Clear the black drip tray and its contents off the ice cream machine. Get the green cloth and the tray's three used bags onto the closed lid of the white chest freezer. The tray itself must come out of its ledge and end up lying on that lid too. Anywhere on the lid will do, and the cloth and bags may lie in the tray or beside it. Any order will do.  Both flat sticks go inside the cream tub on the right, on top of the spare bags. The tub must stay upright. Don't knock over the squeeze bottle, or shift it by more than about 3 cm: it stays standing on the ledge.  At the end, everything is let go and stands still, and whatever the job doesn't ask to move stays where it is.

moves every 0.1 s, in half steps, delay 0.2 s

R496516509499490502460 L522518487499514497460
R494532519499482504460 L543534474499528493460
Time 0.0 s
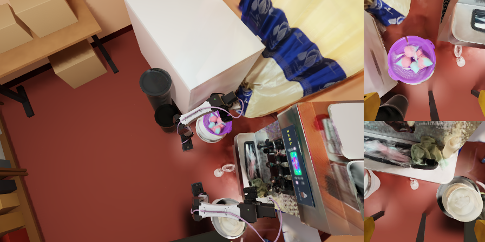C572 R602752216546588511522501402094 L577754349545589509522499402094

R493534523499480504460 L547538474499530493460
R492534531497474503473 L559538465499538487470
R491534538498470499483 L569536461501544481480
R491530533498472499500 L562534462500540483495
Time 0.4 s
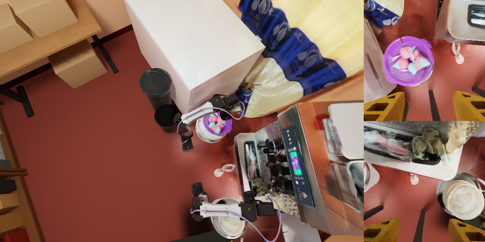C572 R601758218541591512528500404033 L581760346546589504512498401031

R492534536498470499500 L566534460500542478500
R496536537498468499500 L570534459501544477500
R495534535498472499500 L561530460500540478500
R496538537498470499500 L565532457501542477500
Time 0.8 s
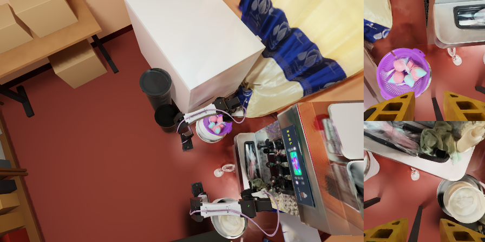C572 R600767223536592515542499409029 L590769340551586494491498400026

R497540540499470497500 L566534453502546473500
R497532535499472497500 L556528458501540477500
R499536536499472497500 L558532452501542475500
R501538539497468497500 L561532449504544469500
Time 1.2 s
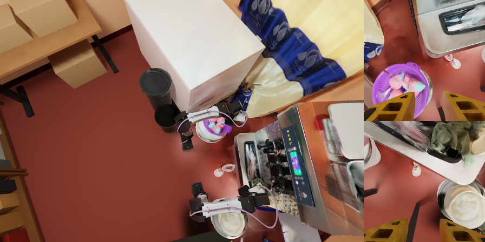C572 R599773227532593517552498414029 L596776335554583486475500403026

R499534536498472499500 L550526455502538473500
R500538537496470499500 L552530452503542471500
R503544540496468499500 L555530449503544467500
R502540533497474501500 L545522453503538471500
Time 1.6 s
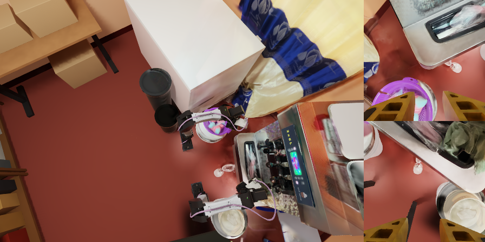C572 R599779231530594518562495422029 L602782330558578478459504409026

R505544536496472500500 L542528448504540469500
R508546540496470499500 L546526445504544463500
R507556548494464500500 L545536436506550459500
R508560551494462500500 L544540434506552457500
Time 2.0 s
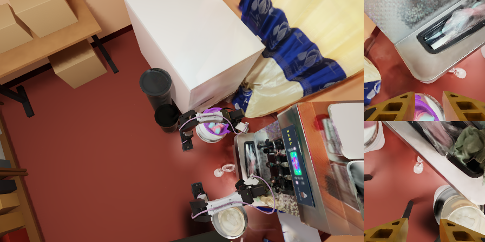C572 R599786236527594520572494431029 L607789324562572469445512418026

R512558552494460498500 L540534432508552454500
R512554550495460496500 L536526432507550449500
R513552553495460496500 L529520432508550447500
R513552553495460496500 L525518432508548447500
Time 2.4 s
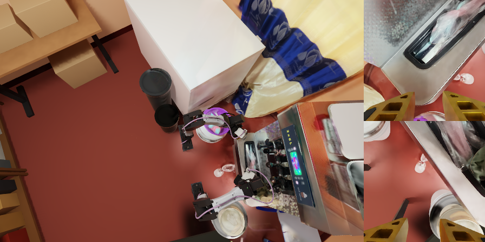C572 R601795243523595521584492446029 L611800315563564457430524432026

R513552555495458496500 L520516435509548445500
R511554554497458497500 L515514435509546445500
R510554556498458495500 L507514438510546444500
R511554558500458496500 L503510439510544444500
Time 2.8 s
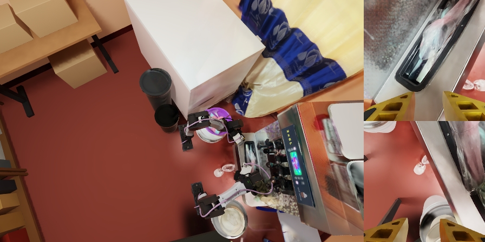C572 R603803251520595523592490463029 L613807306565554447424541449026

R512554561500458496500 L497508438512544444500
R514554562501458496500 L492506439512542442500
R519552566503458497500 L487504441510542442500
R525550568505458498500 L484506444510540442500
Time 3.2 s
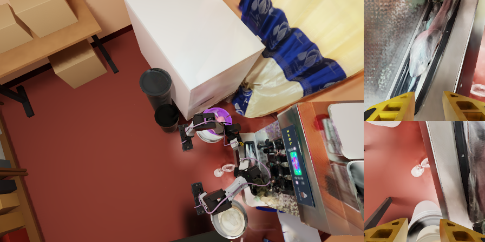C572 R606813259517596524597487481029 L612813298564545438427559466026

R543538558506466500500 L479504444510538442500
R557526546508474501500 L477498445510536442500
R546510531508484501500 L480490458508528454500
R538508519507490505500 L480488464506526457500
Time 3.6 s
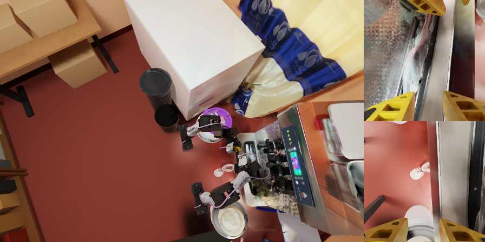C572 R611821266513596526599488497029 L609818291562535430437576482026

R531508508503494508500 L480488468506524459500
R532512506502494512500 L474498468505524465500
R518514503502496512500 L476500473504520474500
R509514499501496513500 L478496474503518475500
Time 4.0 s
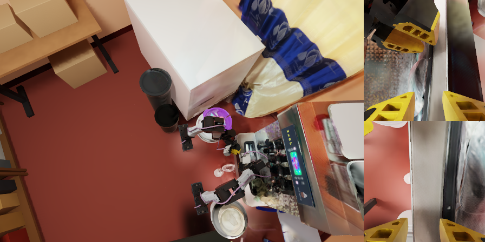C572 R620822269513595528599486500029 L607819287561527425450586490026

R503512499501496513500 L479496477503516477500
R506510502502496512500 L477502478502516479500
R506510502502496512500 L476504480503514482500
R504510501502496512500 L476504480503514482500
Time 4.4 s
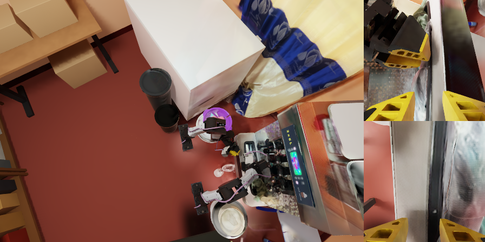C572 R623824269512595528599488500029 L606819285559523423459591495026

R506510500501498513500 L476502480503514482500
R503510499501498513500 L480502481501514486500
R496510499502498512500 L483500484500512489500
R487508499502498512500 L486498488500510494500
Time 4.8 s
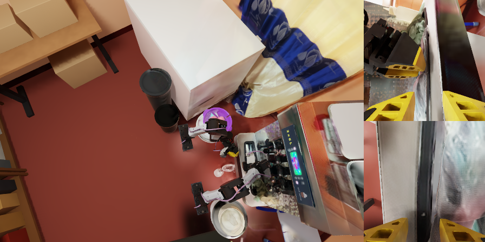C572 R626824269511595528599489500029 L604820283558520421465593498026

R487508501502496512500 L487500490500508496500
R487508501503496510500 L487502490499508497500
R487506501503498510500 L487502490499508497500
R489506500501498509500 L488504493
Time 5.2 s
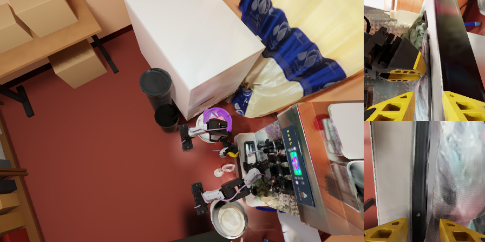C572 R626824269510595528599490501029 L604819283558519420467595499026

R494504500501500507500 L491502494
L494502498
hold
hold
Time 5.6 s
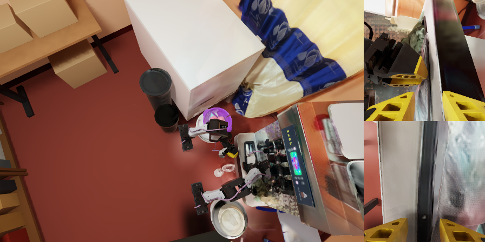C572 R625825269506595529600494501029 L602820282555518419468595499026

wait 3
R504502500
R506506500
R506510500
R506516500
R504518500
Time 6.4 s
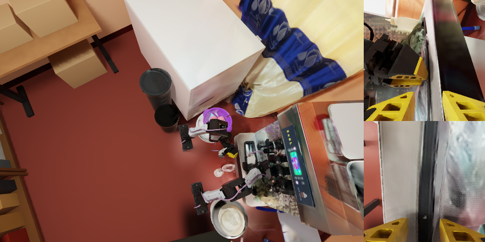C572 R625826269505596529600494501029 L602820282555518418468595499026

R504520500
R503516499
R501514498
R499512497
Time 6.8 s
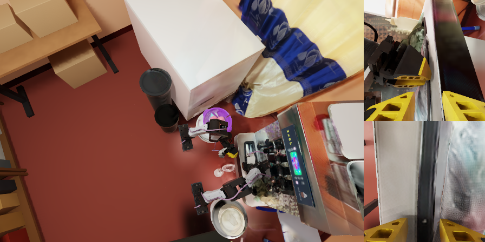C572 R626828269505596529600494501029 L602820282555518418468595499026

R497512497
R497512497
R495512496
R495512496
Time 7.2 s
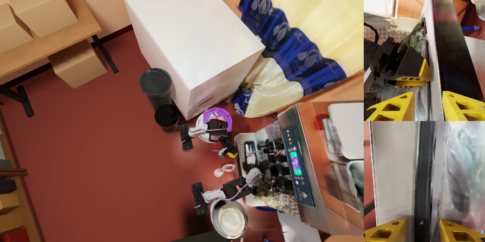C572 R626828269506595529600494501029 L602820282555518418468595499026

R495510496
R495510496
R495510496
R495510496
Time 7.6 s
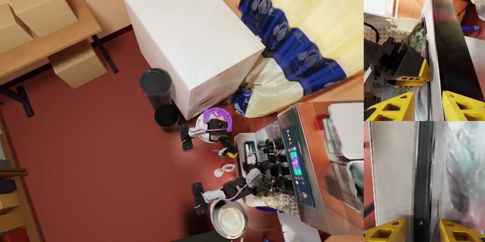C572 R626828269505595531600494501029 L602820282555518418468595499026

R495510496
R495510496
R494510498
R495510496496498499471
R495510496496498499471
R495510496494500500488
R493510495494500500488
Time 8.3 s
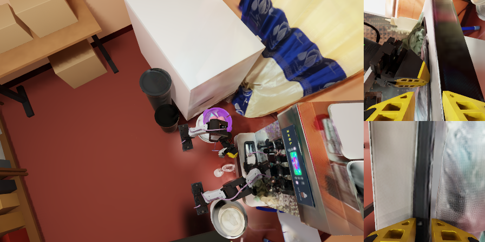C572 R626828270506595531600494501014 L602820282555518418468595499026

R496510494494500500488
R497504492
R499498491
R499492493
R499486493
R500482494
R505476493
R504476495
R504476495
R505476498
R503476497
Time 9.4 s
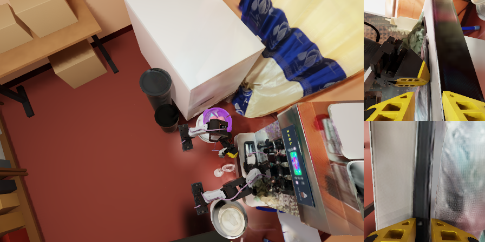C572 R626828270505595531600494501013 L602820282555518419468595499026

R503476497
R504476495
R506478496
R505482498
R503486497
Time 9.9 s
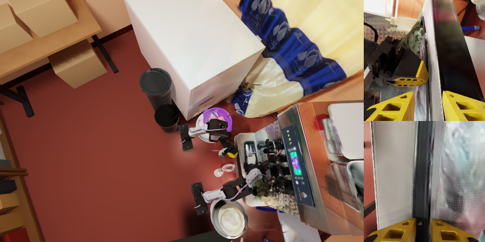C572 R626826269505595530600495501013 L602820282555518419468595499026

R503490497
R503490497
R503492497
R503492497
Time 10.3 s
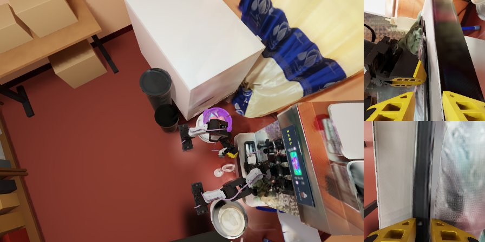C572 R626826269505595530600495501013 L602820282555518419468595499026

R503492497
R503492497
R503492497
R503492497
R502496501
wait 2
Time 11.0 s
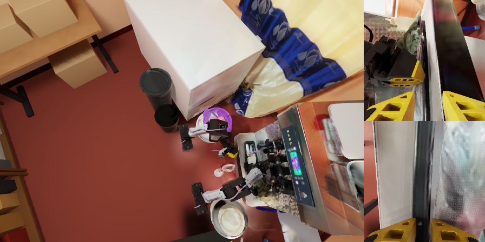C572 R626825269506596529600494501013 L602820282555518419468595499026

hold
R502498501501498492490
R502496501503498482490
R504496501502498473490
R506494500500500468490
R509492499499500465490
R512488498500500463490
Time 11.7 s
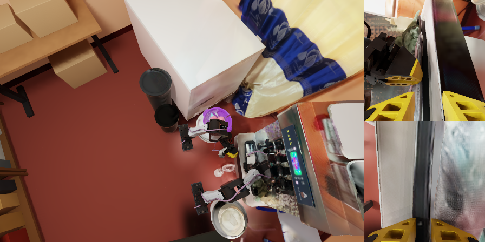C572 R626823269516594530598482501013 L602820282555518419468595499026

R510480497500500468490
R509476499500500472490
R496484509504500484490
R483488521509498495490
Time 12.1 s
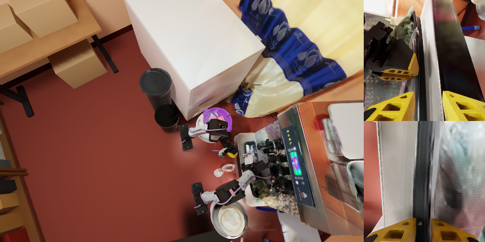C572 R624820266528593526596471502013 L602820282555518419468595499026

R471494525511498504490
R460500525512498513490
R454508523512500518490
R452512522512500520490
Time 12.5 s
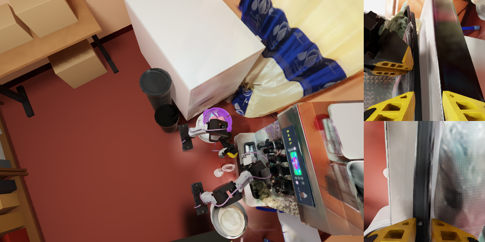C572 R621817265528593524595470503013 L602820282555518419468595499026

R458512524513500520490
R464514526513500520490
R468514526515502521490
R472514527515502521490
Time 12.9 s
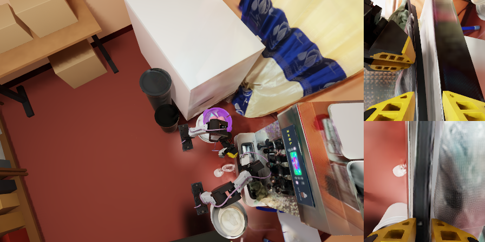C572 R616818264522595523597477503013 L602820282555518419468595499026

R479512530515502517490
R486514531513500520490
R486518529514500523490
R488522530514500525490
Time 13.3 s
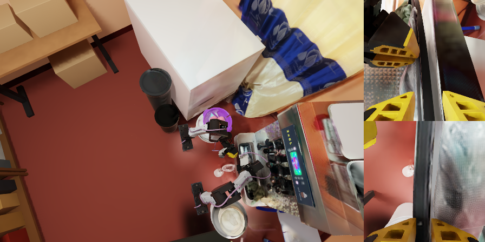C572 R613819264515596523599484503013 L602820282555518419468595499026

R489528528513502520490
R490528526510502517490
R494524526512502513490
R498522527513502512490
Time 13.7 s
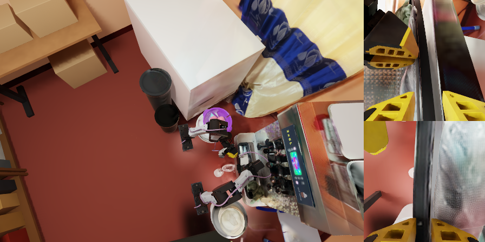C572 R611819265510597524599489503013 L602820282555518419468595499026

R500520528513502510490
R499518523512502507490
R500512515507502505490
R501506509
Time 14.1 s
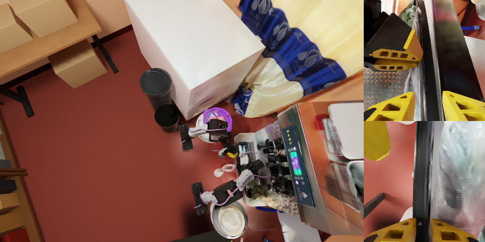C572 R611820267506596527600493502013 L602820282555518419468595499026

R500504504
hold
hold
hold
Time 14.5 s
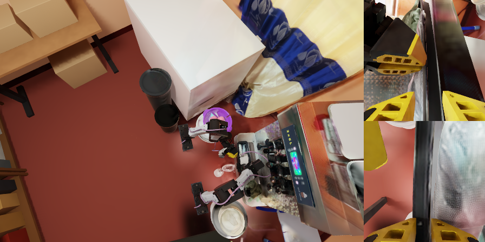C572 R611821268506596529600494501013 L602820282555518419468595499026

R500500500500500500516
R500500500500500500516
R500500500500500500513
hold
R495502496
R495504496
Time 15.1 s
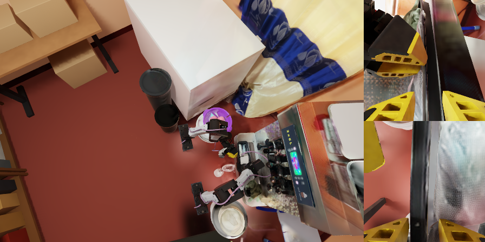C572 R612821269507595529600493501028 L602820282555518419468595499026

R490480494
R481454493
R469434481501502498500
R457416468502504494500
R458420466503506493500
R454438449500512494500 L513500494
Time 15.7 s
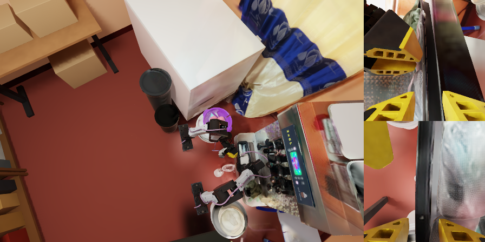C572 R610815268507595530600492501028 L602820282555518419468595499026

R456456433500518496500 L525502491
R458466421497522497500 L535502488
R463468414497528497500 L537502489
R464474412498532499500 L534504490
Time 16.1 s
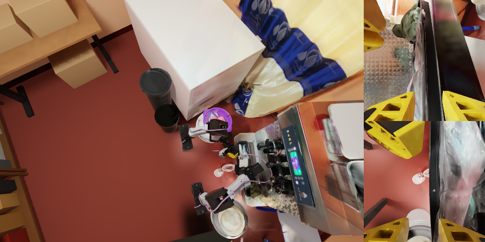C572 R604805260513594531599489494028 L604820281555518418468595500026

R458484406497536503500 L532506489
R467494431496526505500 L523504492
R465500432494526509500 L520502493
R460506428495530513500 L519500495
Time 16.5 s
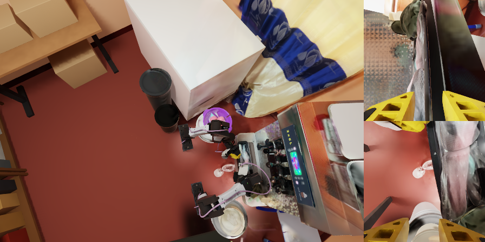C572 R600801247519594528597487477028 L609821280555518418468595500026

R457508425494532515500 L520500493
R450506420495536517500 L516498493
R448506421494538519500 L510500496
R451510435495530517500 L508498497
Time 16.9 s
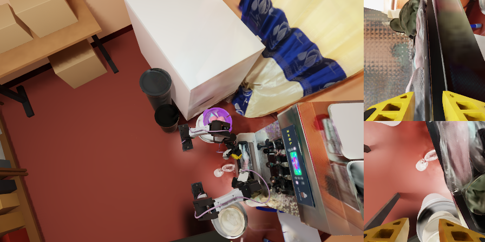C572 R596801238518595525593492463028 L611822279555519419468595500026

R446508435496532520500 L508496497
R439508431496536520500 L508496497
R449506443498530516500 L508494497
R443502449496530516500 L507496499
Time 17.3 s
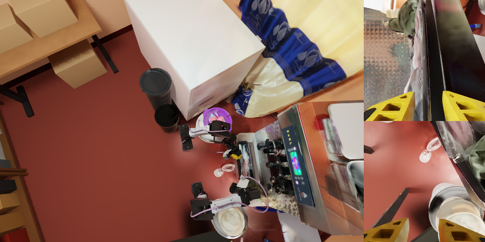C572 R591801225515597520583499444028 L611822279555519419467595500026

R445502454497528514500 L504498500
R443502454495530513500
R453502462496524511500
R457502472495518507500
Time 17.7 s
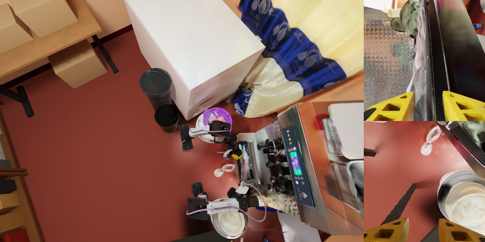C572 R586801219513597518574502433028 L611822279555518419468595500026

R461504474496516505500
R461504474495516502500
R464502477495516502500
R467502480495514502500
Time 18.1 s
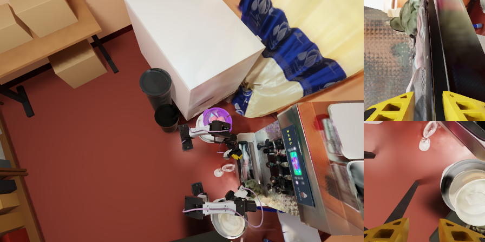C572 R583800215514598516568502426028 L612822279555518419468595500026

R469504481495512502500
R469506481495512502500
R469506481495512502500
R474506485497508503500
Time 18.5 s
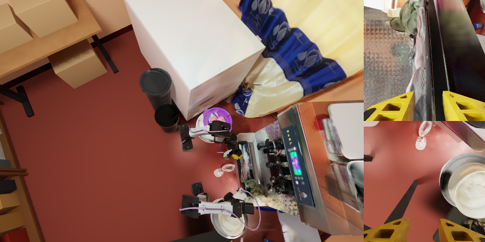C572 R581799213517598513563500422028 L612822279555518419468595500026

R478506489496506505500
R481508494498502506500
R483508495
R483508495
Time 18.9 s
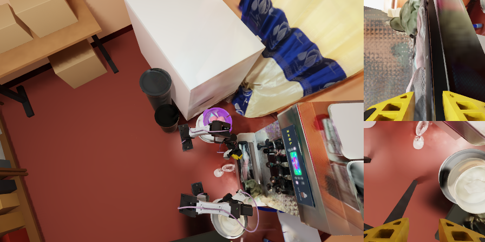C572 R579799212517598512560499420028 L612822279555518419468595500026

R484508496
R486508499
R490504498
R494500498
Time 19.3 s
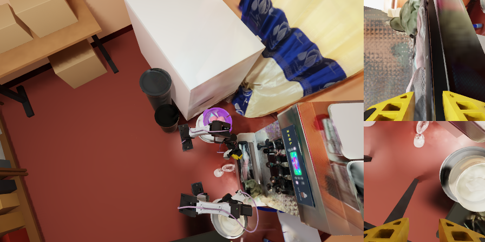C572 R578800211516598512560500420028 L612822279555518419468595500026

hold
hold
hold
hold
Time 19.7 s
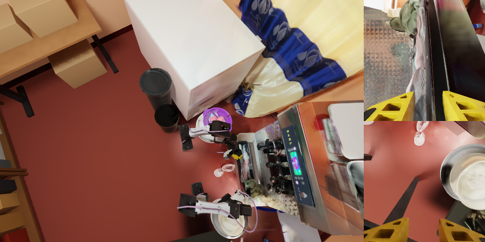C572 R577800211515598511560500420028 L612822279555518419468595500026

L500500500500500500474
L500500500500500500474
L500498500500500500490
L497504501
L496504500
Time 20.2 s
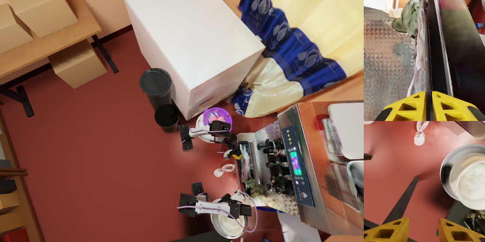C572 R577800211515598511560500420028 L612821279555518419469595499005

L496504500
L497490501
L497478501
L496464500
L496452500
L493442501
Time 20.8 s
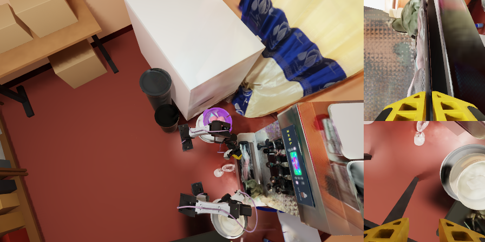C572 R577800211515598511560500420028 L612820279555519419467594500005

L490434503
L490446503
L493460501
L496474500
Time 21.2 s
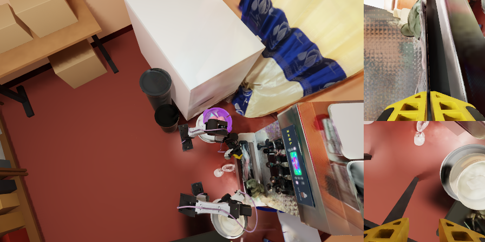C572 R577800211515598511560500420028 L611814279555520419465594500002

L496476499499502493498
L496476499499502493498
L496476499499502493498
L499478497499502493498
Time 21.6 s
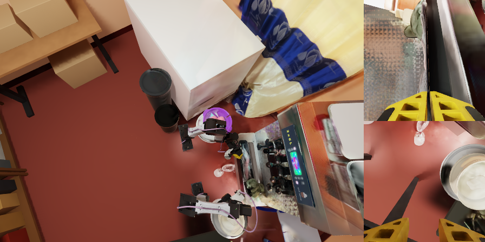C572 R577800211515598511560500420028 L611814279555521419464593500002

L501480496499502493498
L503482497499502491498
L503482499499502491498
L503484499499502493498
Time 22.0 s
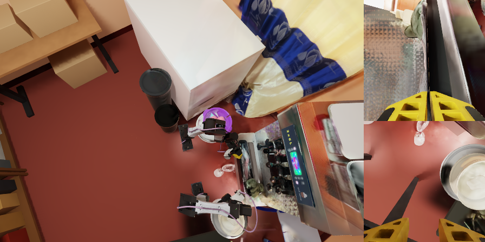C572 R577800211515598511560500420028 L610813279555521419464593500002

L503484497499502493498
L501488496499502493498
L503490499
L503492499
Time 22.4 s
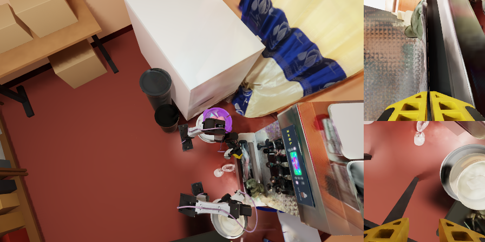C572 R577800211515598511560500420028 L610812279555520419465594500002

L503496499
hold
hold
hold
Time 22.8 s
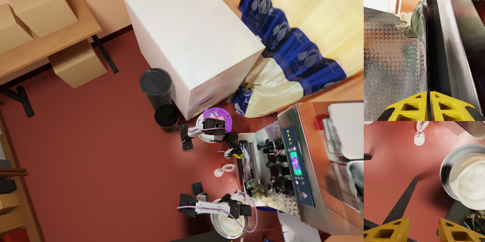C572 R577800211515598511560500420028 L610811279555519419467595499002

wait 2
L484492524500504504498
L467482545501508509498
L460480546501508509498
L449486553501508513498
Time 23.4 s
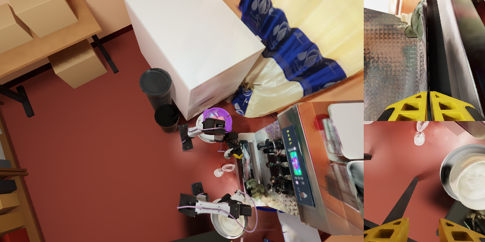C572 R577800211515598511560500420028 L609809281554518418467594500002

L437500550501508518498
L438514538502508522498
L435516545499502523498
L431516548499500523498
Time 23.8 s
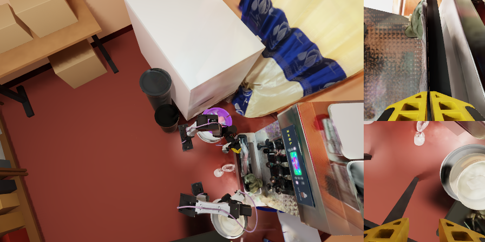C572 R577800211515598511560500420028 L604803291554519418467594500002

L434520547499498523498
L433518549497494523498
L427520548497490523498
L422524549495488524498
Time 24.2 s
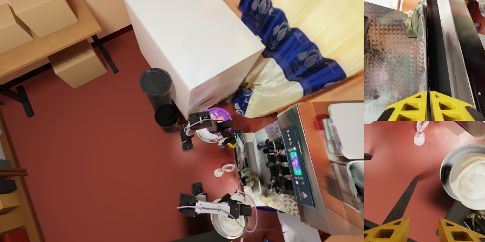C572 R577800211515598511560500420028 L597801299557521421464593500002

L422520551493482523498
L422520551492478520498
L431522537492482520498
L432520535490480520498
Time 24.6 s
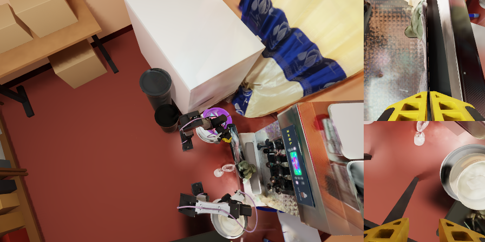C572 R577800211515598511560500420028 L587800312569524431462592494002

L431520537488476519498
L425520541488470519498
L429516538486468518498
L433514533484470517498
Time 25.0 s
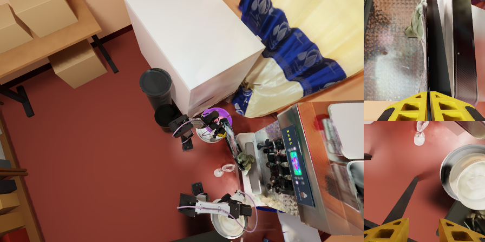C572 R577800211515598511560500420028 L580798320579524443463592489002

L436516530480470518498
L439518527477470519498
L441516524476470516498
L444510523477470514498
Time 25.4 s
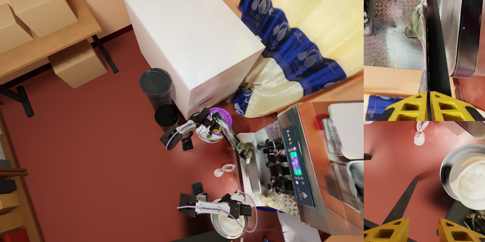C572 R577800211515598511560500420028 L572794330590524463469593483002

L445504525475468514498
L449494531474466511498
L453476537476464506498
L458460541480462501498
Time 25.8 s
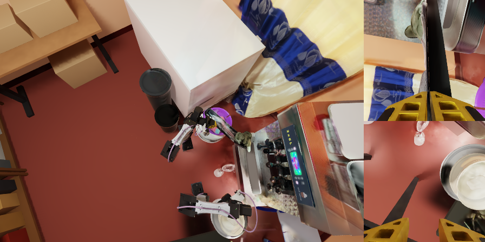C572 R577800211515598511560500420028 L563792341596524488473593474002

L461452543483462500498
L466446547482462497498
L470442553480460496498
L475438563481458494498
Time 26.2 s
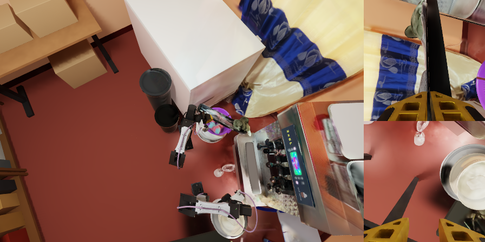C572 R577800211515598511560500420028 L558784350597523511481594471002

L478436575483454495498
L481432591484448496498
L481430607484444496498
L483430618486442497498
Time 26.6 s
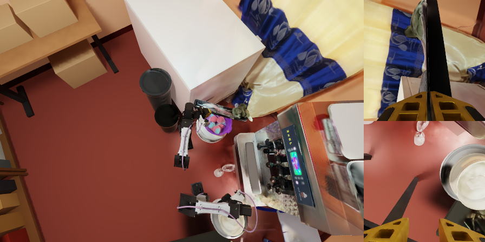C572 R577800211515598511560500420028 L555773360593520530491594467002

L483432623488440497498
L484434625491440496498
L482434626493440495498
L481438624495442496498
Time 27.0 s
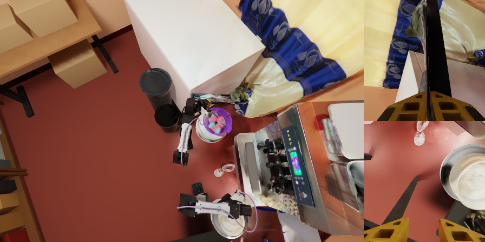C572 R577800211515598511560500420028 L554763375584521551501592460002

L479442617498444495498
L481448602500450496498
L480448600502452494498
L481446602502452494498
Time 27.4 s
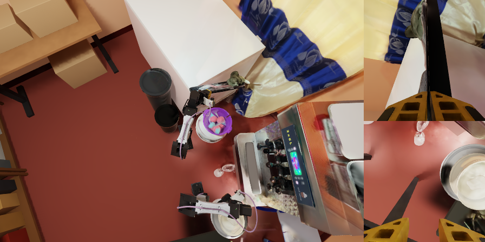C572 R577800211515598511560500420028 L553757391570525567510590457002

L482446605502452494498
L481448607503452493498
L480450608503452493498
L480450610503452493498
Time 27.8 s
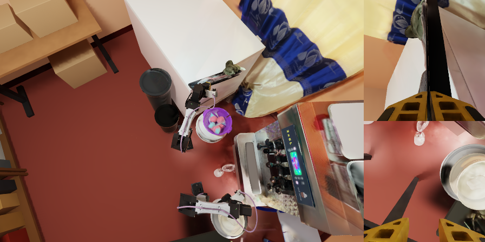C572 R577800211515598511560500420028 L552753405557527578518588457002

L478454610504452491498
L477456607506454491498
L477458607506454490498
L480462576507464492498
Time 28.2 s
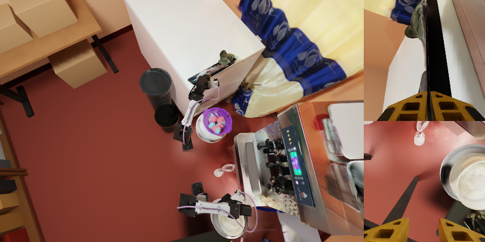C572 R577800211515598511560500420028 L551750422540529587528587458002

L480466578506464490498
L478470582506462490498
L480470600504458489498
L480476578506464491498
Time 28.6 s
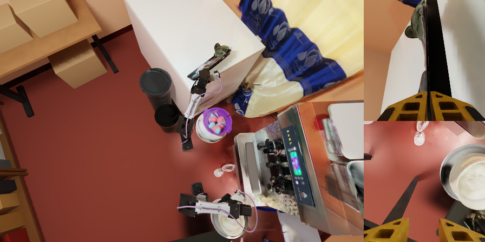C572 R577800211515598511560500420028 L550749431530529591534586461002

L476482577506464491498
L473486579506464491498
L470486596504460489498
L472488575506466491498
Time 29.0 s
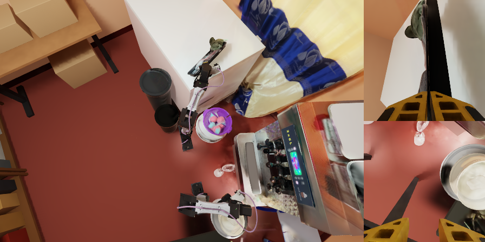C572 R577800211515598511560500420028 L549749443518530594541584465002

L467496573504464491498
L461500577504462491498
L456502594504458489498
L459506570503464493498
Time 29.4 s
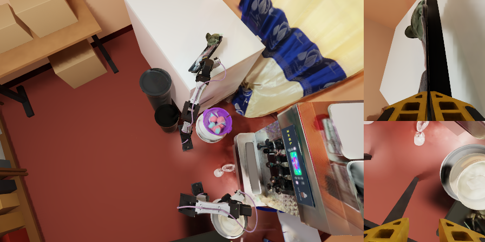C572 R577800211515598511560500420028 L548750456507530595549582471002

L454516566500464494498
L452518565500464494498
L452514576503464493498
L455516559502468494498
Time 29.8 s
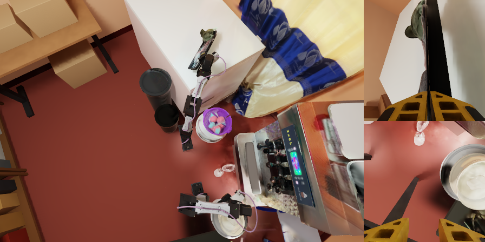C572 R577800211515598511560500420028 L545753465497531595554581475002

L457522548500470496498
L460520540500474496498
L465514540501476496498
L464514535501476496498
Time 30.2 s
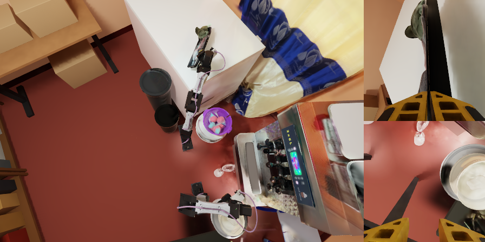C572 R577800211515598511560500420028 L541756473489532594558579480002

L465514529501478498498
L468512526500480500498
L469512524500480500498
L471512525502480501498
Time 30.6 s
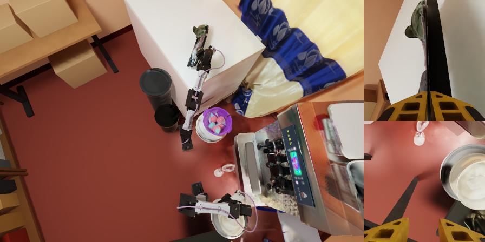C572 R577800211515598511560500420028 L539758477486532594561578483002

L469512524502480501498
L470512522500482500498
L472510517502484501498
L473506513502484501498
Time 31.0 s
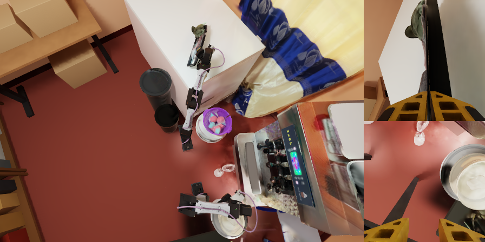C572 R577800211515598511560500420028 L538759479483533593561577484002

L477504510502486501498
L477504508502486501498
L479506509502486501498
L479506509502486501498
L479504509502488501498
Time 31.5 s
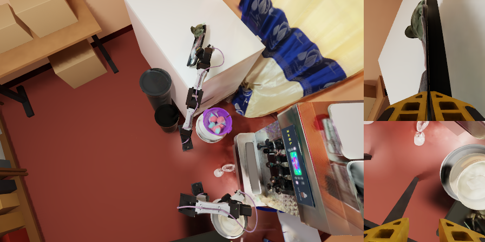C572 R577800211515598511560500420028 L538759480482532593562577485002

L485502505501492503498
L490498503
L497496501
L502496501
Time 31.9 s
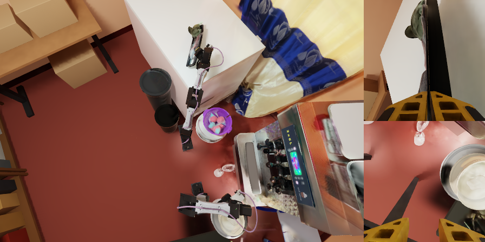C572 R577800211515598511560500420028 L535760481477532592562578488002

hold
L504500500
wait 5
L495496502498502484498
L486494503496502468498
L477492504493504454498
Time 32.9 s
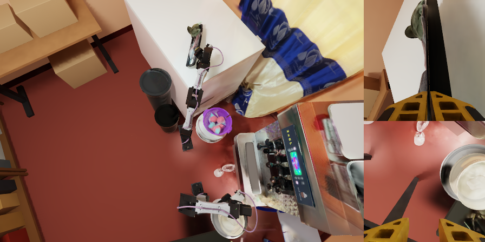C572 R577800211515598511560500420028 L535760481477532592562577489002

L469494503489504446498
L470504501486506443498
L475512499483506441498
L482516497481508441498
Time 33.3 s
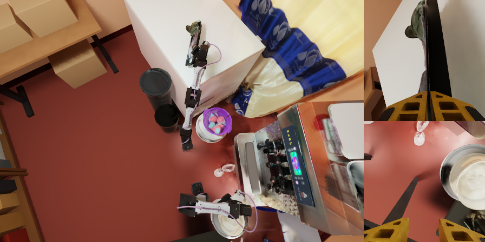C572 R577800211515598511560500420028 L529755482484536592578562489002

L486514499479510440498
L484516498479512440498
L482516497479512440498
L483520495479512440498
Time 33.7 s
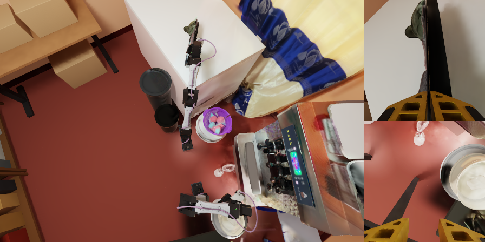C572 R577800211515598511560500420028 L523753484496542590591539486002

L484520496480512438498
L489520496480512438498
L491520494480514438498
L496520494480514438498
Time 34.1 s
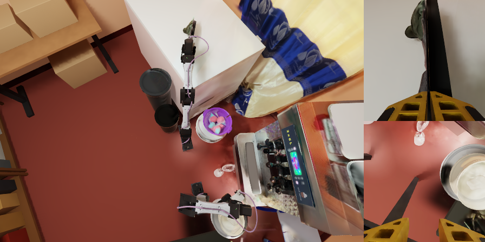C572 R577800211515598511560500420028 L515753485511546588598509483002

L501520492480514438498
L508526490478514437498
L516534487476516436498
L535542484475516438498
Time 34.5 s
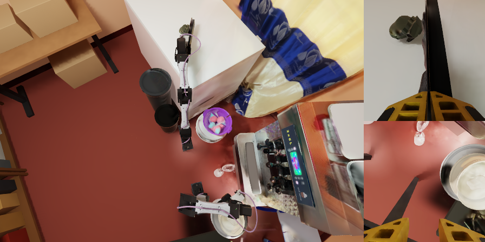C572 R577800211515598511560500420028 L511752486523544587597486481002

L548542483475514443498
L547544484477514445498
L540532481480512447498
L533516483484512448498
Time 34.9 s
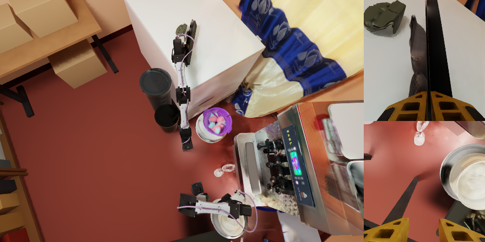C572 R577800211515598511560500420028 L514759486538544582588457482002

L528510483486512449498
L520500482488512448498
L513504484488510448498
L512510481486510449498
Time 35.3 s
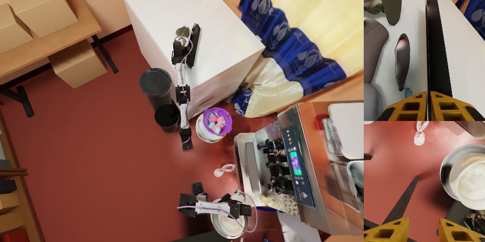C572 R577800211515598511560500420028 L517764487549538579576438482002

L514508482486512449498
L516496481489512463498
L516488481493512475498
L530482478496508500498
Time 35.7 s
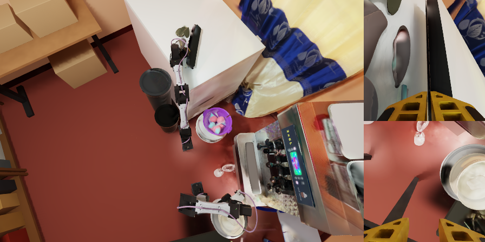C572 R577800211515598511560500420028 L516766487556530577562423485002

L543480474498506521498
L555476470498504538498
L565464466500504548498
L564456463504504553498
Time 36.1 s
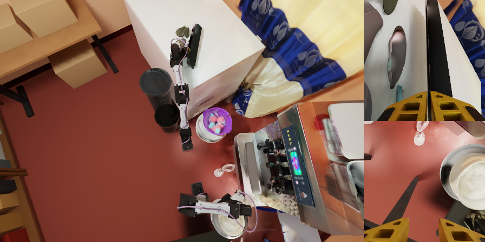C572 R577800211515598511560500420028 L519766487554533577567427485002

L552460461504500555498
L540466460503498557498
L533470461503496557498
L533474460502496559498
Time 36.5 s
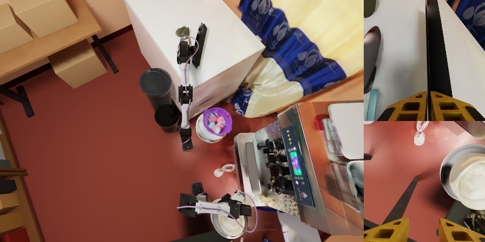C572 R577800211515598511560500420028 L530761486546542578582447480002

L536474458502498559498
L538476459504498560498
L535476460504498560498
L533486461504496560498
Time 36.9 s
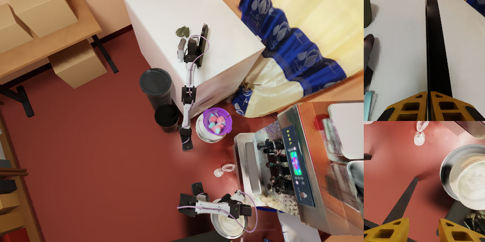C572 R577800211515598511560500420028 L538759484532549581594472479002

L530488462504496560498
L527492465504496560498
L524492467504496560498
L523492468506496561498
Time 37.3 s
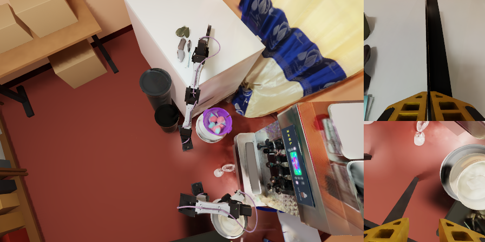C572 R577800211515598511560500420028 L547759482519552583598499479002

L523496470506494561498
L522504472506494561498
L522510477506494561498
L519518480506494561498
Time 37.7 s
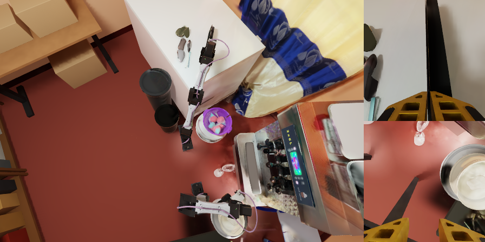C572 R577800211515598511560500420028 L554758479505550586594526480002

L516520481505494562498
L516522483505494562498
L517522483505494562498
L517526485507494563498
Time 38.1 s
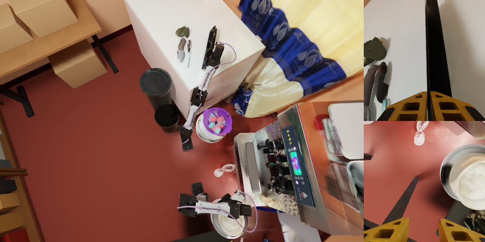C572 R577800211515598511560500420028 L561759477492544589584552482002

L516534487505494562498
L504534491502494548498
L499528493502494544498
L498530495503494540498
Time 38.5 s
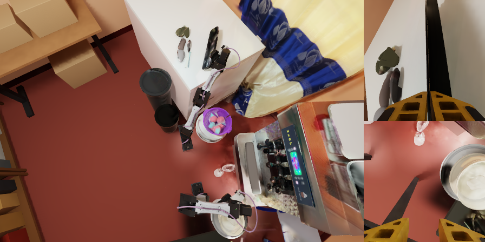C572 R577800211515598511560500420028 L566761475481535592567572486002

L501534492501494539498
L501534492497494533498
L506530490497496529498
L506532491497496529498
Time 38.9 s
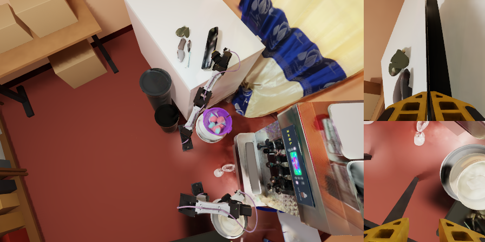C572 R577800211515598511560500420028 L566763475475528593556582491002

L505546493496496533498
L506554491495496535498
L505552493493498529498
L502548494491498522498
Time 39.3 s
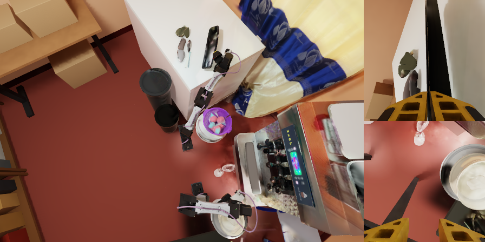C572 R577800211515598511560500420028 L568762475471521594548588495002

L500540496490498515498
L498538495489498511498
L500542496489498511498
L500542494487498510498
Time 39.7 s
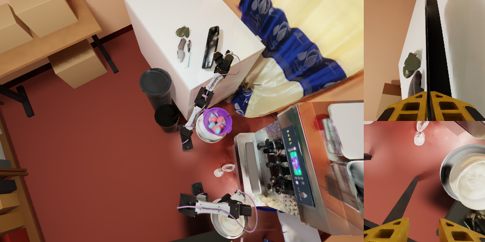C572 R577800211515598511560500420028 L568763475470518594544590496002

L500542494487500510498
L501534496490500509498
L500524496491500505498
L501512498
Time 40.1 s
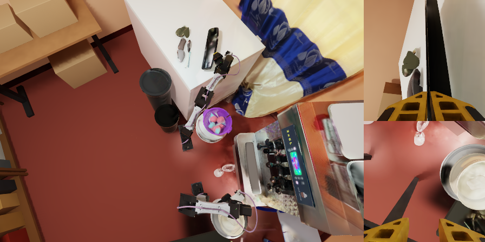C572 R577800211515598511560500420028 L568767475469520593541591494002

hold
hold
hold
L501510498495500485538
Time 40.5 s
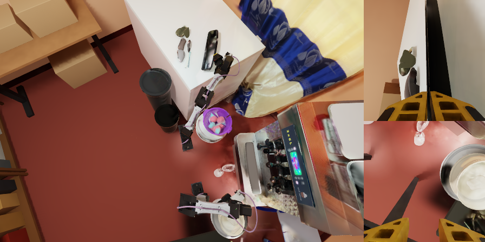C572 R577800211515598511560500420028 L568768474469522593539592492002

L501520496490500470538
L506528496487502456525
L510530497485504447500
L519528495486506445500
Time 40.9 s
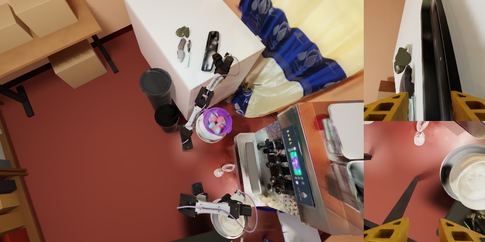C572 R577800211515598511560500420028 L568771473470527591547588489039

L526526493486504445500
L535516493487504452500
L544510492488504459500
L537496483488504470500
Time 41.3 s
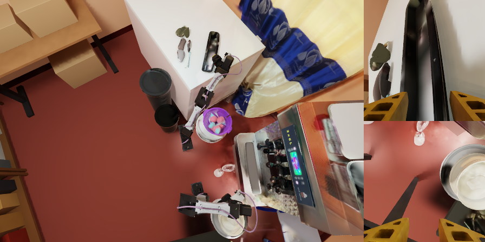C572 R577800211515598511560500420028 L572773472478538590566574484039

L527486470487504478500
L517470457489504485500
L509450452493504486500
L499424450495504485500
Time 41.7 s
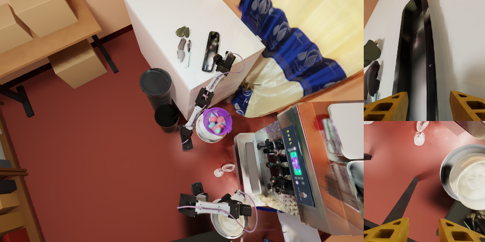C572 R577800211515598511560500420028 L575772470482544588574565482039

L494394446500502483500
L479378444502502479500
L468378440501502477500
L442414451496500473500
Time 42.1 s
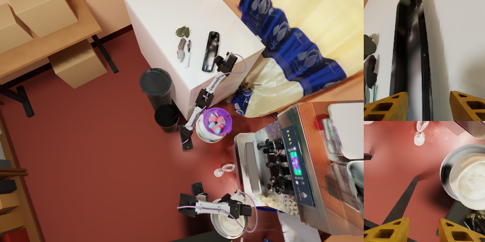C572 R577800211515598511560500420028 L575764463484548586576561480039

L423450465490500470500
L414486478486500471500
L406510488484498470500
L412516488484500470500
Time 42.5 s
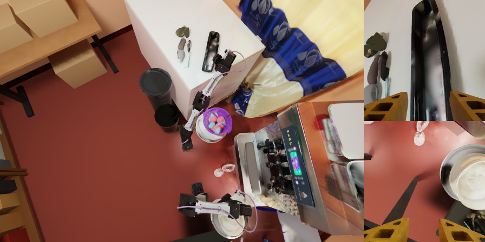C572 R577800211515598511560500420028 L563757458488552584583552480039

L422508484487502467500
L449488486495506470500
L449478486497504469500
L444478488496504466500
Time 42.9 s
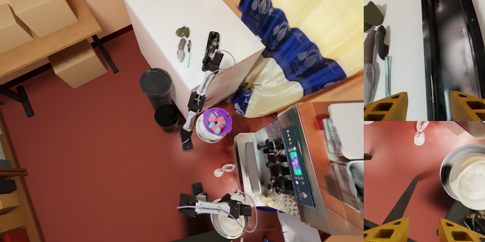C572 R577800211515598511560500420028 L550763457489561578588542479039

L434486488494504465500
L444486490497504471500
L445490487494504472500
L446490485495504470500
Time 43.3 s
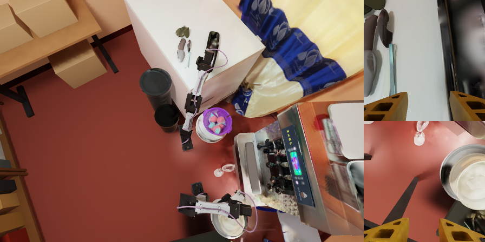C572 R577800211515598511560500420028 L536764458495566575593530480039

L442492483494506467500
L449490482494504472500
L455486482495504474500
L469486481496506477500
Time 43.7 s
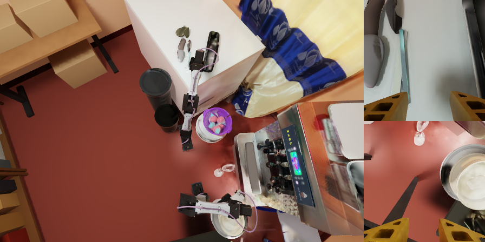C572 R577800211515598511560500420028 L526766458500569572596519481039

L476488480496508479500
L482486480497508481500
L480486479496506483500
L486486481498506484500
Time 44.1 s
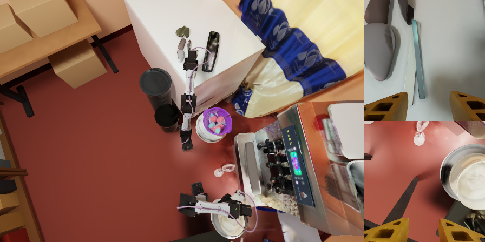C572 R577800211515598511560500420028 L519768457506571570598511481039

L490484483499506487500
L491484484501506487500
L491484486500506489500
L489484485500506489500
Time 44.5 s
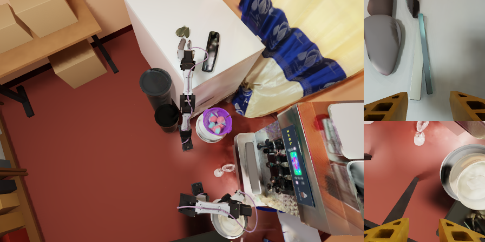C572 R577800211515598511560500420028 L516768457508572569598506481039

L493484484500506489500
L499482487501506492500
L505482487501506492500
L507482488502506494500
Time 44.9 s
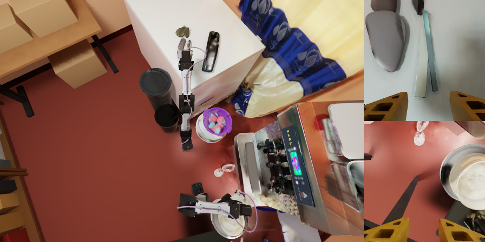C572 R577800211515598511560500420028 L514769456510572568598504482039

L506482490502506494500
L506480490502506494500
L504480491502504494500
L501480492
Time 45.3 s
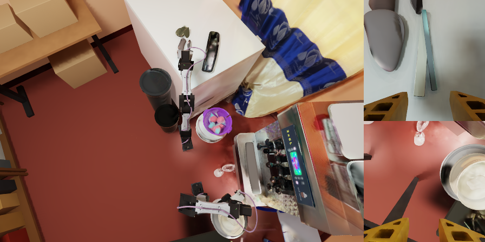C572 R577800211515598511560500420028 L515769456512573567598502480039

L500480494
L501484498
L500494500
hold
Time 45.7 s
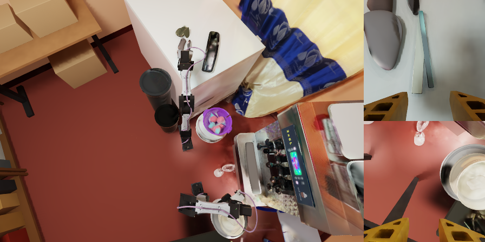C572 R577800211515598511560500420028 L515766455514572568598501479039

hold
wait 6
L491524505499504502486
L486548509499506502486
L480568513499510502492
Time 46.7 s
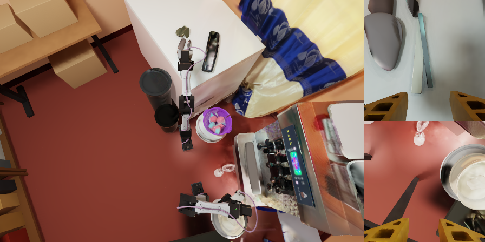C572 R577800211515598511560500420028 L515766455514572568598501479033

L480580513500514500500
L490556513502512501500
L499552514503510499500
L506550517503510499500
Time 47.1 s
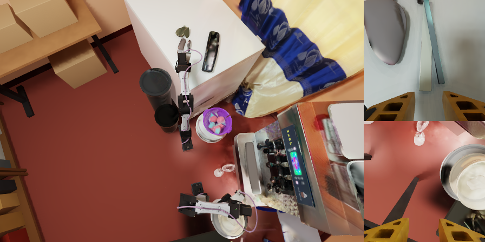C572 R577800211515598511560500420028 L510775455515572567597501477026

L507550514500508500500
L504552510498506499500
L504556510
L503558508496504499500
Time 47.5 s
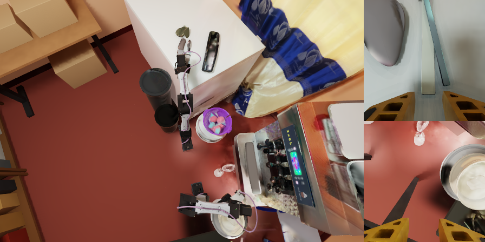C572 R577800211515598511560500420028 L511777456517570569597502474026

L503550508494502500500
L503540508494502500500
L506536513
L508532518
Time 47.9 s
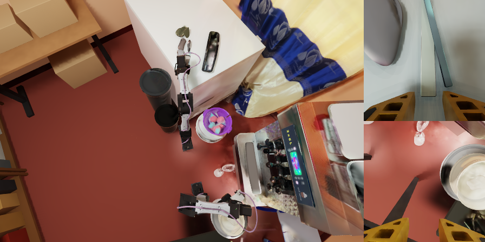C572 R577800211515598511560500420028 L511780457517570569596502474026

L507530520
L510524523
L510520523
L508520523
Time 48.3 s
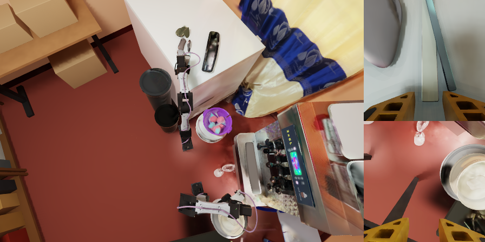C572 R577800211515598511560500420028 L511782458517571568596502474026

L507524516
L508528507
L507528505494502500500
L507528505494502500500
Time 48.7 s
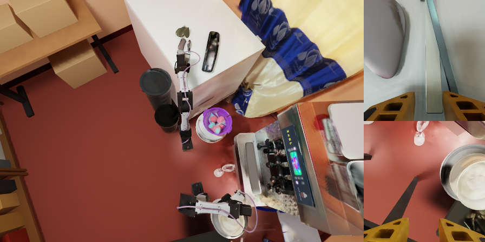C572 R577800211515598511560500420028 L510781461517570569596502474026

L507524503
L506518500
L505518498
L505516498
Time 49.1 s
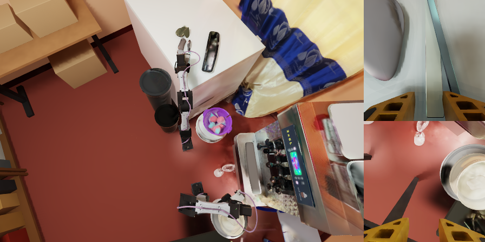C572 R577800211515598511560500420028 L511782461518570569596502473026

L503516497
L503516497
L501514496
L501514496
L500514494
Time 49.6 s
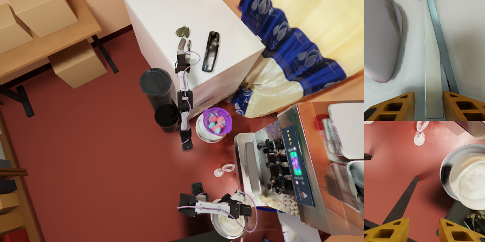C572 R577800211515598511560500420028 L511782462518570569596502473026

L500514494
L500514494
L500514494
L500514494
L500514494
L500512494
L500512494496500500474
L500512496496500500474
L496514494496498500489
L494512493
L494512493
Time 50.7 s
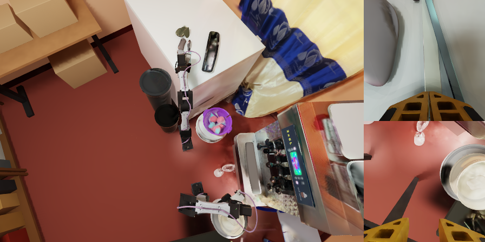C572 R577800211515598511560500420028 L512782462519570569596501472000

L494512493
L489502485
L483490478
L475480471
L470470467
L467446463
L469424464
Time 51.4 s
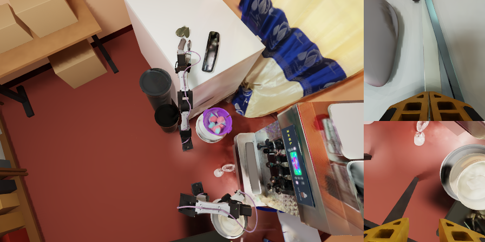C572 R577800211515598511560500420028 L512782462520570569596501471000

L474424473
L483426484506496502500
L488420504518498503500
L487420510520498504500
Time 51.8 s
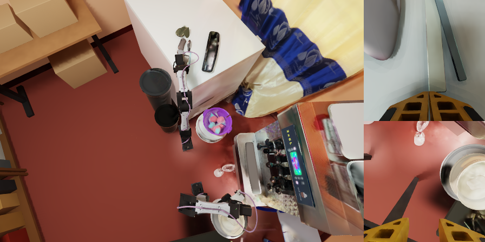C572 R577800211515598511560500420028 L509783456520577560596497472000

L488418513523498503500
L488418514523498503500
L489420517525498503500
L489428517525498503500
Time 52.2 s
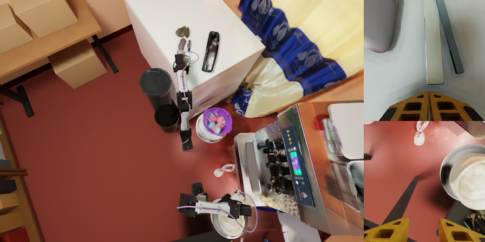C572 R577800211515598511560500420028 L509782455520578559596497472000

L496442511521500502500
L498456510516500502500
L501476509511500500500
L501494507
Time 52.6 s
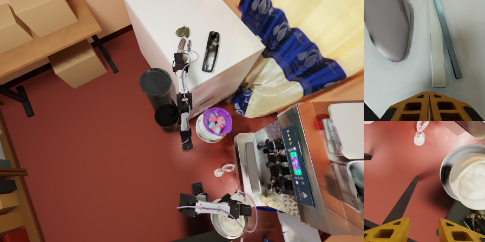C572 R577800211515598511560500420028 L508774456518573566596501473000

L500504504
L502506501
L501508498
L501508498
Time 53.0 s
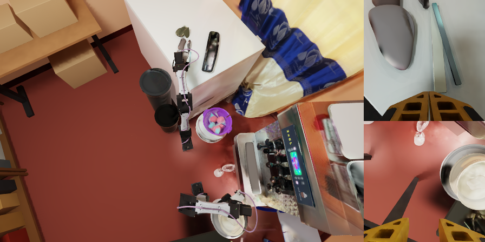C572 R577800211515598511560500420028 L508772457518571568596502473000

L501508498
L501508498
L501508498
L501508498
L501508498
L522516504498492499517
L539524509498484499517
L533522509498482499512
L540516512500482500500
L529508514502478501500
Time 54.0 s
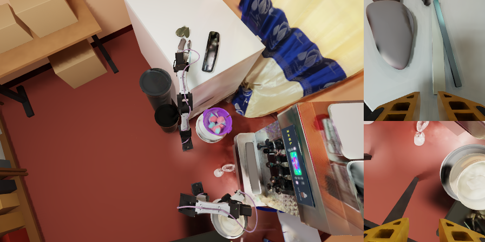C572 R577800211515598511560500420028 L511775457516572567597501476016

L525512514502478501500
L521514513500480500500
L513514510500484500500
L507518509499486502500
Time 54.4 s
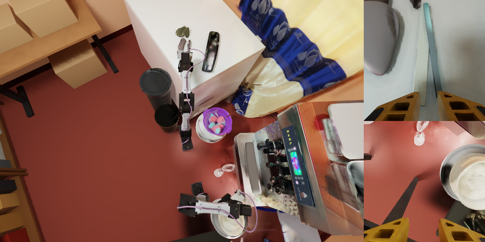C572 R577800211515598511560500420028 L517775459512571569599501483016

L504526510497488501500
L507530509497492501500
L511534511497492501500
L511540511495494502500
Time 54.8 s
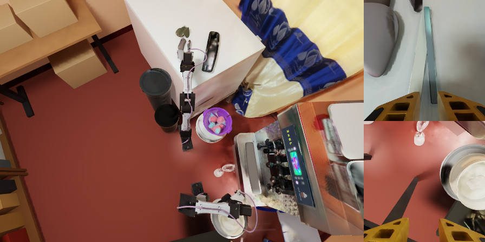C572 R577800211515598511560500420028 L517775460509570571599501487016

L509536510495494502500
L507534509495496502500
L506532507495496502500
L504532506495496502500
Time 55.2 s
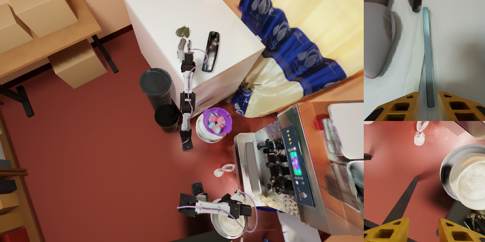C572 R577800211515598511560500420028 L518776460508570571599501489016

L504532506495496502500
L505532504493496501500
L505530504493498501500
L502520501
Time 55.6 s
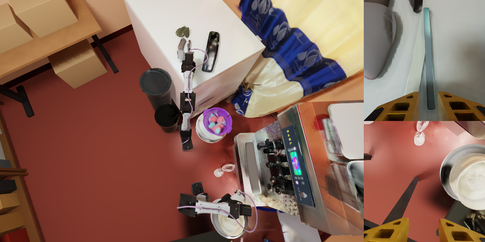C572 R577800211515598511560500420028 L519778461507570571599501490016

L500508500
hold
hold
hold
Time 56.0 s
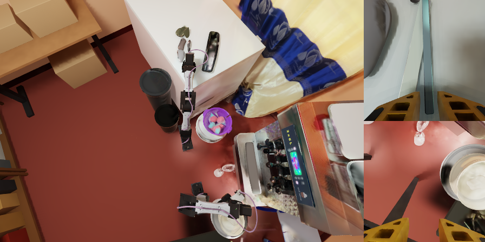C572 R577800211515598511560500420028 L519781461506572569600501490016

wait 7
L503498499
L505500498
L505506498
L504512500
L501510498
L499510502
L499510504
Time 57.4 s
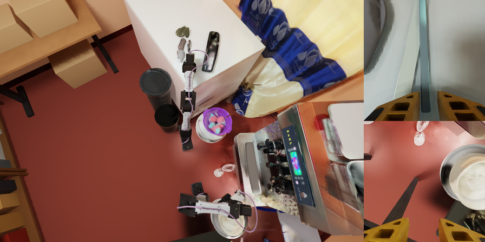C572 R577800211515598511560500420028 L520782461506573568599501490016

L499508504
L499508502
L499510497
L499510497
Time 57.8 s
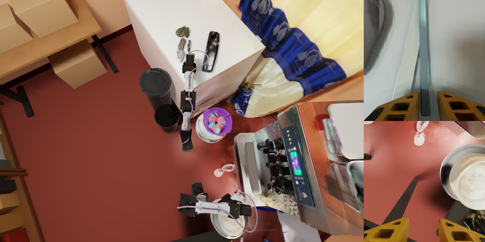C572 R577800211515598511560500420028 L520783462506571570599501490016

L499510497
L498510495
L498510495
L499510493
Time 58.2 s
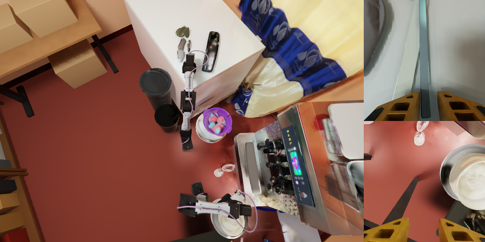C572 R577800211515598511560500420028 L520783462506570571600501490016

L499510491
L499510491
L497510490
L499510491
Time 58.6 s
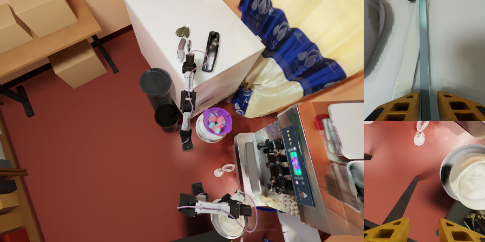C572 R577800211515598511560500420028 L520783462506570571600501490016

L499508491
L499508493
L499508493496500500483
L499508493496500500483
L496508494496500500493
L496508494496500500493
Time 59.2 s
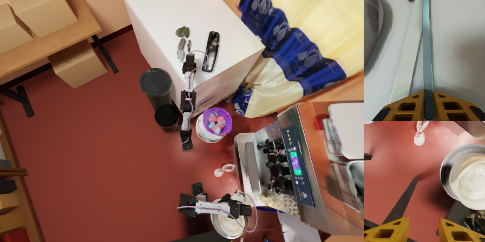C572 R577800211515598511560500420028 L520783462506570571600501490007

L496508494497500501493
L497484497
L499460497
L500438500
L500422504
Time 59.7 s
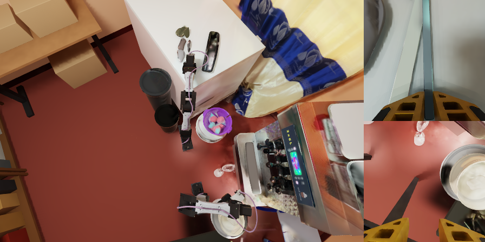C572 R577800211515598511560500420028 L520782461506572570600501490007

L501430513507500499493
L502440527513500499493
L503456531518500499493
L503460536520500499493
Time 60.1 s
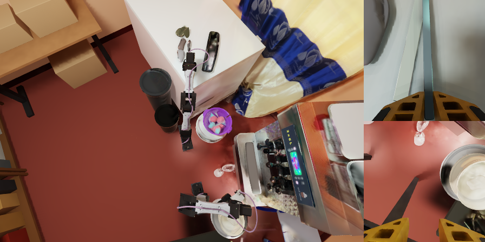C572 R577800211515598511560500420028 L520777457505577564600501490007

L503456542522500498493
L503454542524500499493
L503454542525500497493
L503458536522500498493
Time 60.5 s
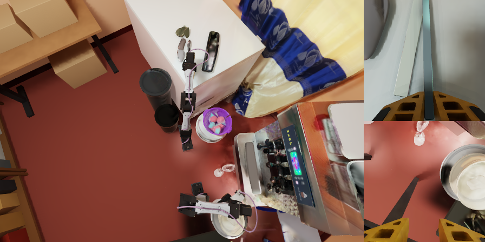C572 R577800211515598511560500420028 L520778457505578563600501490007

L503466529518500499493
L503476520513500499493
L501488513507500499493
L500498504
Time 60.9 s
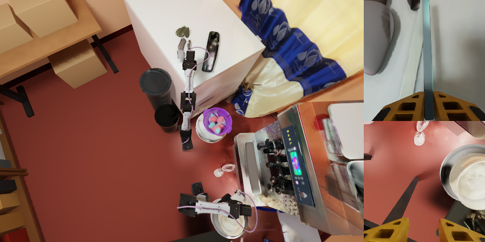C572 R577800211515598511560500420028 L520773461505572569600502491007

hold
hold
hold
hold
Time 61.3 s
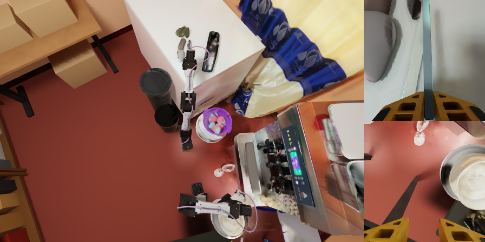C572 R577800211515598511560500420028 L520772461505571570600502491007

hold
R506498511503504503510 L513494473498504499493
R515496521505508509510 L528486447498508499493
R521492528506512511506 L537480424497510501493
R523488533507512514500 L554466414502514501493
R520488536506514513500 L562454415506516502493
R517488539507514514500 L565462418506516502493
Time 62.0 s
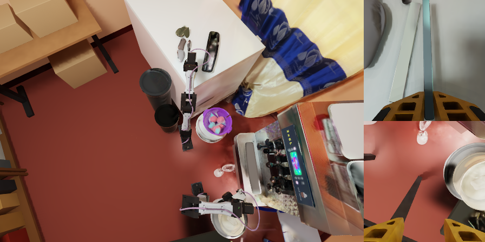C572 R580799215510599513557505418037 L526773453509573568599501485007

R509492532506512511500 L546476439504512501493
R507492531506512513500 L542488439501512503493
R506492535503510514500 L541492435501512503493
R508490544502510516500 L548490422501514503493
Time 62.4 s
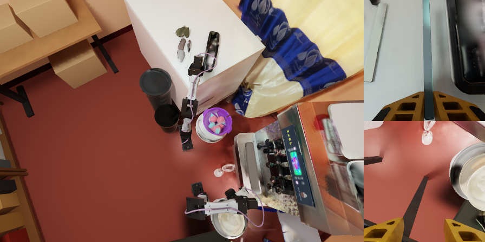C572 R583799219505599514553509416037 L536771444514573567597502477007

R506492535503508514500 L540482436504512501493
R504492534501510513500 L539482436504512501493
R500492537499510513500 L536490432503512503493
R501492546499508514500 L543500420500516504493
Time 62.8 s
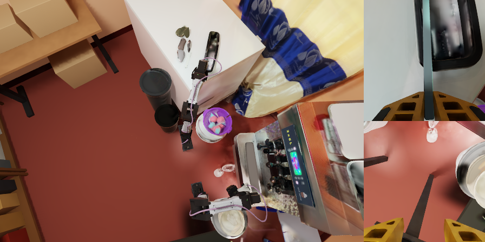C572 R584798224501599515550512415037 L543770436519573566595502470007

R499492534499508513500 L535496434501514503493
R500494532497510514500 L531494433504514501493
R497494535497510514500 L529500428503514503493
R497492544495508513500 L534506415501516503493
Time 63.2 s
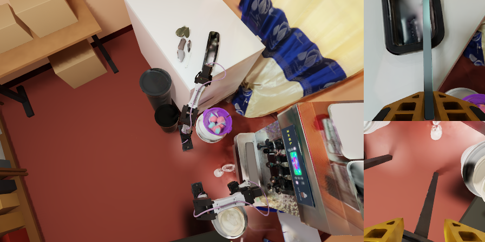C572 R585797230496599514548514413037 L551771426524574563592503462007

R497494533496508511500 L529500432504514501493
R498494532494510510500 L524502434504514501493
R497494533494512510500 L523508432504514501493
R497494540491512512500 L528512419501518503493
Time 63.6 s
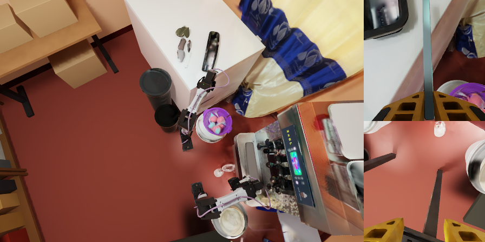C572 R586796236492599513545515412037 L557773414529574560588504452007

R497496529492510510500 L522506434502514501493
R497498529492512510500 L517506436504514501493
R497498529490512509500 L516514429502516501493
R496496537490512509500 L521522416501520503493
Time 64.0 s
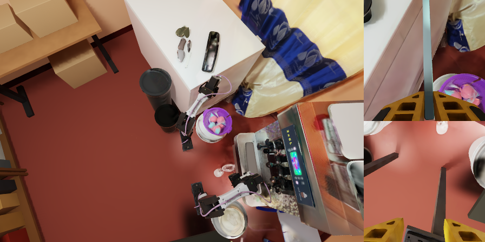C572 R586796242489599511541515410037 L562775405534574557583504445007

R498498527491510507500 L518514434502516501493
R498498527490512504500 L515514435502516501493
R498498527489514506500 L512520432504516501493
R499498536489514506500 L516528418502520501493
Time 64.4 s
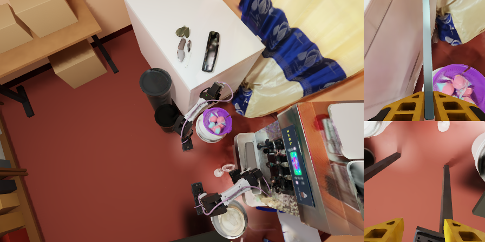C572 R586795247487599510537514408037 L567778394539575553577505436007

R499500525490512504500 L509518435502516501493
R499502525490514504500 L507518440503516499493
R498502527488514504500 L507522434503518499493
R501502535488516504500 L509534418502524501493
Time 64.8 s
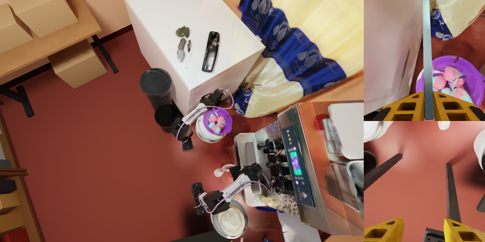C572 R586795253486599508532512406037 L570782384544576548570505428007

R500504526490514503500 L506524436502518501493
R499504523490516503500 L503522439503518499493
R500504528490516503500 L504526435503518499493
R500504537488516502500 L504536420502524501493
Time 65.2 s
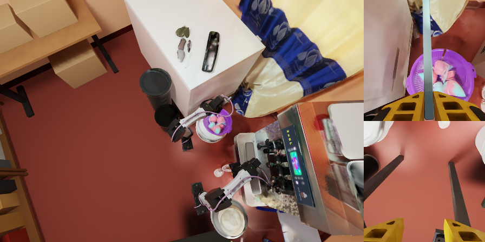C572 R587795258485599507526510404037 L573787372549576542560506420007

R500504528490514503500 L500526440502518501493
R499506525488516502500 L497526443503518499493
R500506526488518502500 L497530436501520498493
R501508535488518502500 L497538421501526498493
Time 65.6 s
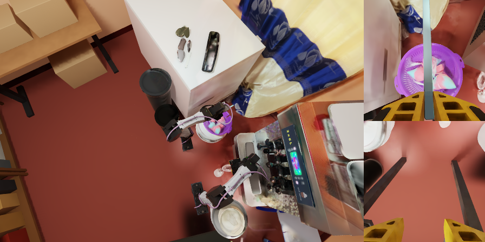C572 R587796263485599506520509402037 L575791361553577535549506413007

R500508526490514503500 L496528440501520498493
R499510525490516503500 L495528442501520496493
R500508528489520500500 L496528436500524496493
R500510537489520500500 L495538421499530497493
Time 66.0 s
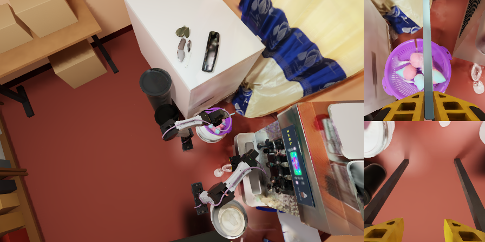C572 R587797269484599505513507401037 L575796350558577527537505407007

R500510528491516501500 L494528444499522497493
R500514526491518501500 L493528443499522497493
R501514529491520501500 L492528434498526495493
R504514538492522499500 L490532423498532495493
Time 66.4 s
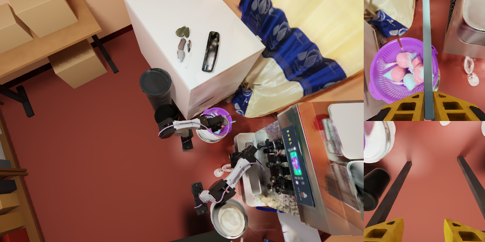C572 R587798274484599504505505400037 L575801340561577519523505403007

R504518545492524499500 L485534419498534495493
R503522546492526499500 L483532418496534494493
R503522542492526499500 L483530424496532494493
R504524545492528499500 L480528425494534493493
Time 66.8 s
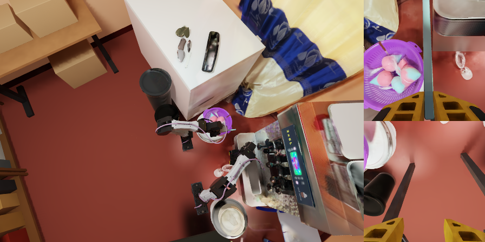C572 R587799280484599504494503400037 L574806327564576506504505400007

R506526545492528499500 L477528422494536493493
R504524543492526499500 L477526428494534493493
R504530545494528500500 L471524426492536493493
R503534542494530500500 L471524428491534494493
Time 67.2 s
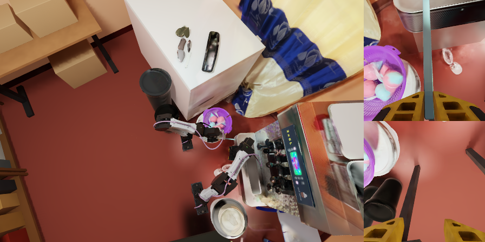C572 R588802287484599504482501402037 L571811314566575492485503401007

R503534540494528498500 L471522432491534494493
R504542534494522498500 L480516458493522495493
R503546525496516499500 L488508480495510496493
R503546519496512499500 L495504491497504497493
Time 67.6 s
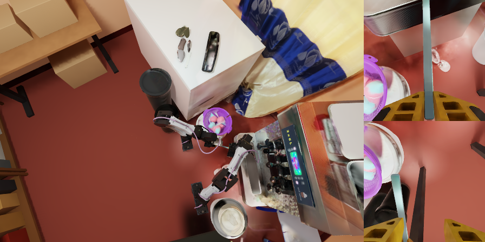C572 R588807292485599504470499405038 L567814304565573479468501405007

R502540512496508499500 L494504493
R496542505494504500500 L493506497
R493542501493502501500 L492508499
R492542499493500501500 L494506500
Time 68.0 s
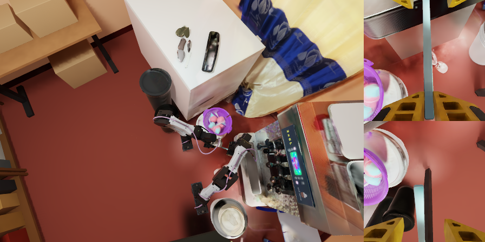C572 R589810295486599506465501406038 L567813304566572478467501405007

R493542497493500501500 L494506498
R493542497493500501500 L497502497
R494542498493500501500
R494538498493500501500
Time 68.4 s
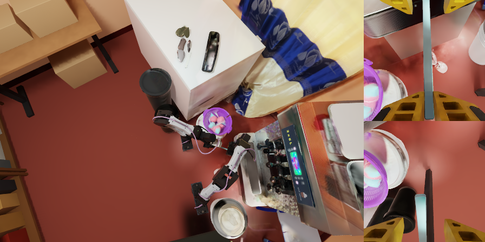C572 R589813295486599506465501406038 L566814303565572478467501406007

R493532497493500501500
R491526494493500501500
R491524494493500501500
R491522494492500503500
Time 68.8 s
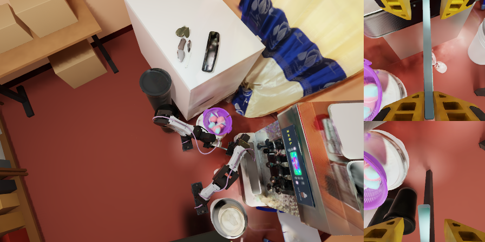C572 R589816295487599506465501406038 L566814303565572477467501406007

R491520494493500501500
R491518494493500501500
R493512495494500500500
R499506497
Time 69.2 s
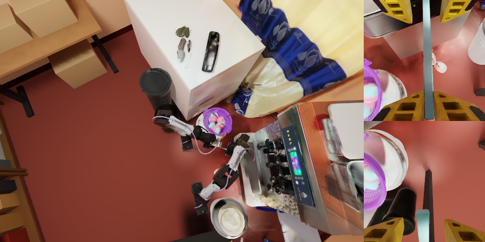C572 R588817295485599505465499406038 L566814303565572477467500406007

R503502497
R503500497
hold
hold
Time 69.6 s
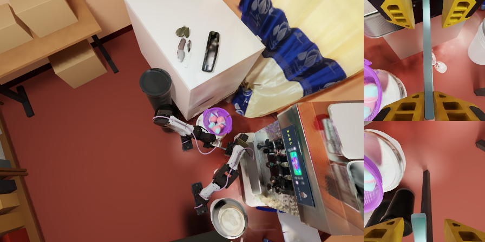C572 R588818295486599503465498406038 L566814303565572477467500406007

hold
hold
R500498500499500502463
R500498500499500502463
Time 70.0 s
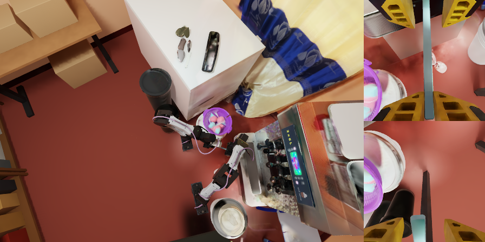C572 R588818295486599503465498407038 L566814303565572477467500406007

R500498500501500503484
R502498501502500501494
R501498503502500501494 L501500503
R501498503502500501494 L501500503
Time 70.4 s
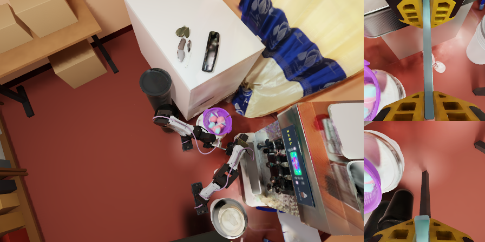C572 R588819295486599502465497406007 L566814303565572476466500406007

L501500503
L501500503
L501500503
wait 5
L501500503500500500523
L501500503500500500523
L499500502500500500518
hold
hold
hold
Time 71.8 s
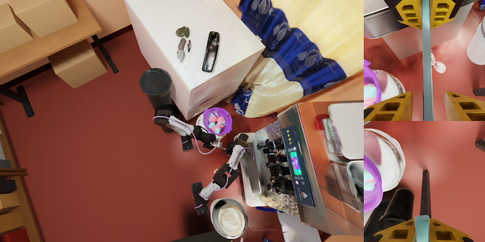C572 R588818295485599503465498406007 L566814303565572477466500406029

hold
L490482503
L481460505
R510510485501492498494 L489446532503488503500
R520520471501484496494 L506440556504476506500
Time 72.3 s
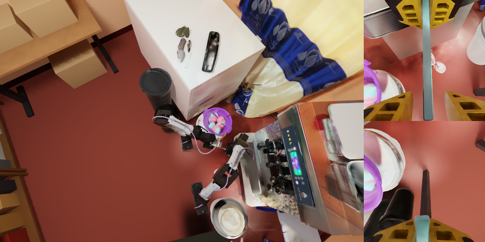C572 R588818295485599503465498406007 L565813303565572477466500406029

R521522470501482496494 L510458556505474509500
R516530465500474496494 L506474561506474513500
R510532470503466493494 L506480567507472514500
R501532475503464493494 L510476562504474510500
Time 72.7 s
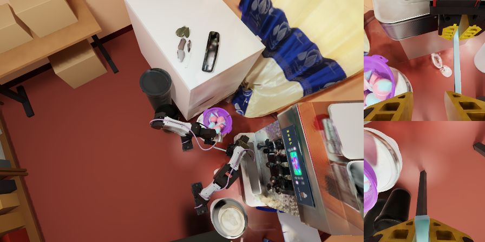C572 R590822291485599502470498405007 L567805312568572487480501402029

R505530461503464493494 L511470565505472509500
R513524451506464491494 L509468568503470508500
R516518450506468491494 L510470562504474506500
R517508440504472491494 L506470565504474506500
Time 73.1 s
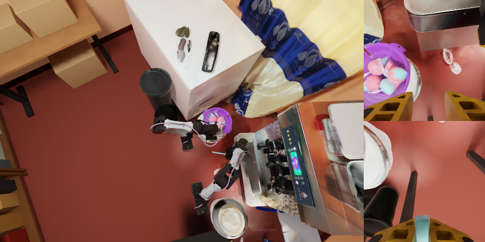C572 R588830285483599498486496401007 L568802324565576501499502400029

R520502435506476491494 L504470566504472506500
R517500429503478493494 L502470570504472506500
R519498421502484494494 L499468573504470506500
R519496419502490494494 L496468576504470506500
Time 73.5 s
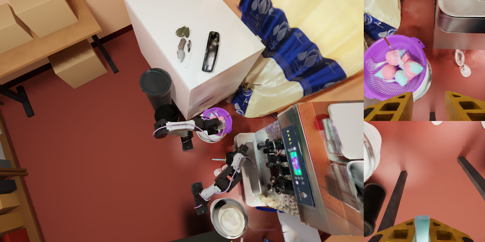C572 R589833274483598496495495400007 L569799336561578513517504401029

R514494422501492496494 L494468573504472506500
R513490419501498496494 L491466576502472505500
R511488418501500498494 L488466577502470505500
R509488418501502498494 L487468577502472505500
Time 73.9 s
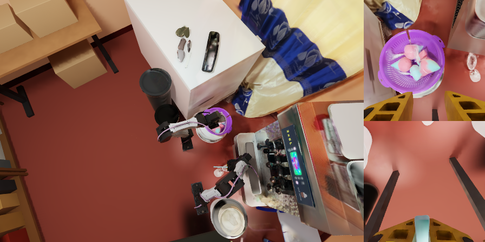C572 R591834261482598496496495400007 L568795348555580525534506406029

R507488419498506499494 L486466574502472505500
R503488417497508501494 L482464577502472505500
R501486416499510502494 L479464580500472504500
R498486441 L485472554501482503500
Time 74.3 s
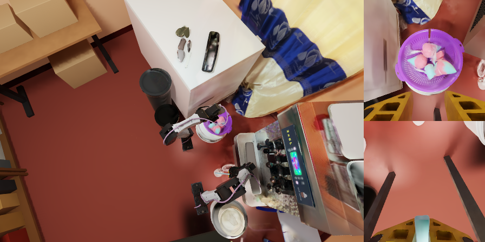C572 R593834247479598497488494401007 L565791363546581536553507415029

R492486439499506502494 L483472553501482503500
R490484434499510504494 L481470557499482502500
R487484419498514506494 L478464575500476500500
R489484435498512506494 L487470555500484500500
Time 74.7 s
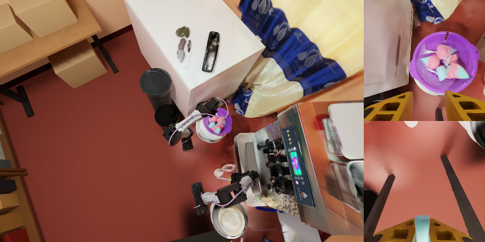C572 R594833239478598498482494402007 L561788372541582541562508422029

R488486439498512506494 L488470551501486498500
R486486438498512506494 L483468558501486498500
R484484427500516506494 L477462575501480498500
R483484439500512504494 L487468555501488498500
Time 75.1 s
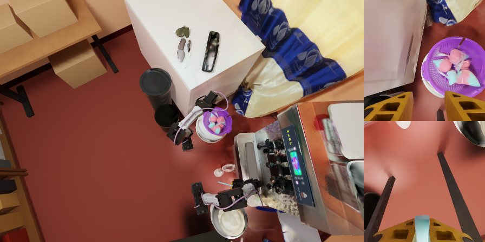C572 R595832229476597500471493404007 L557785382535581546571509430029

R484484442500512504494 L491470550501490496500
R484486442500512504494 L487470555500490496500
R486486432500516504494 L479464574500486494500
R487486445500512504494 L488470556500492494500
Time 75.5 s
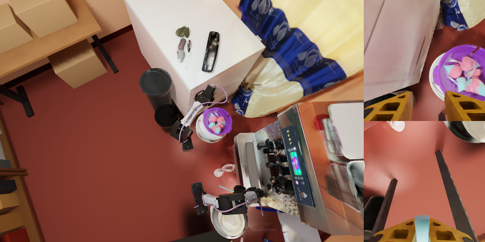C572 R595831219475597503461493408007 L553781392530581551578509438029

R491486447500510504494 L492472553500494494500
R495486442501510503494 L490470558503494493500
R501488432502514501494 L482464577503490493500
R499492444501510503494 L488472558503494493500
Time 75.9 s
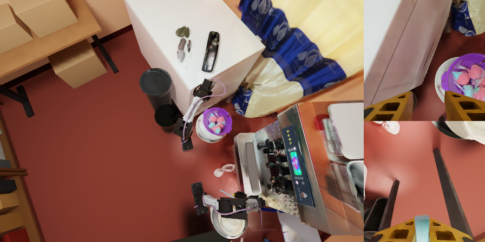C572 R595831209474596506452492413007 L549777402527580553583508445029

R498496445501508503494 L490472558503496493500
R500502442502506505494 L486472561504496491500
R502504430503510503494 L477468579506492491500
R499504444503508503494 L485476559505496493500
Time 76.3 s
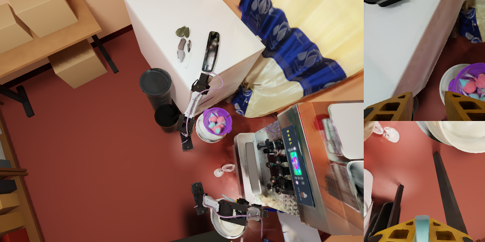C572 R597830199476597509444494417007 L544774412525579556587507451029

R497506447501504503494 L486478557505496493500
R501508444502500501494 L483476564506496491500
R508512432502502501494 L470474581506494490500
R503510445 L481480564506496491500
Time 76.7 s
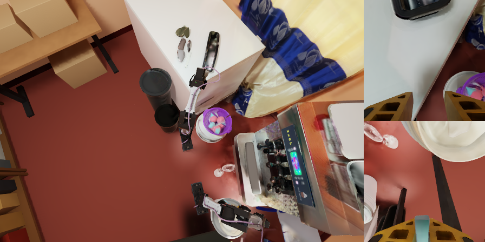C572 R599831188478597511438495422007 L537772423522578559590506458029

R503514445502500501494 L481484559506498491500
R503518445503496499494 L477482562507498492500
R510522433501496496494 L467480577508496490500
R506518448 L473484562507498492500
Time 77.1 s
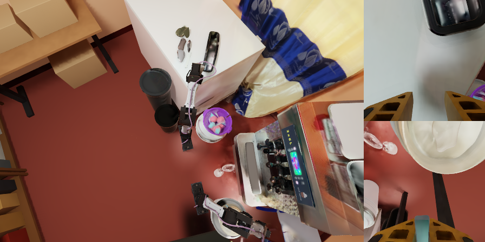C572 R600833180479597512435496424007 L533771431521577560592505462029

R508522447 L472490560507498494500
R513526445500492496494 L471490562507498494500
R518534434498492495494 L460490574509496493500
R508526447500494496494 L468492558507498494500
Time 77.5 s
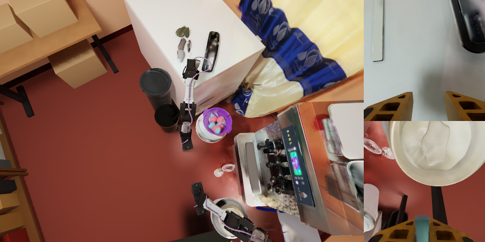C572 R602836171481597513435497424007 L525771440519576563594504467029

R508530447498492495494 L467498556507498494500
R513534447498488495494 L465500559507500494500
R519544436497488492494 L455502570509498493500
R512536449498490495494 L464502557507498494500
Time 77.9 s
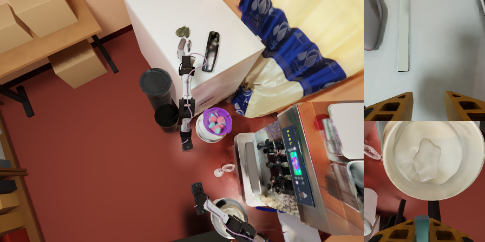C572 R604841162483598512435498424007 L517771448517574565596503471029

R510538454498488495494 L488518551506502496500
R511538461496486494494 L511522548506506496500
R514542460496486494494 L519528551508506497500
R510540463497488497494 L519526549506506496500
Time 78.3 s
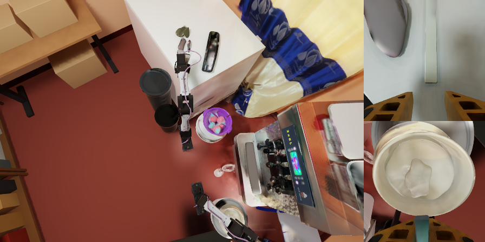C572 R606847154485598511438499422007 L510775454515574566597502476029

R507538473497492497494 L519520538508506497500
R502532484497494497494 L519514529508506497500
R499528493 L519510523508506497500
R497528497 L519518516504506495500
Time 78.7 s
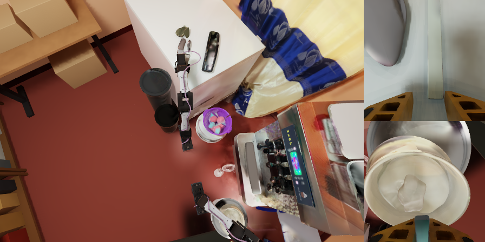C572 R608853150487599509440499420007 L510779458515573567597503476029

R494530500 L519526512500506496500
R490532503 L519528512500506496500
R488532502 L519528512500506496500
R490528503 L520530510500506496500
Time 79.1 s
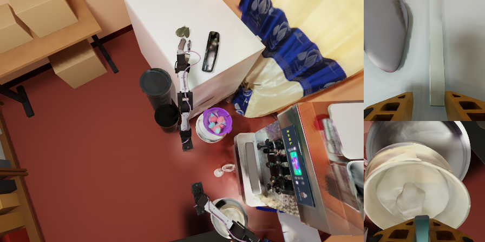C572 R609855150488599508441499419007 L510780459515572568597503476030

R488522502 L518526509500506496500
R488516502 L518520509500506496500
R488512504 L520516510500506496500
R488512504 L518516509500504496500
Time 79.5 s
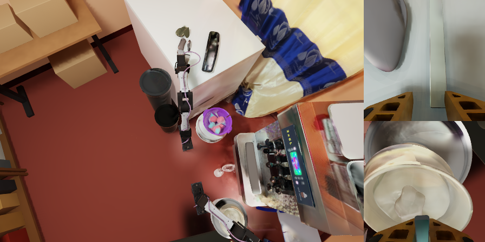C572 R609857149488599508441499419007 L510782460515572568597503476030

R488512504 L518516509498504495500
R488510504 L517514507497504497500
R490508504 L512514503
R495504502 L507512499
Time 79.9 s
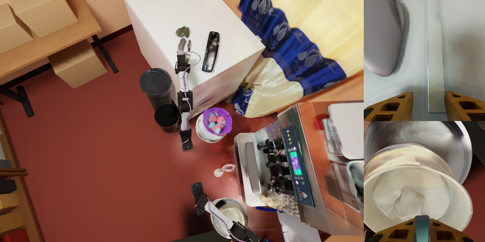C572 R608858150488599508442499419007 L511782461517570569597503474030

L503508497
L501508496
L501508496
L500508494
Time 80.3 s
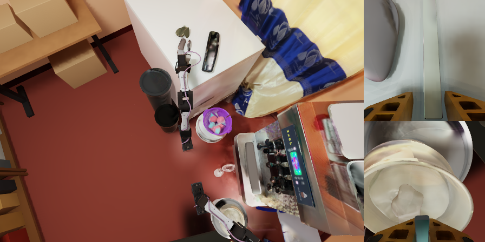C572 R607859150487599508442499419007 L512783461518570569596502473030

L499508493
L499508493
L499508493
L499508493
L498508495
L498508495
R491528501 L498506495497500501470
R482554501 L500506496497500501470
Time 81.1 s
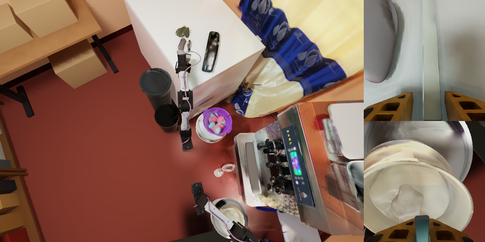C572 R607859150487599508442499419007 L512783461518571569596502473030

R478574502 L497506497497500501486
R478578500 L495506496497498501486
R491570494 L495506496497498501486
R503560493 L497506497
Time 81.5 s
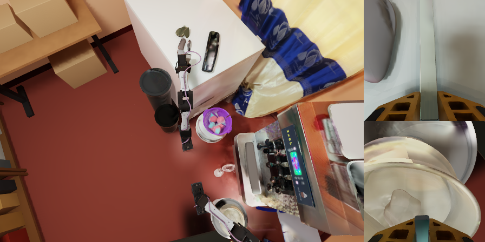C572 R604868151485598510441500419007 L513783461519571568596501473015

R507536492 L501488496
R510516491 L504474495
R511500489 L506466496
R511494489 L507462499
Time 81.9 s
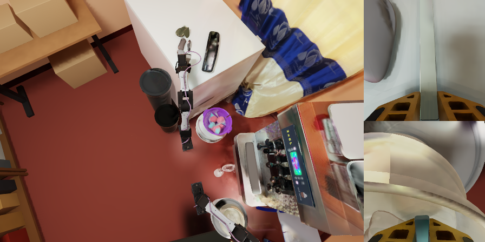C572 R603877152485598510441499419007 L513782461518572567596501473015

R510494491 L505458504
R507494492 L503454508507500499490
R507494492 L501452513511500500490
R507494494 L502448516513500499490
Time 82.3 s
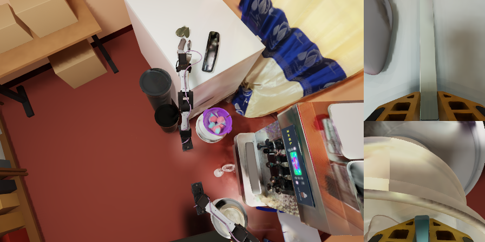C572 R603877151486599509442499419007 L513781458518575564596500473015

R507494494 L501444520515500500490
R504494495 L500440522515500500490
R503496497 L499440523518500499490
R501496498 L501442524520500499490
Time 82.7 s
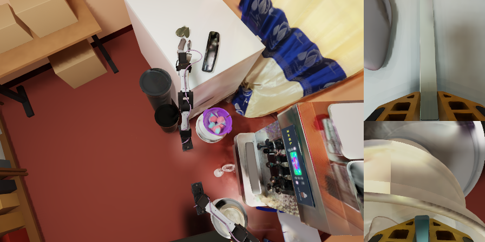C572 R604877151487599509442499419007 L513780457518577561596499473015

R501496498 L500444526522500500490
R501496498 L500444526522500500490
R501496498 L500444526522500500490
L500444528522500500490
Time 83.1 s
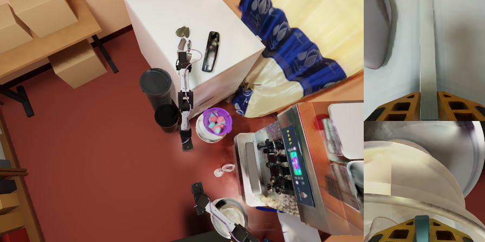C572 R604877150487599509442499419007 L513779457518578560596499473015

L500448526522500500490
L499458523520500499490
L500470517515500500490
L500476511511500500490
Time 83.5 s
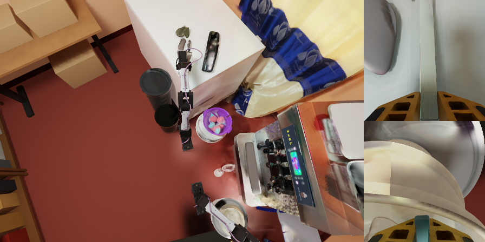C572 R604877150487599509442499419007 L513776459518575564596500473015

L502482505507500499490
L502486501
L501488498
L501490496
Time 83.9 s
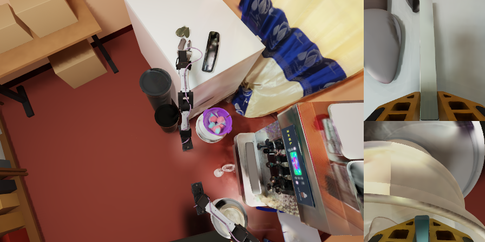C572 R604877150487599509442499419007 L513774461517572567596502473015

L501492496
L501492496
L501492496
L501492496
L501494496
hold
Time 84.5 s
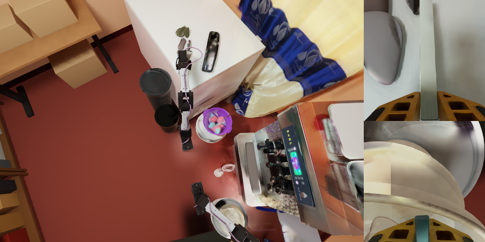C572 R604876150487599508442499419007 L513773461517572567596502473015

hold
L501504498
L501504498
L501504498
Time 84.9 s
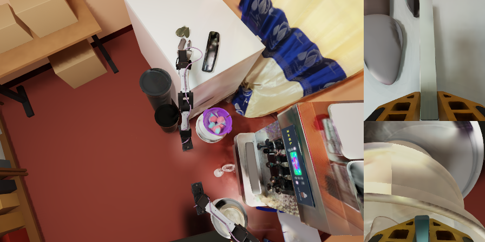C572 R604876150487599508442499419007 L513772461518571568596501473015

L500504500
L498504499
L500504500
L500504500
hold
R499500502501500503532 L515496474497504501490
R499500502501500503532 L529488449497506501490
R500500500500500500522 L536484437497508501490
R506502496 L555486438500512500490
R507502494 L565494446500514500490
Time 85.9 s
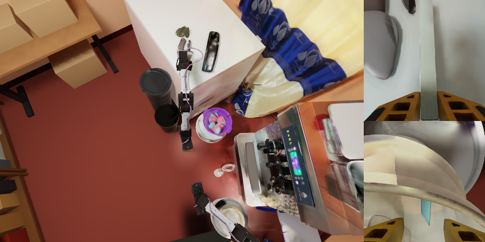C572 R603876151485598510442500419037 L516771455519572567596501471015

R507502494 L574512450496516500490
R507502494 L555516470496512500490
R507478494 L551514469497512501490
R506452496 L552514461497512501490
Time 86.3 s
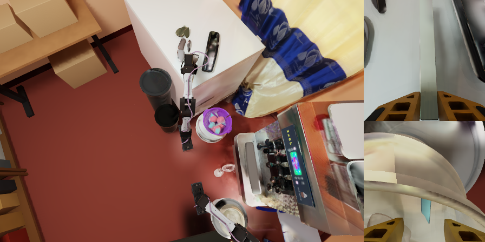C572 R603876151486598510442500419037 L528768447525572565593501463015

R505428498 L564514448497514501490
R499440504 L551504464499510502490
R487442523506504507500 L549506464501510503490
R475448542510508513500 L546512460499510502490
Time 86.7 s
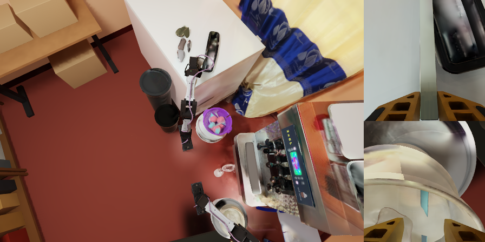C572 R607867147491599505442499419037 L538769440531573561589500455015

R468440554513510516500 L555520449499512504490
R473452545512510513500 L543514463501508503490
R480450561510510513500 L541512462501508503490
R479454580511514515500 L540514460501508503490
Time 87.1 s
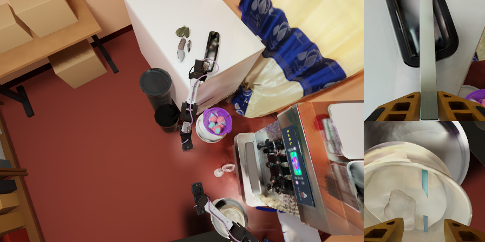C572 R606858149490599506439498421037 L547770432536574557585499448015

R473448599514516519500 L547518448500510504490
R479460580513514516500 L537516461500508504490
R478462577511512515500 L535514460503508503490
R473464584509512516500 L534518458502508505490
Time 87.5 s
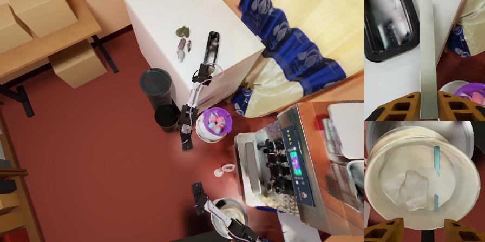C572 R606850158486599507436497423037 L555771423540574554581499441015

R466458601510512519500 L540526443500510504490
R473466584509510516500 L533518460500508504490
R474466580507508514500 L530520458501508503490
R467470584509508516500 L529522454501508503490
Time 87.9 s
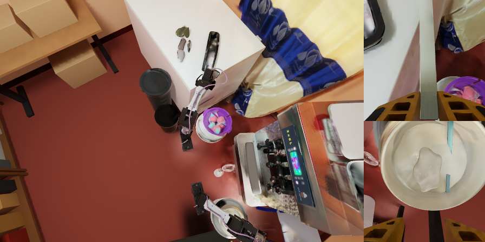C572 R605844168483598508434495425037 L562773414544574551576499435015

R459466598508506518500 L533530438500512504490
R467472582509504516500 L527520455502510505490
R465472581507502516500 L523520458503508503490
R463474582504502517500 L523524453503510503490
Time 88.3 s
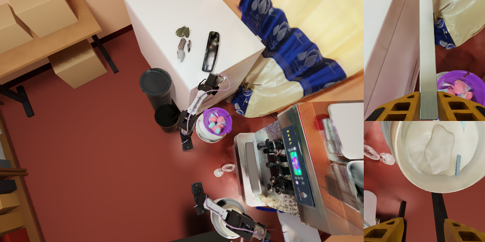C572 R603838179480598507435493425037 L568775404548575546570499428015

R451472595505500519500 L527534438500512504490
R460476579504498517500 L523526453500510504490
R457478575502496516500 L520524454503508503490
R452478578501496518500 L518528449503510503490
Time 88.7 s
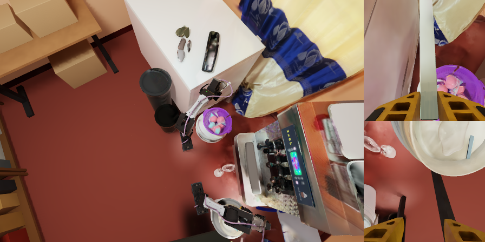C572 R602834189478597506437491423037 L573777394551575542564499423015

R445476590501492520500 L520536435502514505490
R454480572501494518500 L517528453502510505490
R451482569500494515500 L513528456503510503490
R448482572499492514500 L512532449503510503490
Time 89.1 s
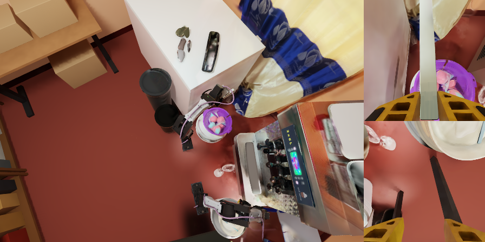C572 R599831201476597503443489418037 L576780384554576537557499417015

R441480584496488516500 L512540432502514505490
R452484567499490514500 L510530452503510503490
R455486559497490514500 L507528455503510503490
R451486558497490514500 L507534451503510503490
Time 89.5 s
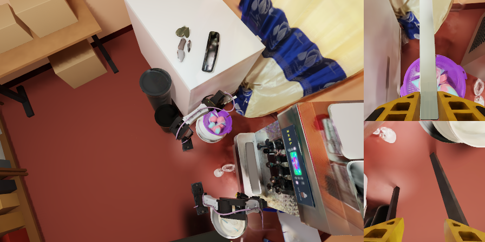C572 R596828212476597499451487414037 L579784372557576531548500412015

R448484572495484513500 L505542433503514503490
R452486556495488513500 L504534452503510503490
R455486553495490513500 L501532455504510501490
R457488554496490511500 L501534453506512502490
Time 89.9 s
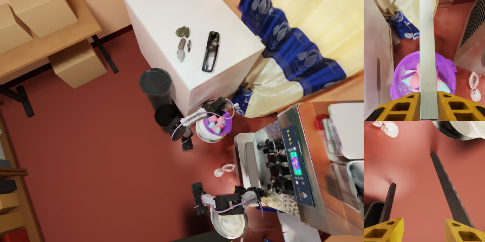C572 R593825222477597496460487409037 L580788362559577525539499408015

R456484566494486510500 L498544435506516502490
R464484552494488509500 L500534452503512503490
R470482555495492507500 L498534456504512501490
R477478562496492505500 L497536454504514501490
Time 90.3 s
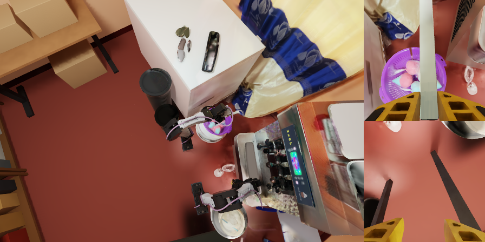C572 R590824232478597492469485406037 L580792350562576518529500404015

R480474578497490503500 L492546434504518501490
R479480558499492504500 L493536454504512501490
R476484555498496506500 L494534457504512500490
R474484559497498507500 L491536453504514500490
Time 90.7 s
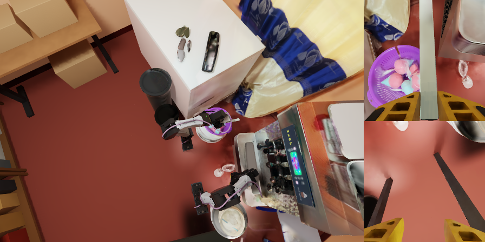C572 R590820243483598491476487404037 L579796340564576511518500402015

R478480575498496506500 L487546436504520500490
R478488560497498507500 L490536455504514501490
R476496555496502511500 L488534459504514500490
R474498554495506513500 L488536454505516498490
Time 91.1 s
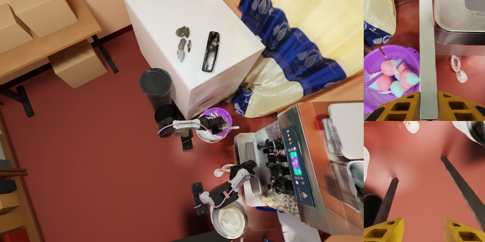C572 R590816255488599493481491402037 L577801330565576503505500400015

R478492571496504509500 L480544438505522498490
R476496555496502509500 L485536457503516499490
R474496554496506511500 L487532462503514497490
R476498555496510511500 L484532459501516496490
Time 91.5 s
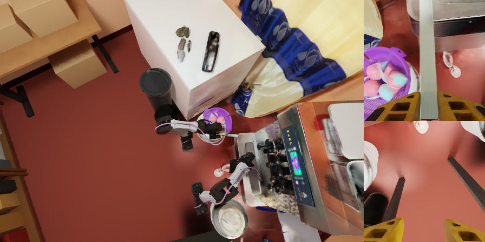C572 R590813266490599496481494402037 L574806320565575494491500400015

R478496571496512511500 L478538442501524496490
R476502555496508511500 L483530461503516497490
R476502555496512511500 L483528463501516496490
R476502555497516514500 L480528460502518494490
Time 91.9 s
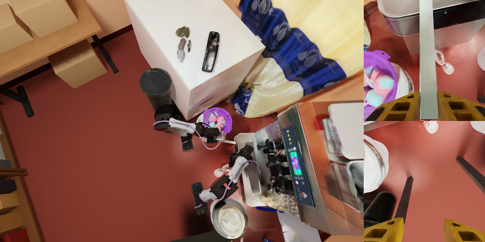C572 R590810277491600499479497402037 L570809311565574485478499402015

R478500571497518512500 L473534448500524496490
R478510575499520513500 L481528467501516496490
R477524562497520514500 L496520490
R479532548496520516500 L504510501
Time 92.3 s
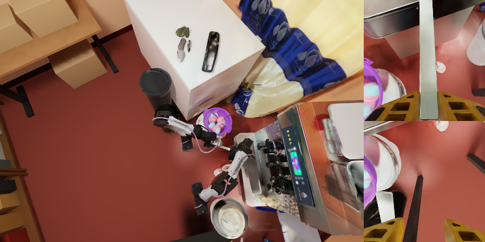C572 R591807290492600505473502404037 L566813303564572475465498406015

R481532527492516514500 L504510506
R482538512493512512500 L503512508504496500490
R481542503491508512500 L503512508504496501490
R483548500492504510500 L501512507
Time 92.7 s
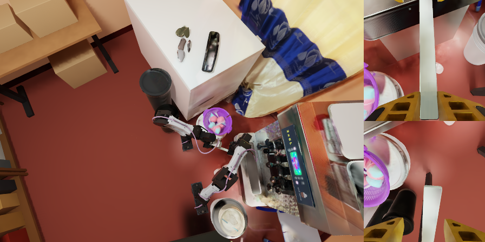C572 R590809295490599506467503406037 L566813302565571474465498406015

R482554497491502512500 L502508505
R480556496491502512500 L500506504
R480556496491502512500 L499504502
R481554494491502512500
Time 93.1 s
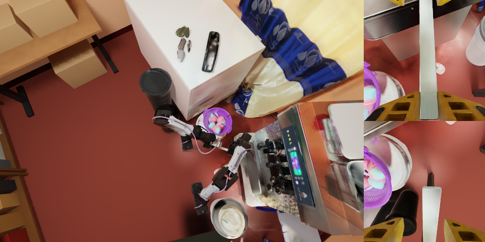C572 R591811295490599507465503406037 L566813303566572476466499406015

R481552494489502511500
R481546494489500511500
R481542494490500509500
R480538492490500509500
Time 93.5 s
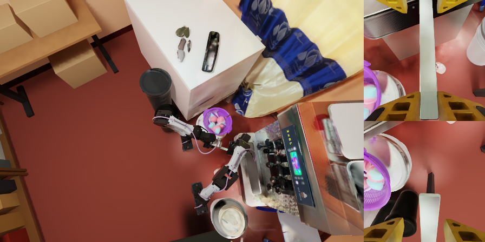C572 R591813296490599507465503406037 L566814303566572476466500406015

R480536492489500511500
R480534492489500511500
R480532492489500511500
R481528493492500510500
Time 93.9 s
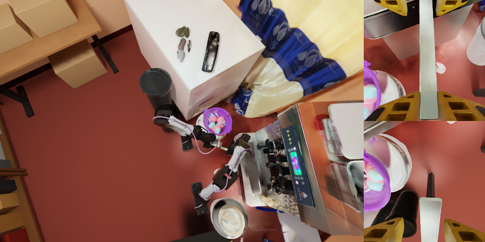C572 R591815296490599507465503406037 L566814303566572476466500406015

R483516493495502507500
R490506494
R495502496
hold
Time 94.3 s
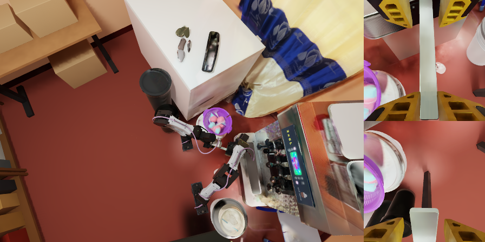C572 R588818295486599504465498406037 L566814303566572476466499406015

hold
R499498497498500499463
R499498497498500499463
R501498498500500500485
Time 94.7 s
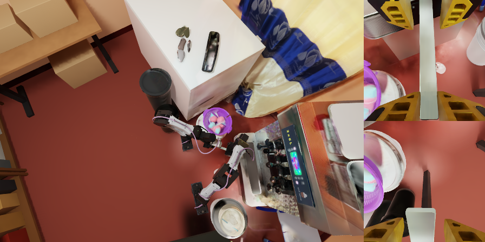C572 R588818295486599504465498406016 L566814303566572476466499406015

R501498498500500500486
R500498500500500500486
R500498500500500500486
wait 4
L499500502500500500514
L499500502500500500512
L499500502500500500510
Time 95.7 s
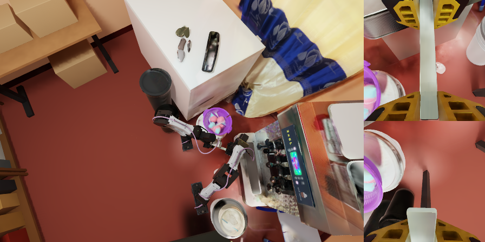C572 R588818295486599503465498406015 L566814303566572476466499406016

hold
R503498503
R503498503
R503498503 L493480506502500501500
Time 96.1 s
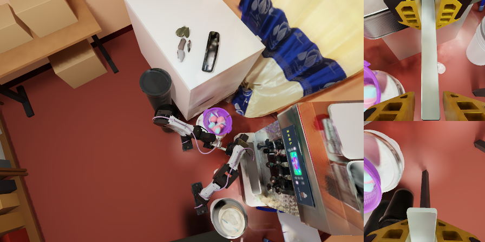C572 R588818294485599502465497407015 L566814303565572476466499406026

R503498503 L485460511502498501500
R508508475497490497490 L488438530501490498500
R513516445493482497490 L496420548500484496500
R513516436493480497490 L498440549502484501500
R513510425492478493490 L493452545502486505500
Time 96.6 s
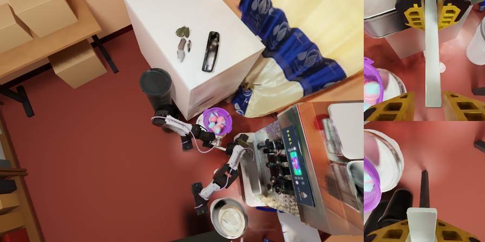C572 R587820292484599500468495405015 L565806307568570480472500404026

R513502423494474489490 L491460539501490507500
R509504418494470489490 L496452543500488504500
R512500442496478490490 L499462530500494500500
R518502438495482491490 L497476507
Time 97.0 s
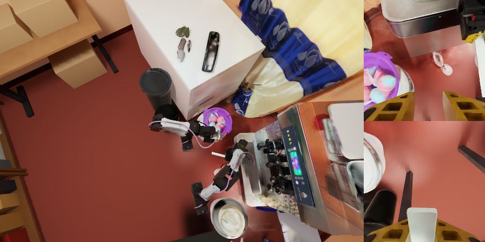C572 R585824279483598492478488403015 L565799316569572489484500401026

R521504431495486491490 L496490494500508500500
R518506412494488493490 L499490493500506500500
R517500431494490493490 L502486494501506498500
R520498433497492492490 L502486494500504496500
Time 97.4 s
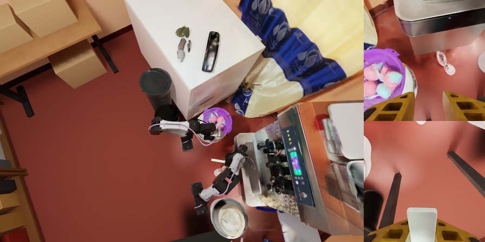C572 R586827267483598486484484403015 L565798318568573490486500401026

R520500428496494494490 L504486495
R516502412495498496490 L503490497
R519498430495500496490 L503490497
R519498432498502495490 L503492499
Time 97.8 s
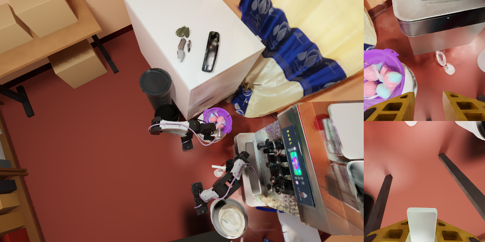C572 R586828257482597484485481403015 L565797318568572489485500401026

R518500428497504497490 L503496499
R514502411498508499490
R516498429497506497490
R516498429499508497490
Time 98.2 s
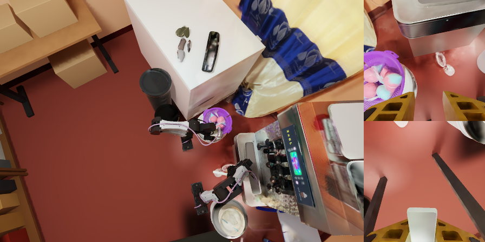C572 R588829246480597484480480404015 L565796318569572489484500401026

R516500427500510496490
R515502413501516498490
R514500432501512498490
R515498435501512498490
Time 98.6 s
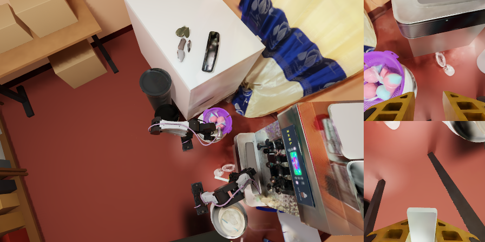C572 R590829234477596486471479406015 L565796317569572489484500401026

R517500431501512496490
R516500422503516497490
R516502412503522497490
R520502413505520498490
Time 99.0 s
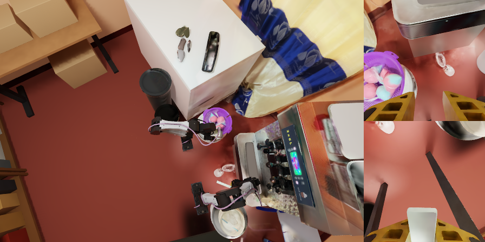C572 R592830224475596490461480410015 L565796317569571489484500401026

R519504421506518496490
R521506420506518496490
R526510420506516496490
R531514418509516495490
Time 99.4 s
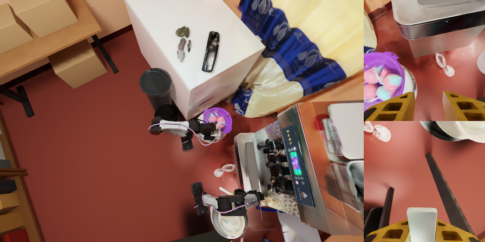C572 R594830210474597496449483416015 L565796317569571489484500401026

R533518416509514495490
R531520418509512493490
R532520416507510492490
R524516441505504493490
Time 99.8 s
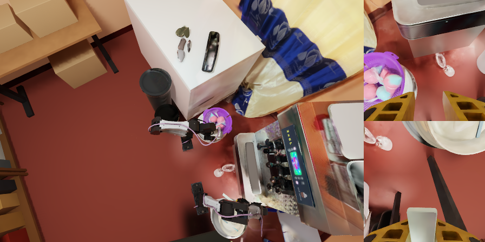C572 R598832196476597502438487422015 L565796317569571489484500401026

R526518441505500493490
R526524435505498493490
R531530422506500491490
R522524435505500493490
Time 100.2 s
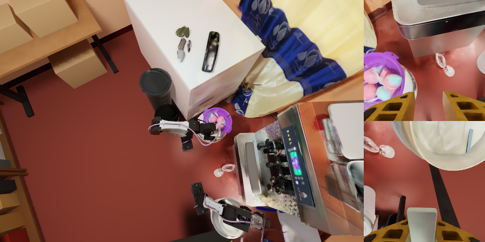C572 R602835187479598506435490424015 L565796317569571489484500401026

R523528438503496493490
R525534437503492493490
R532544426504490491490
R522536440503492493490
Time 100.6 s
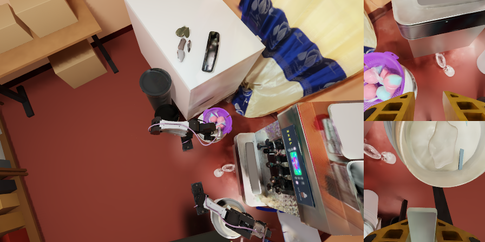C572 R605839176481598507434493425015 L565796317569571489484500401026

R520542444503488493490
R524544451501484492490
R528550451501482492490
R523550458501484492490
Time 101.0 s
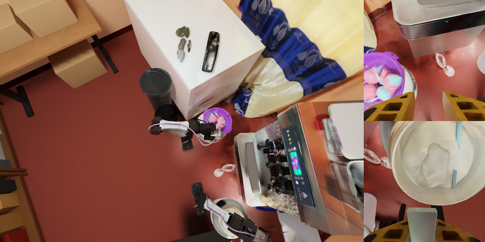C572 R609846167484598508437496422015 L565796317569571489484500401026

R515534467500490494490
R511530478500494496490
R508530486501496496490
R506534490
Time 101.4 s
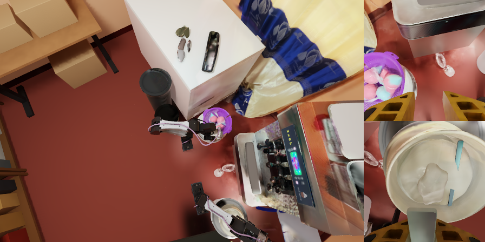C572 R610851163485599508440497420015 L565796317569571489484500401026

R504534491
R504530491
R504528489
R504528489
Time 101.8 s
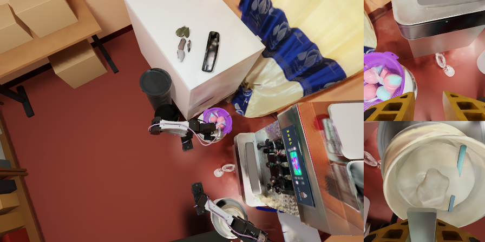C572 R610855163485599508441498419015 L565796317569571489484500401026

R504528489
R504522491
R504516491
R502510490
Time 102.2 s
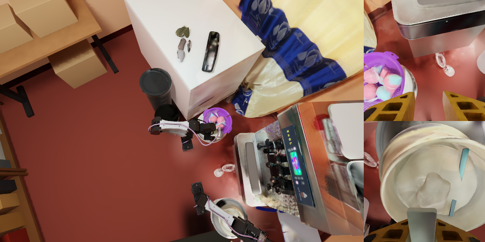C572 R611857163485599508441498419015 L565796317569571489484500401026

R501510492
R501510492
R500508494
R501506496
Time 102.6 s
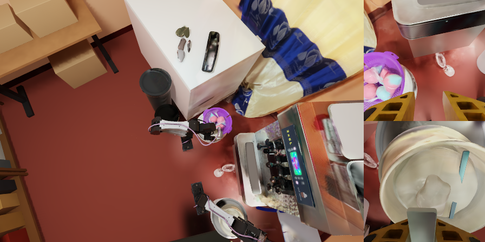C572 R611858162486599508441498419015 L565796317569571489484500401026

hold
hold
hold
hold
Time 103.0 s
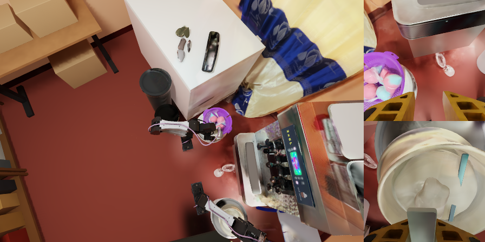C572 R611859161486599508441499419015 L565796317569571489484500401026

hold
R500528500
R502550501
R502552501
R500548500
R508536497
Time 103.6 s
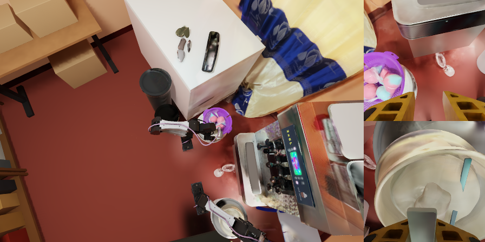C572 R610866162485598509441499419015 L565796317569571489484500401026

R511532494
R509526495
R504522500
R503518499
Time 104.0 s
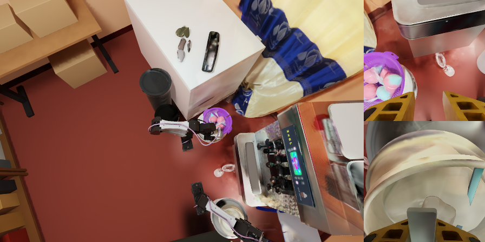C572 R611870162486599509441499419015 L565796317569571489484500401026

R504518500
R503518499
R502520501
R502520501
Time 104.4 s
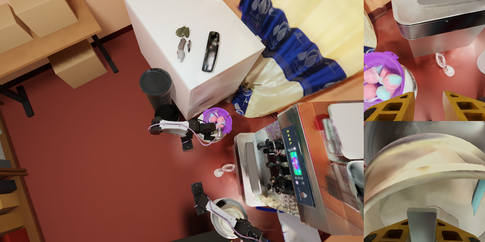C572 R611873161486599509441499419015 L565796317569571489484500401026

R502514501
R502506501
hold
hold
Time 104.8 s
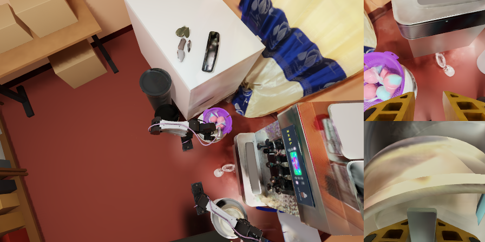C572 R611876161486599509441499419015 L565796317569571489484500401026

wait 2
R499500502498498499514
R499500502498498499511
R499500502500498500509
R495500502
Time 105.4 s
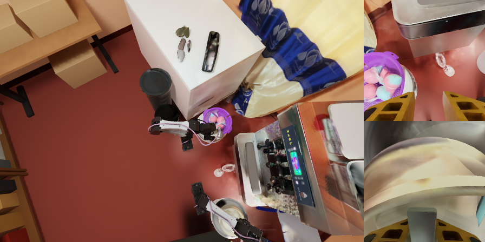C572 R612876161487599508441499419026 L565796317569571489484500401026

R495500502
R495500502
R495500502
R495500502
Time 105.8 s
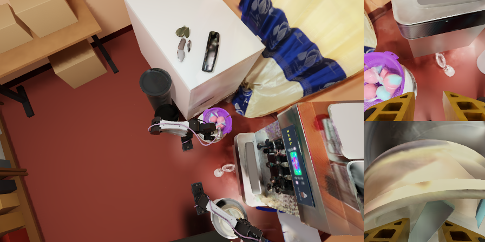C572 R612876161487599508442499419026 L565796317569571489484500401026

R497498503
hold
R497464501
R498428499
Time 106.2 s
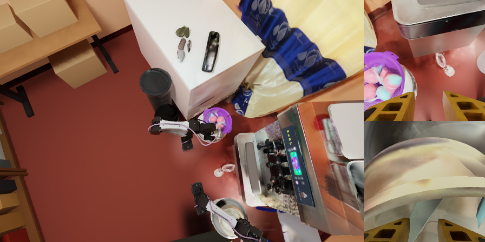C572 R611876161487599508442499419026 L565796317569571489484500401026

R501394498
R512368492
R517396490496500494500
R509436495
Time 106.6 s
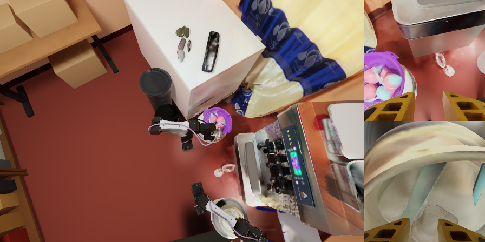C572 R610866162485598509442499418026 L565796317569571489484500401026

R497476501
R495490502
R500490500
R503490499
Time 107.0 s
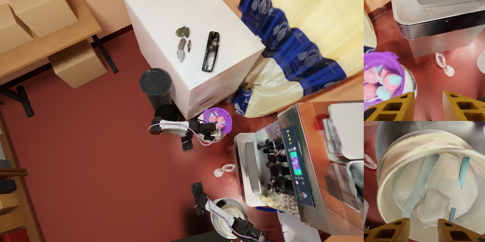C572 R611860161486599509442499418026 L565796317569571489484500401026

R503490499
R503492497
R506492496
R506492496
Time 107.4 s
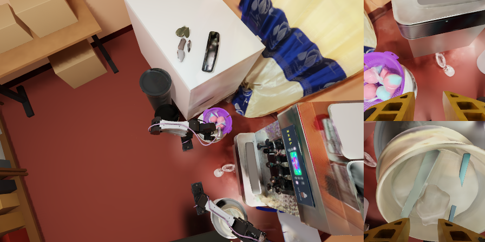C572 R611859162485598509442499418026 L565796317569571489484500401026

R506492496
R506492496
R506494496
R503496497
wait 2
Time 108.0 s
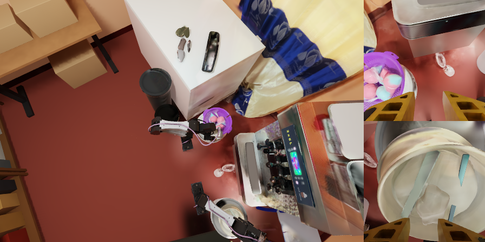C572 R611859161486599509442499418026 L565796317569571489484500401026

hold
hold
hold
hold
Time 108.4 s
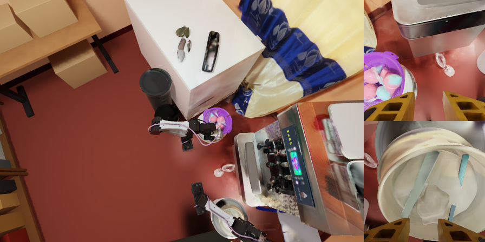C572 R611859161486599509442499418026 L565796317569571489484500401026

hold
hold
hold
hold
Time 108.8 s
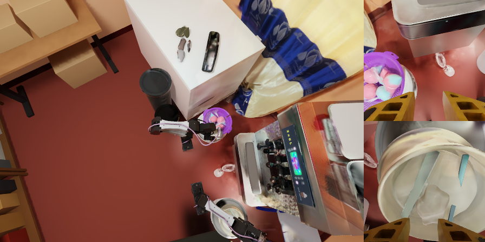C572 R611859161486599509442499418026 L565796317569571489484500401026

hold
hold
hold
hold
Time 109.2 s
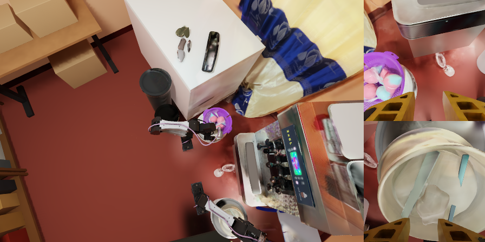C572 R611859161486599509442499418026 L565796317569571489484500401026

done
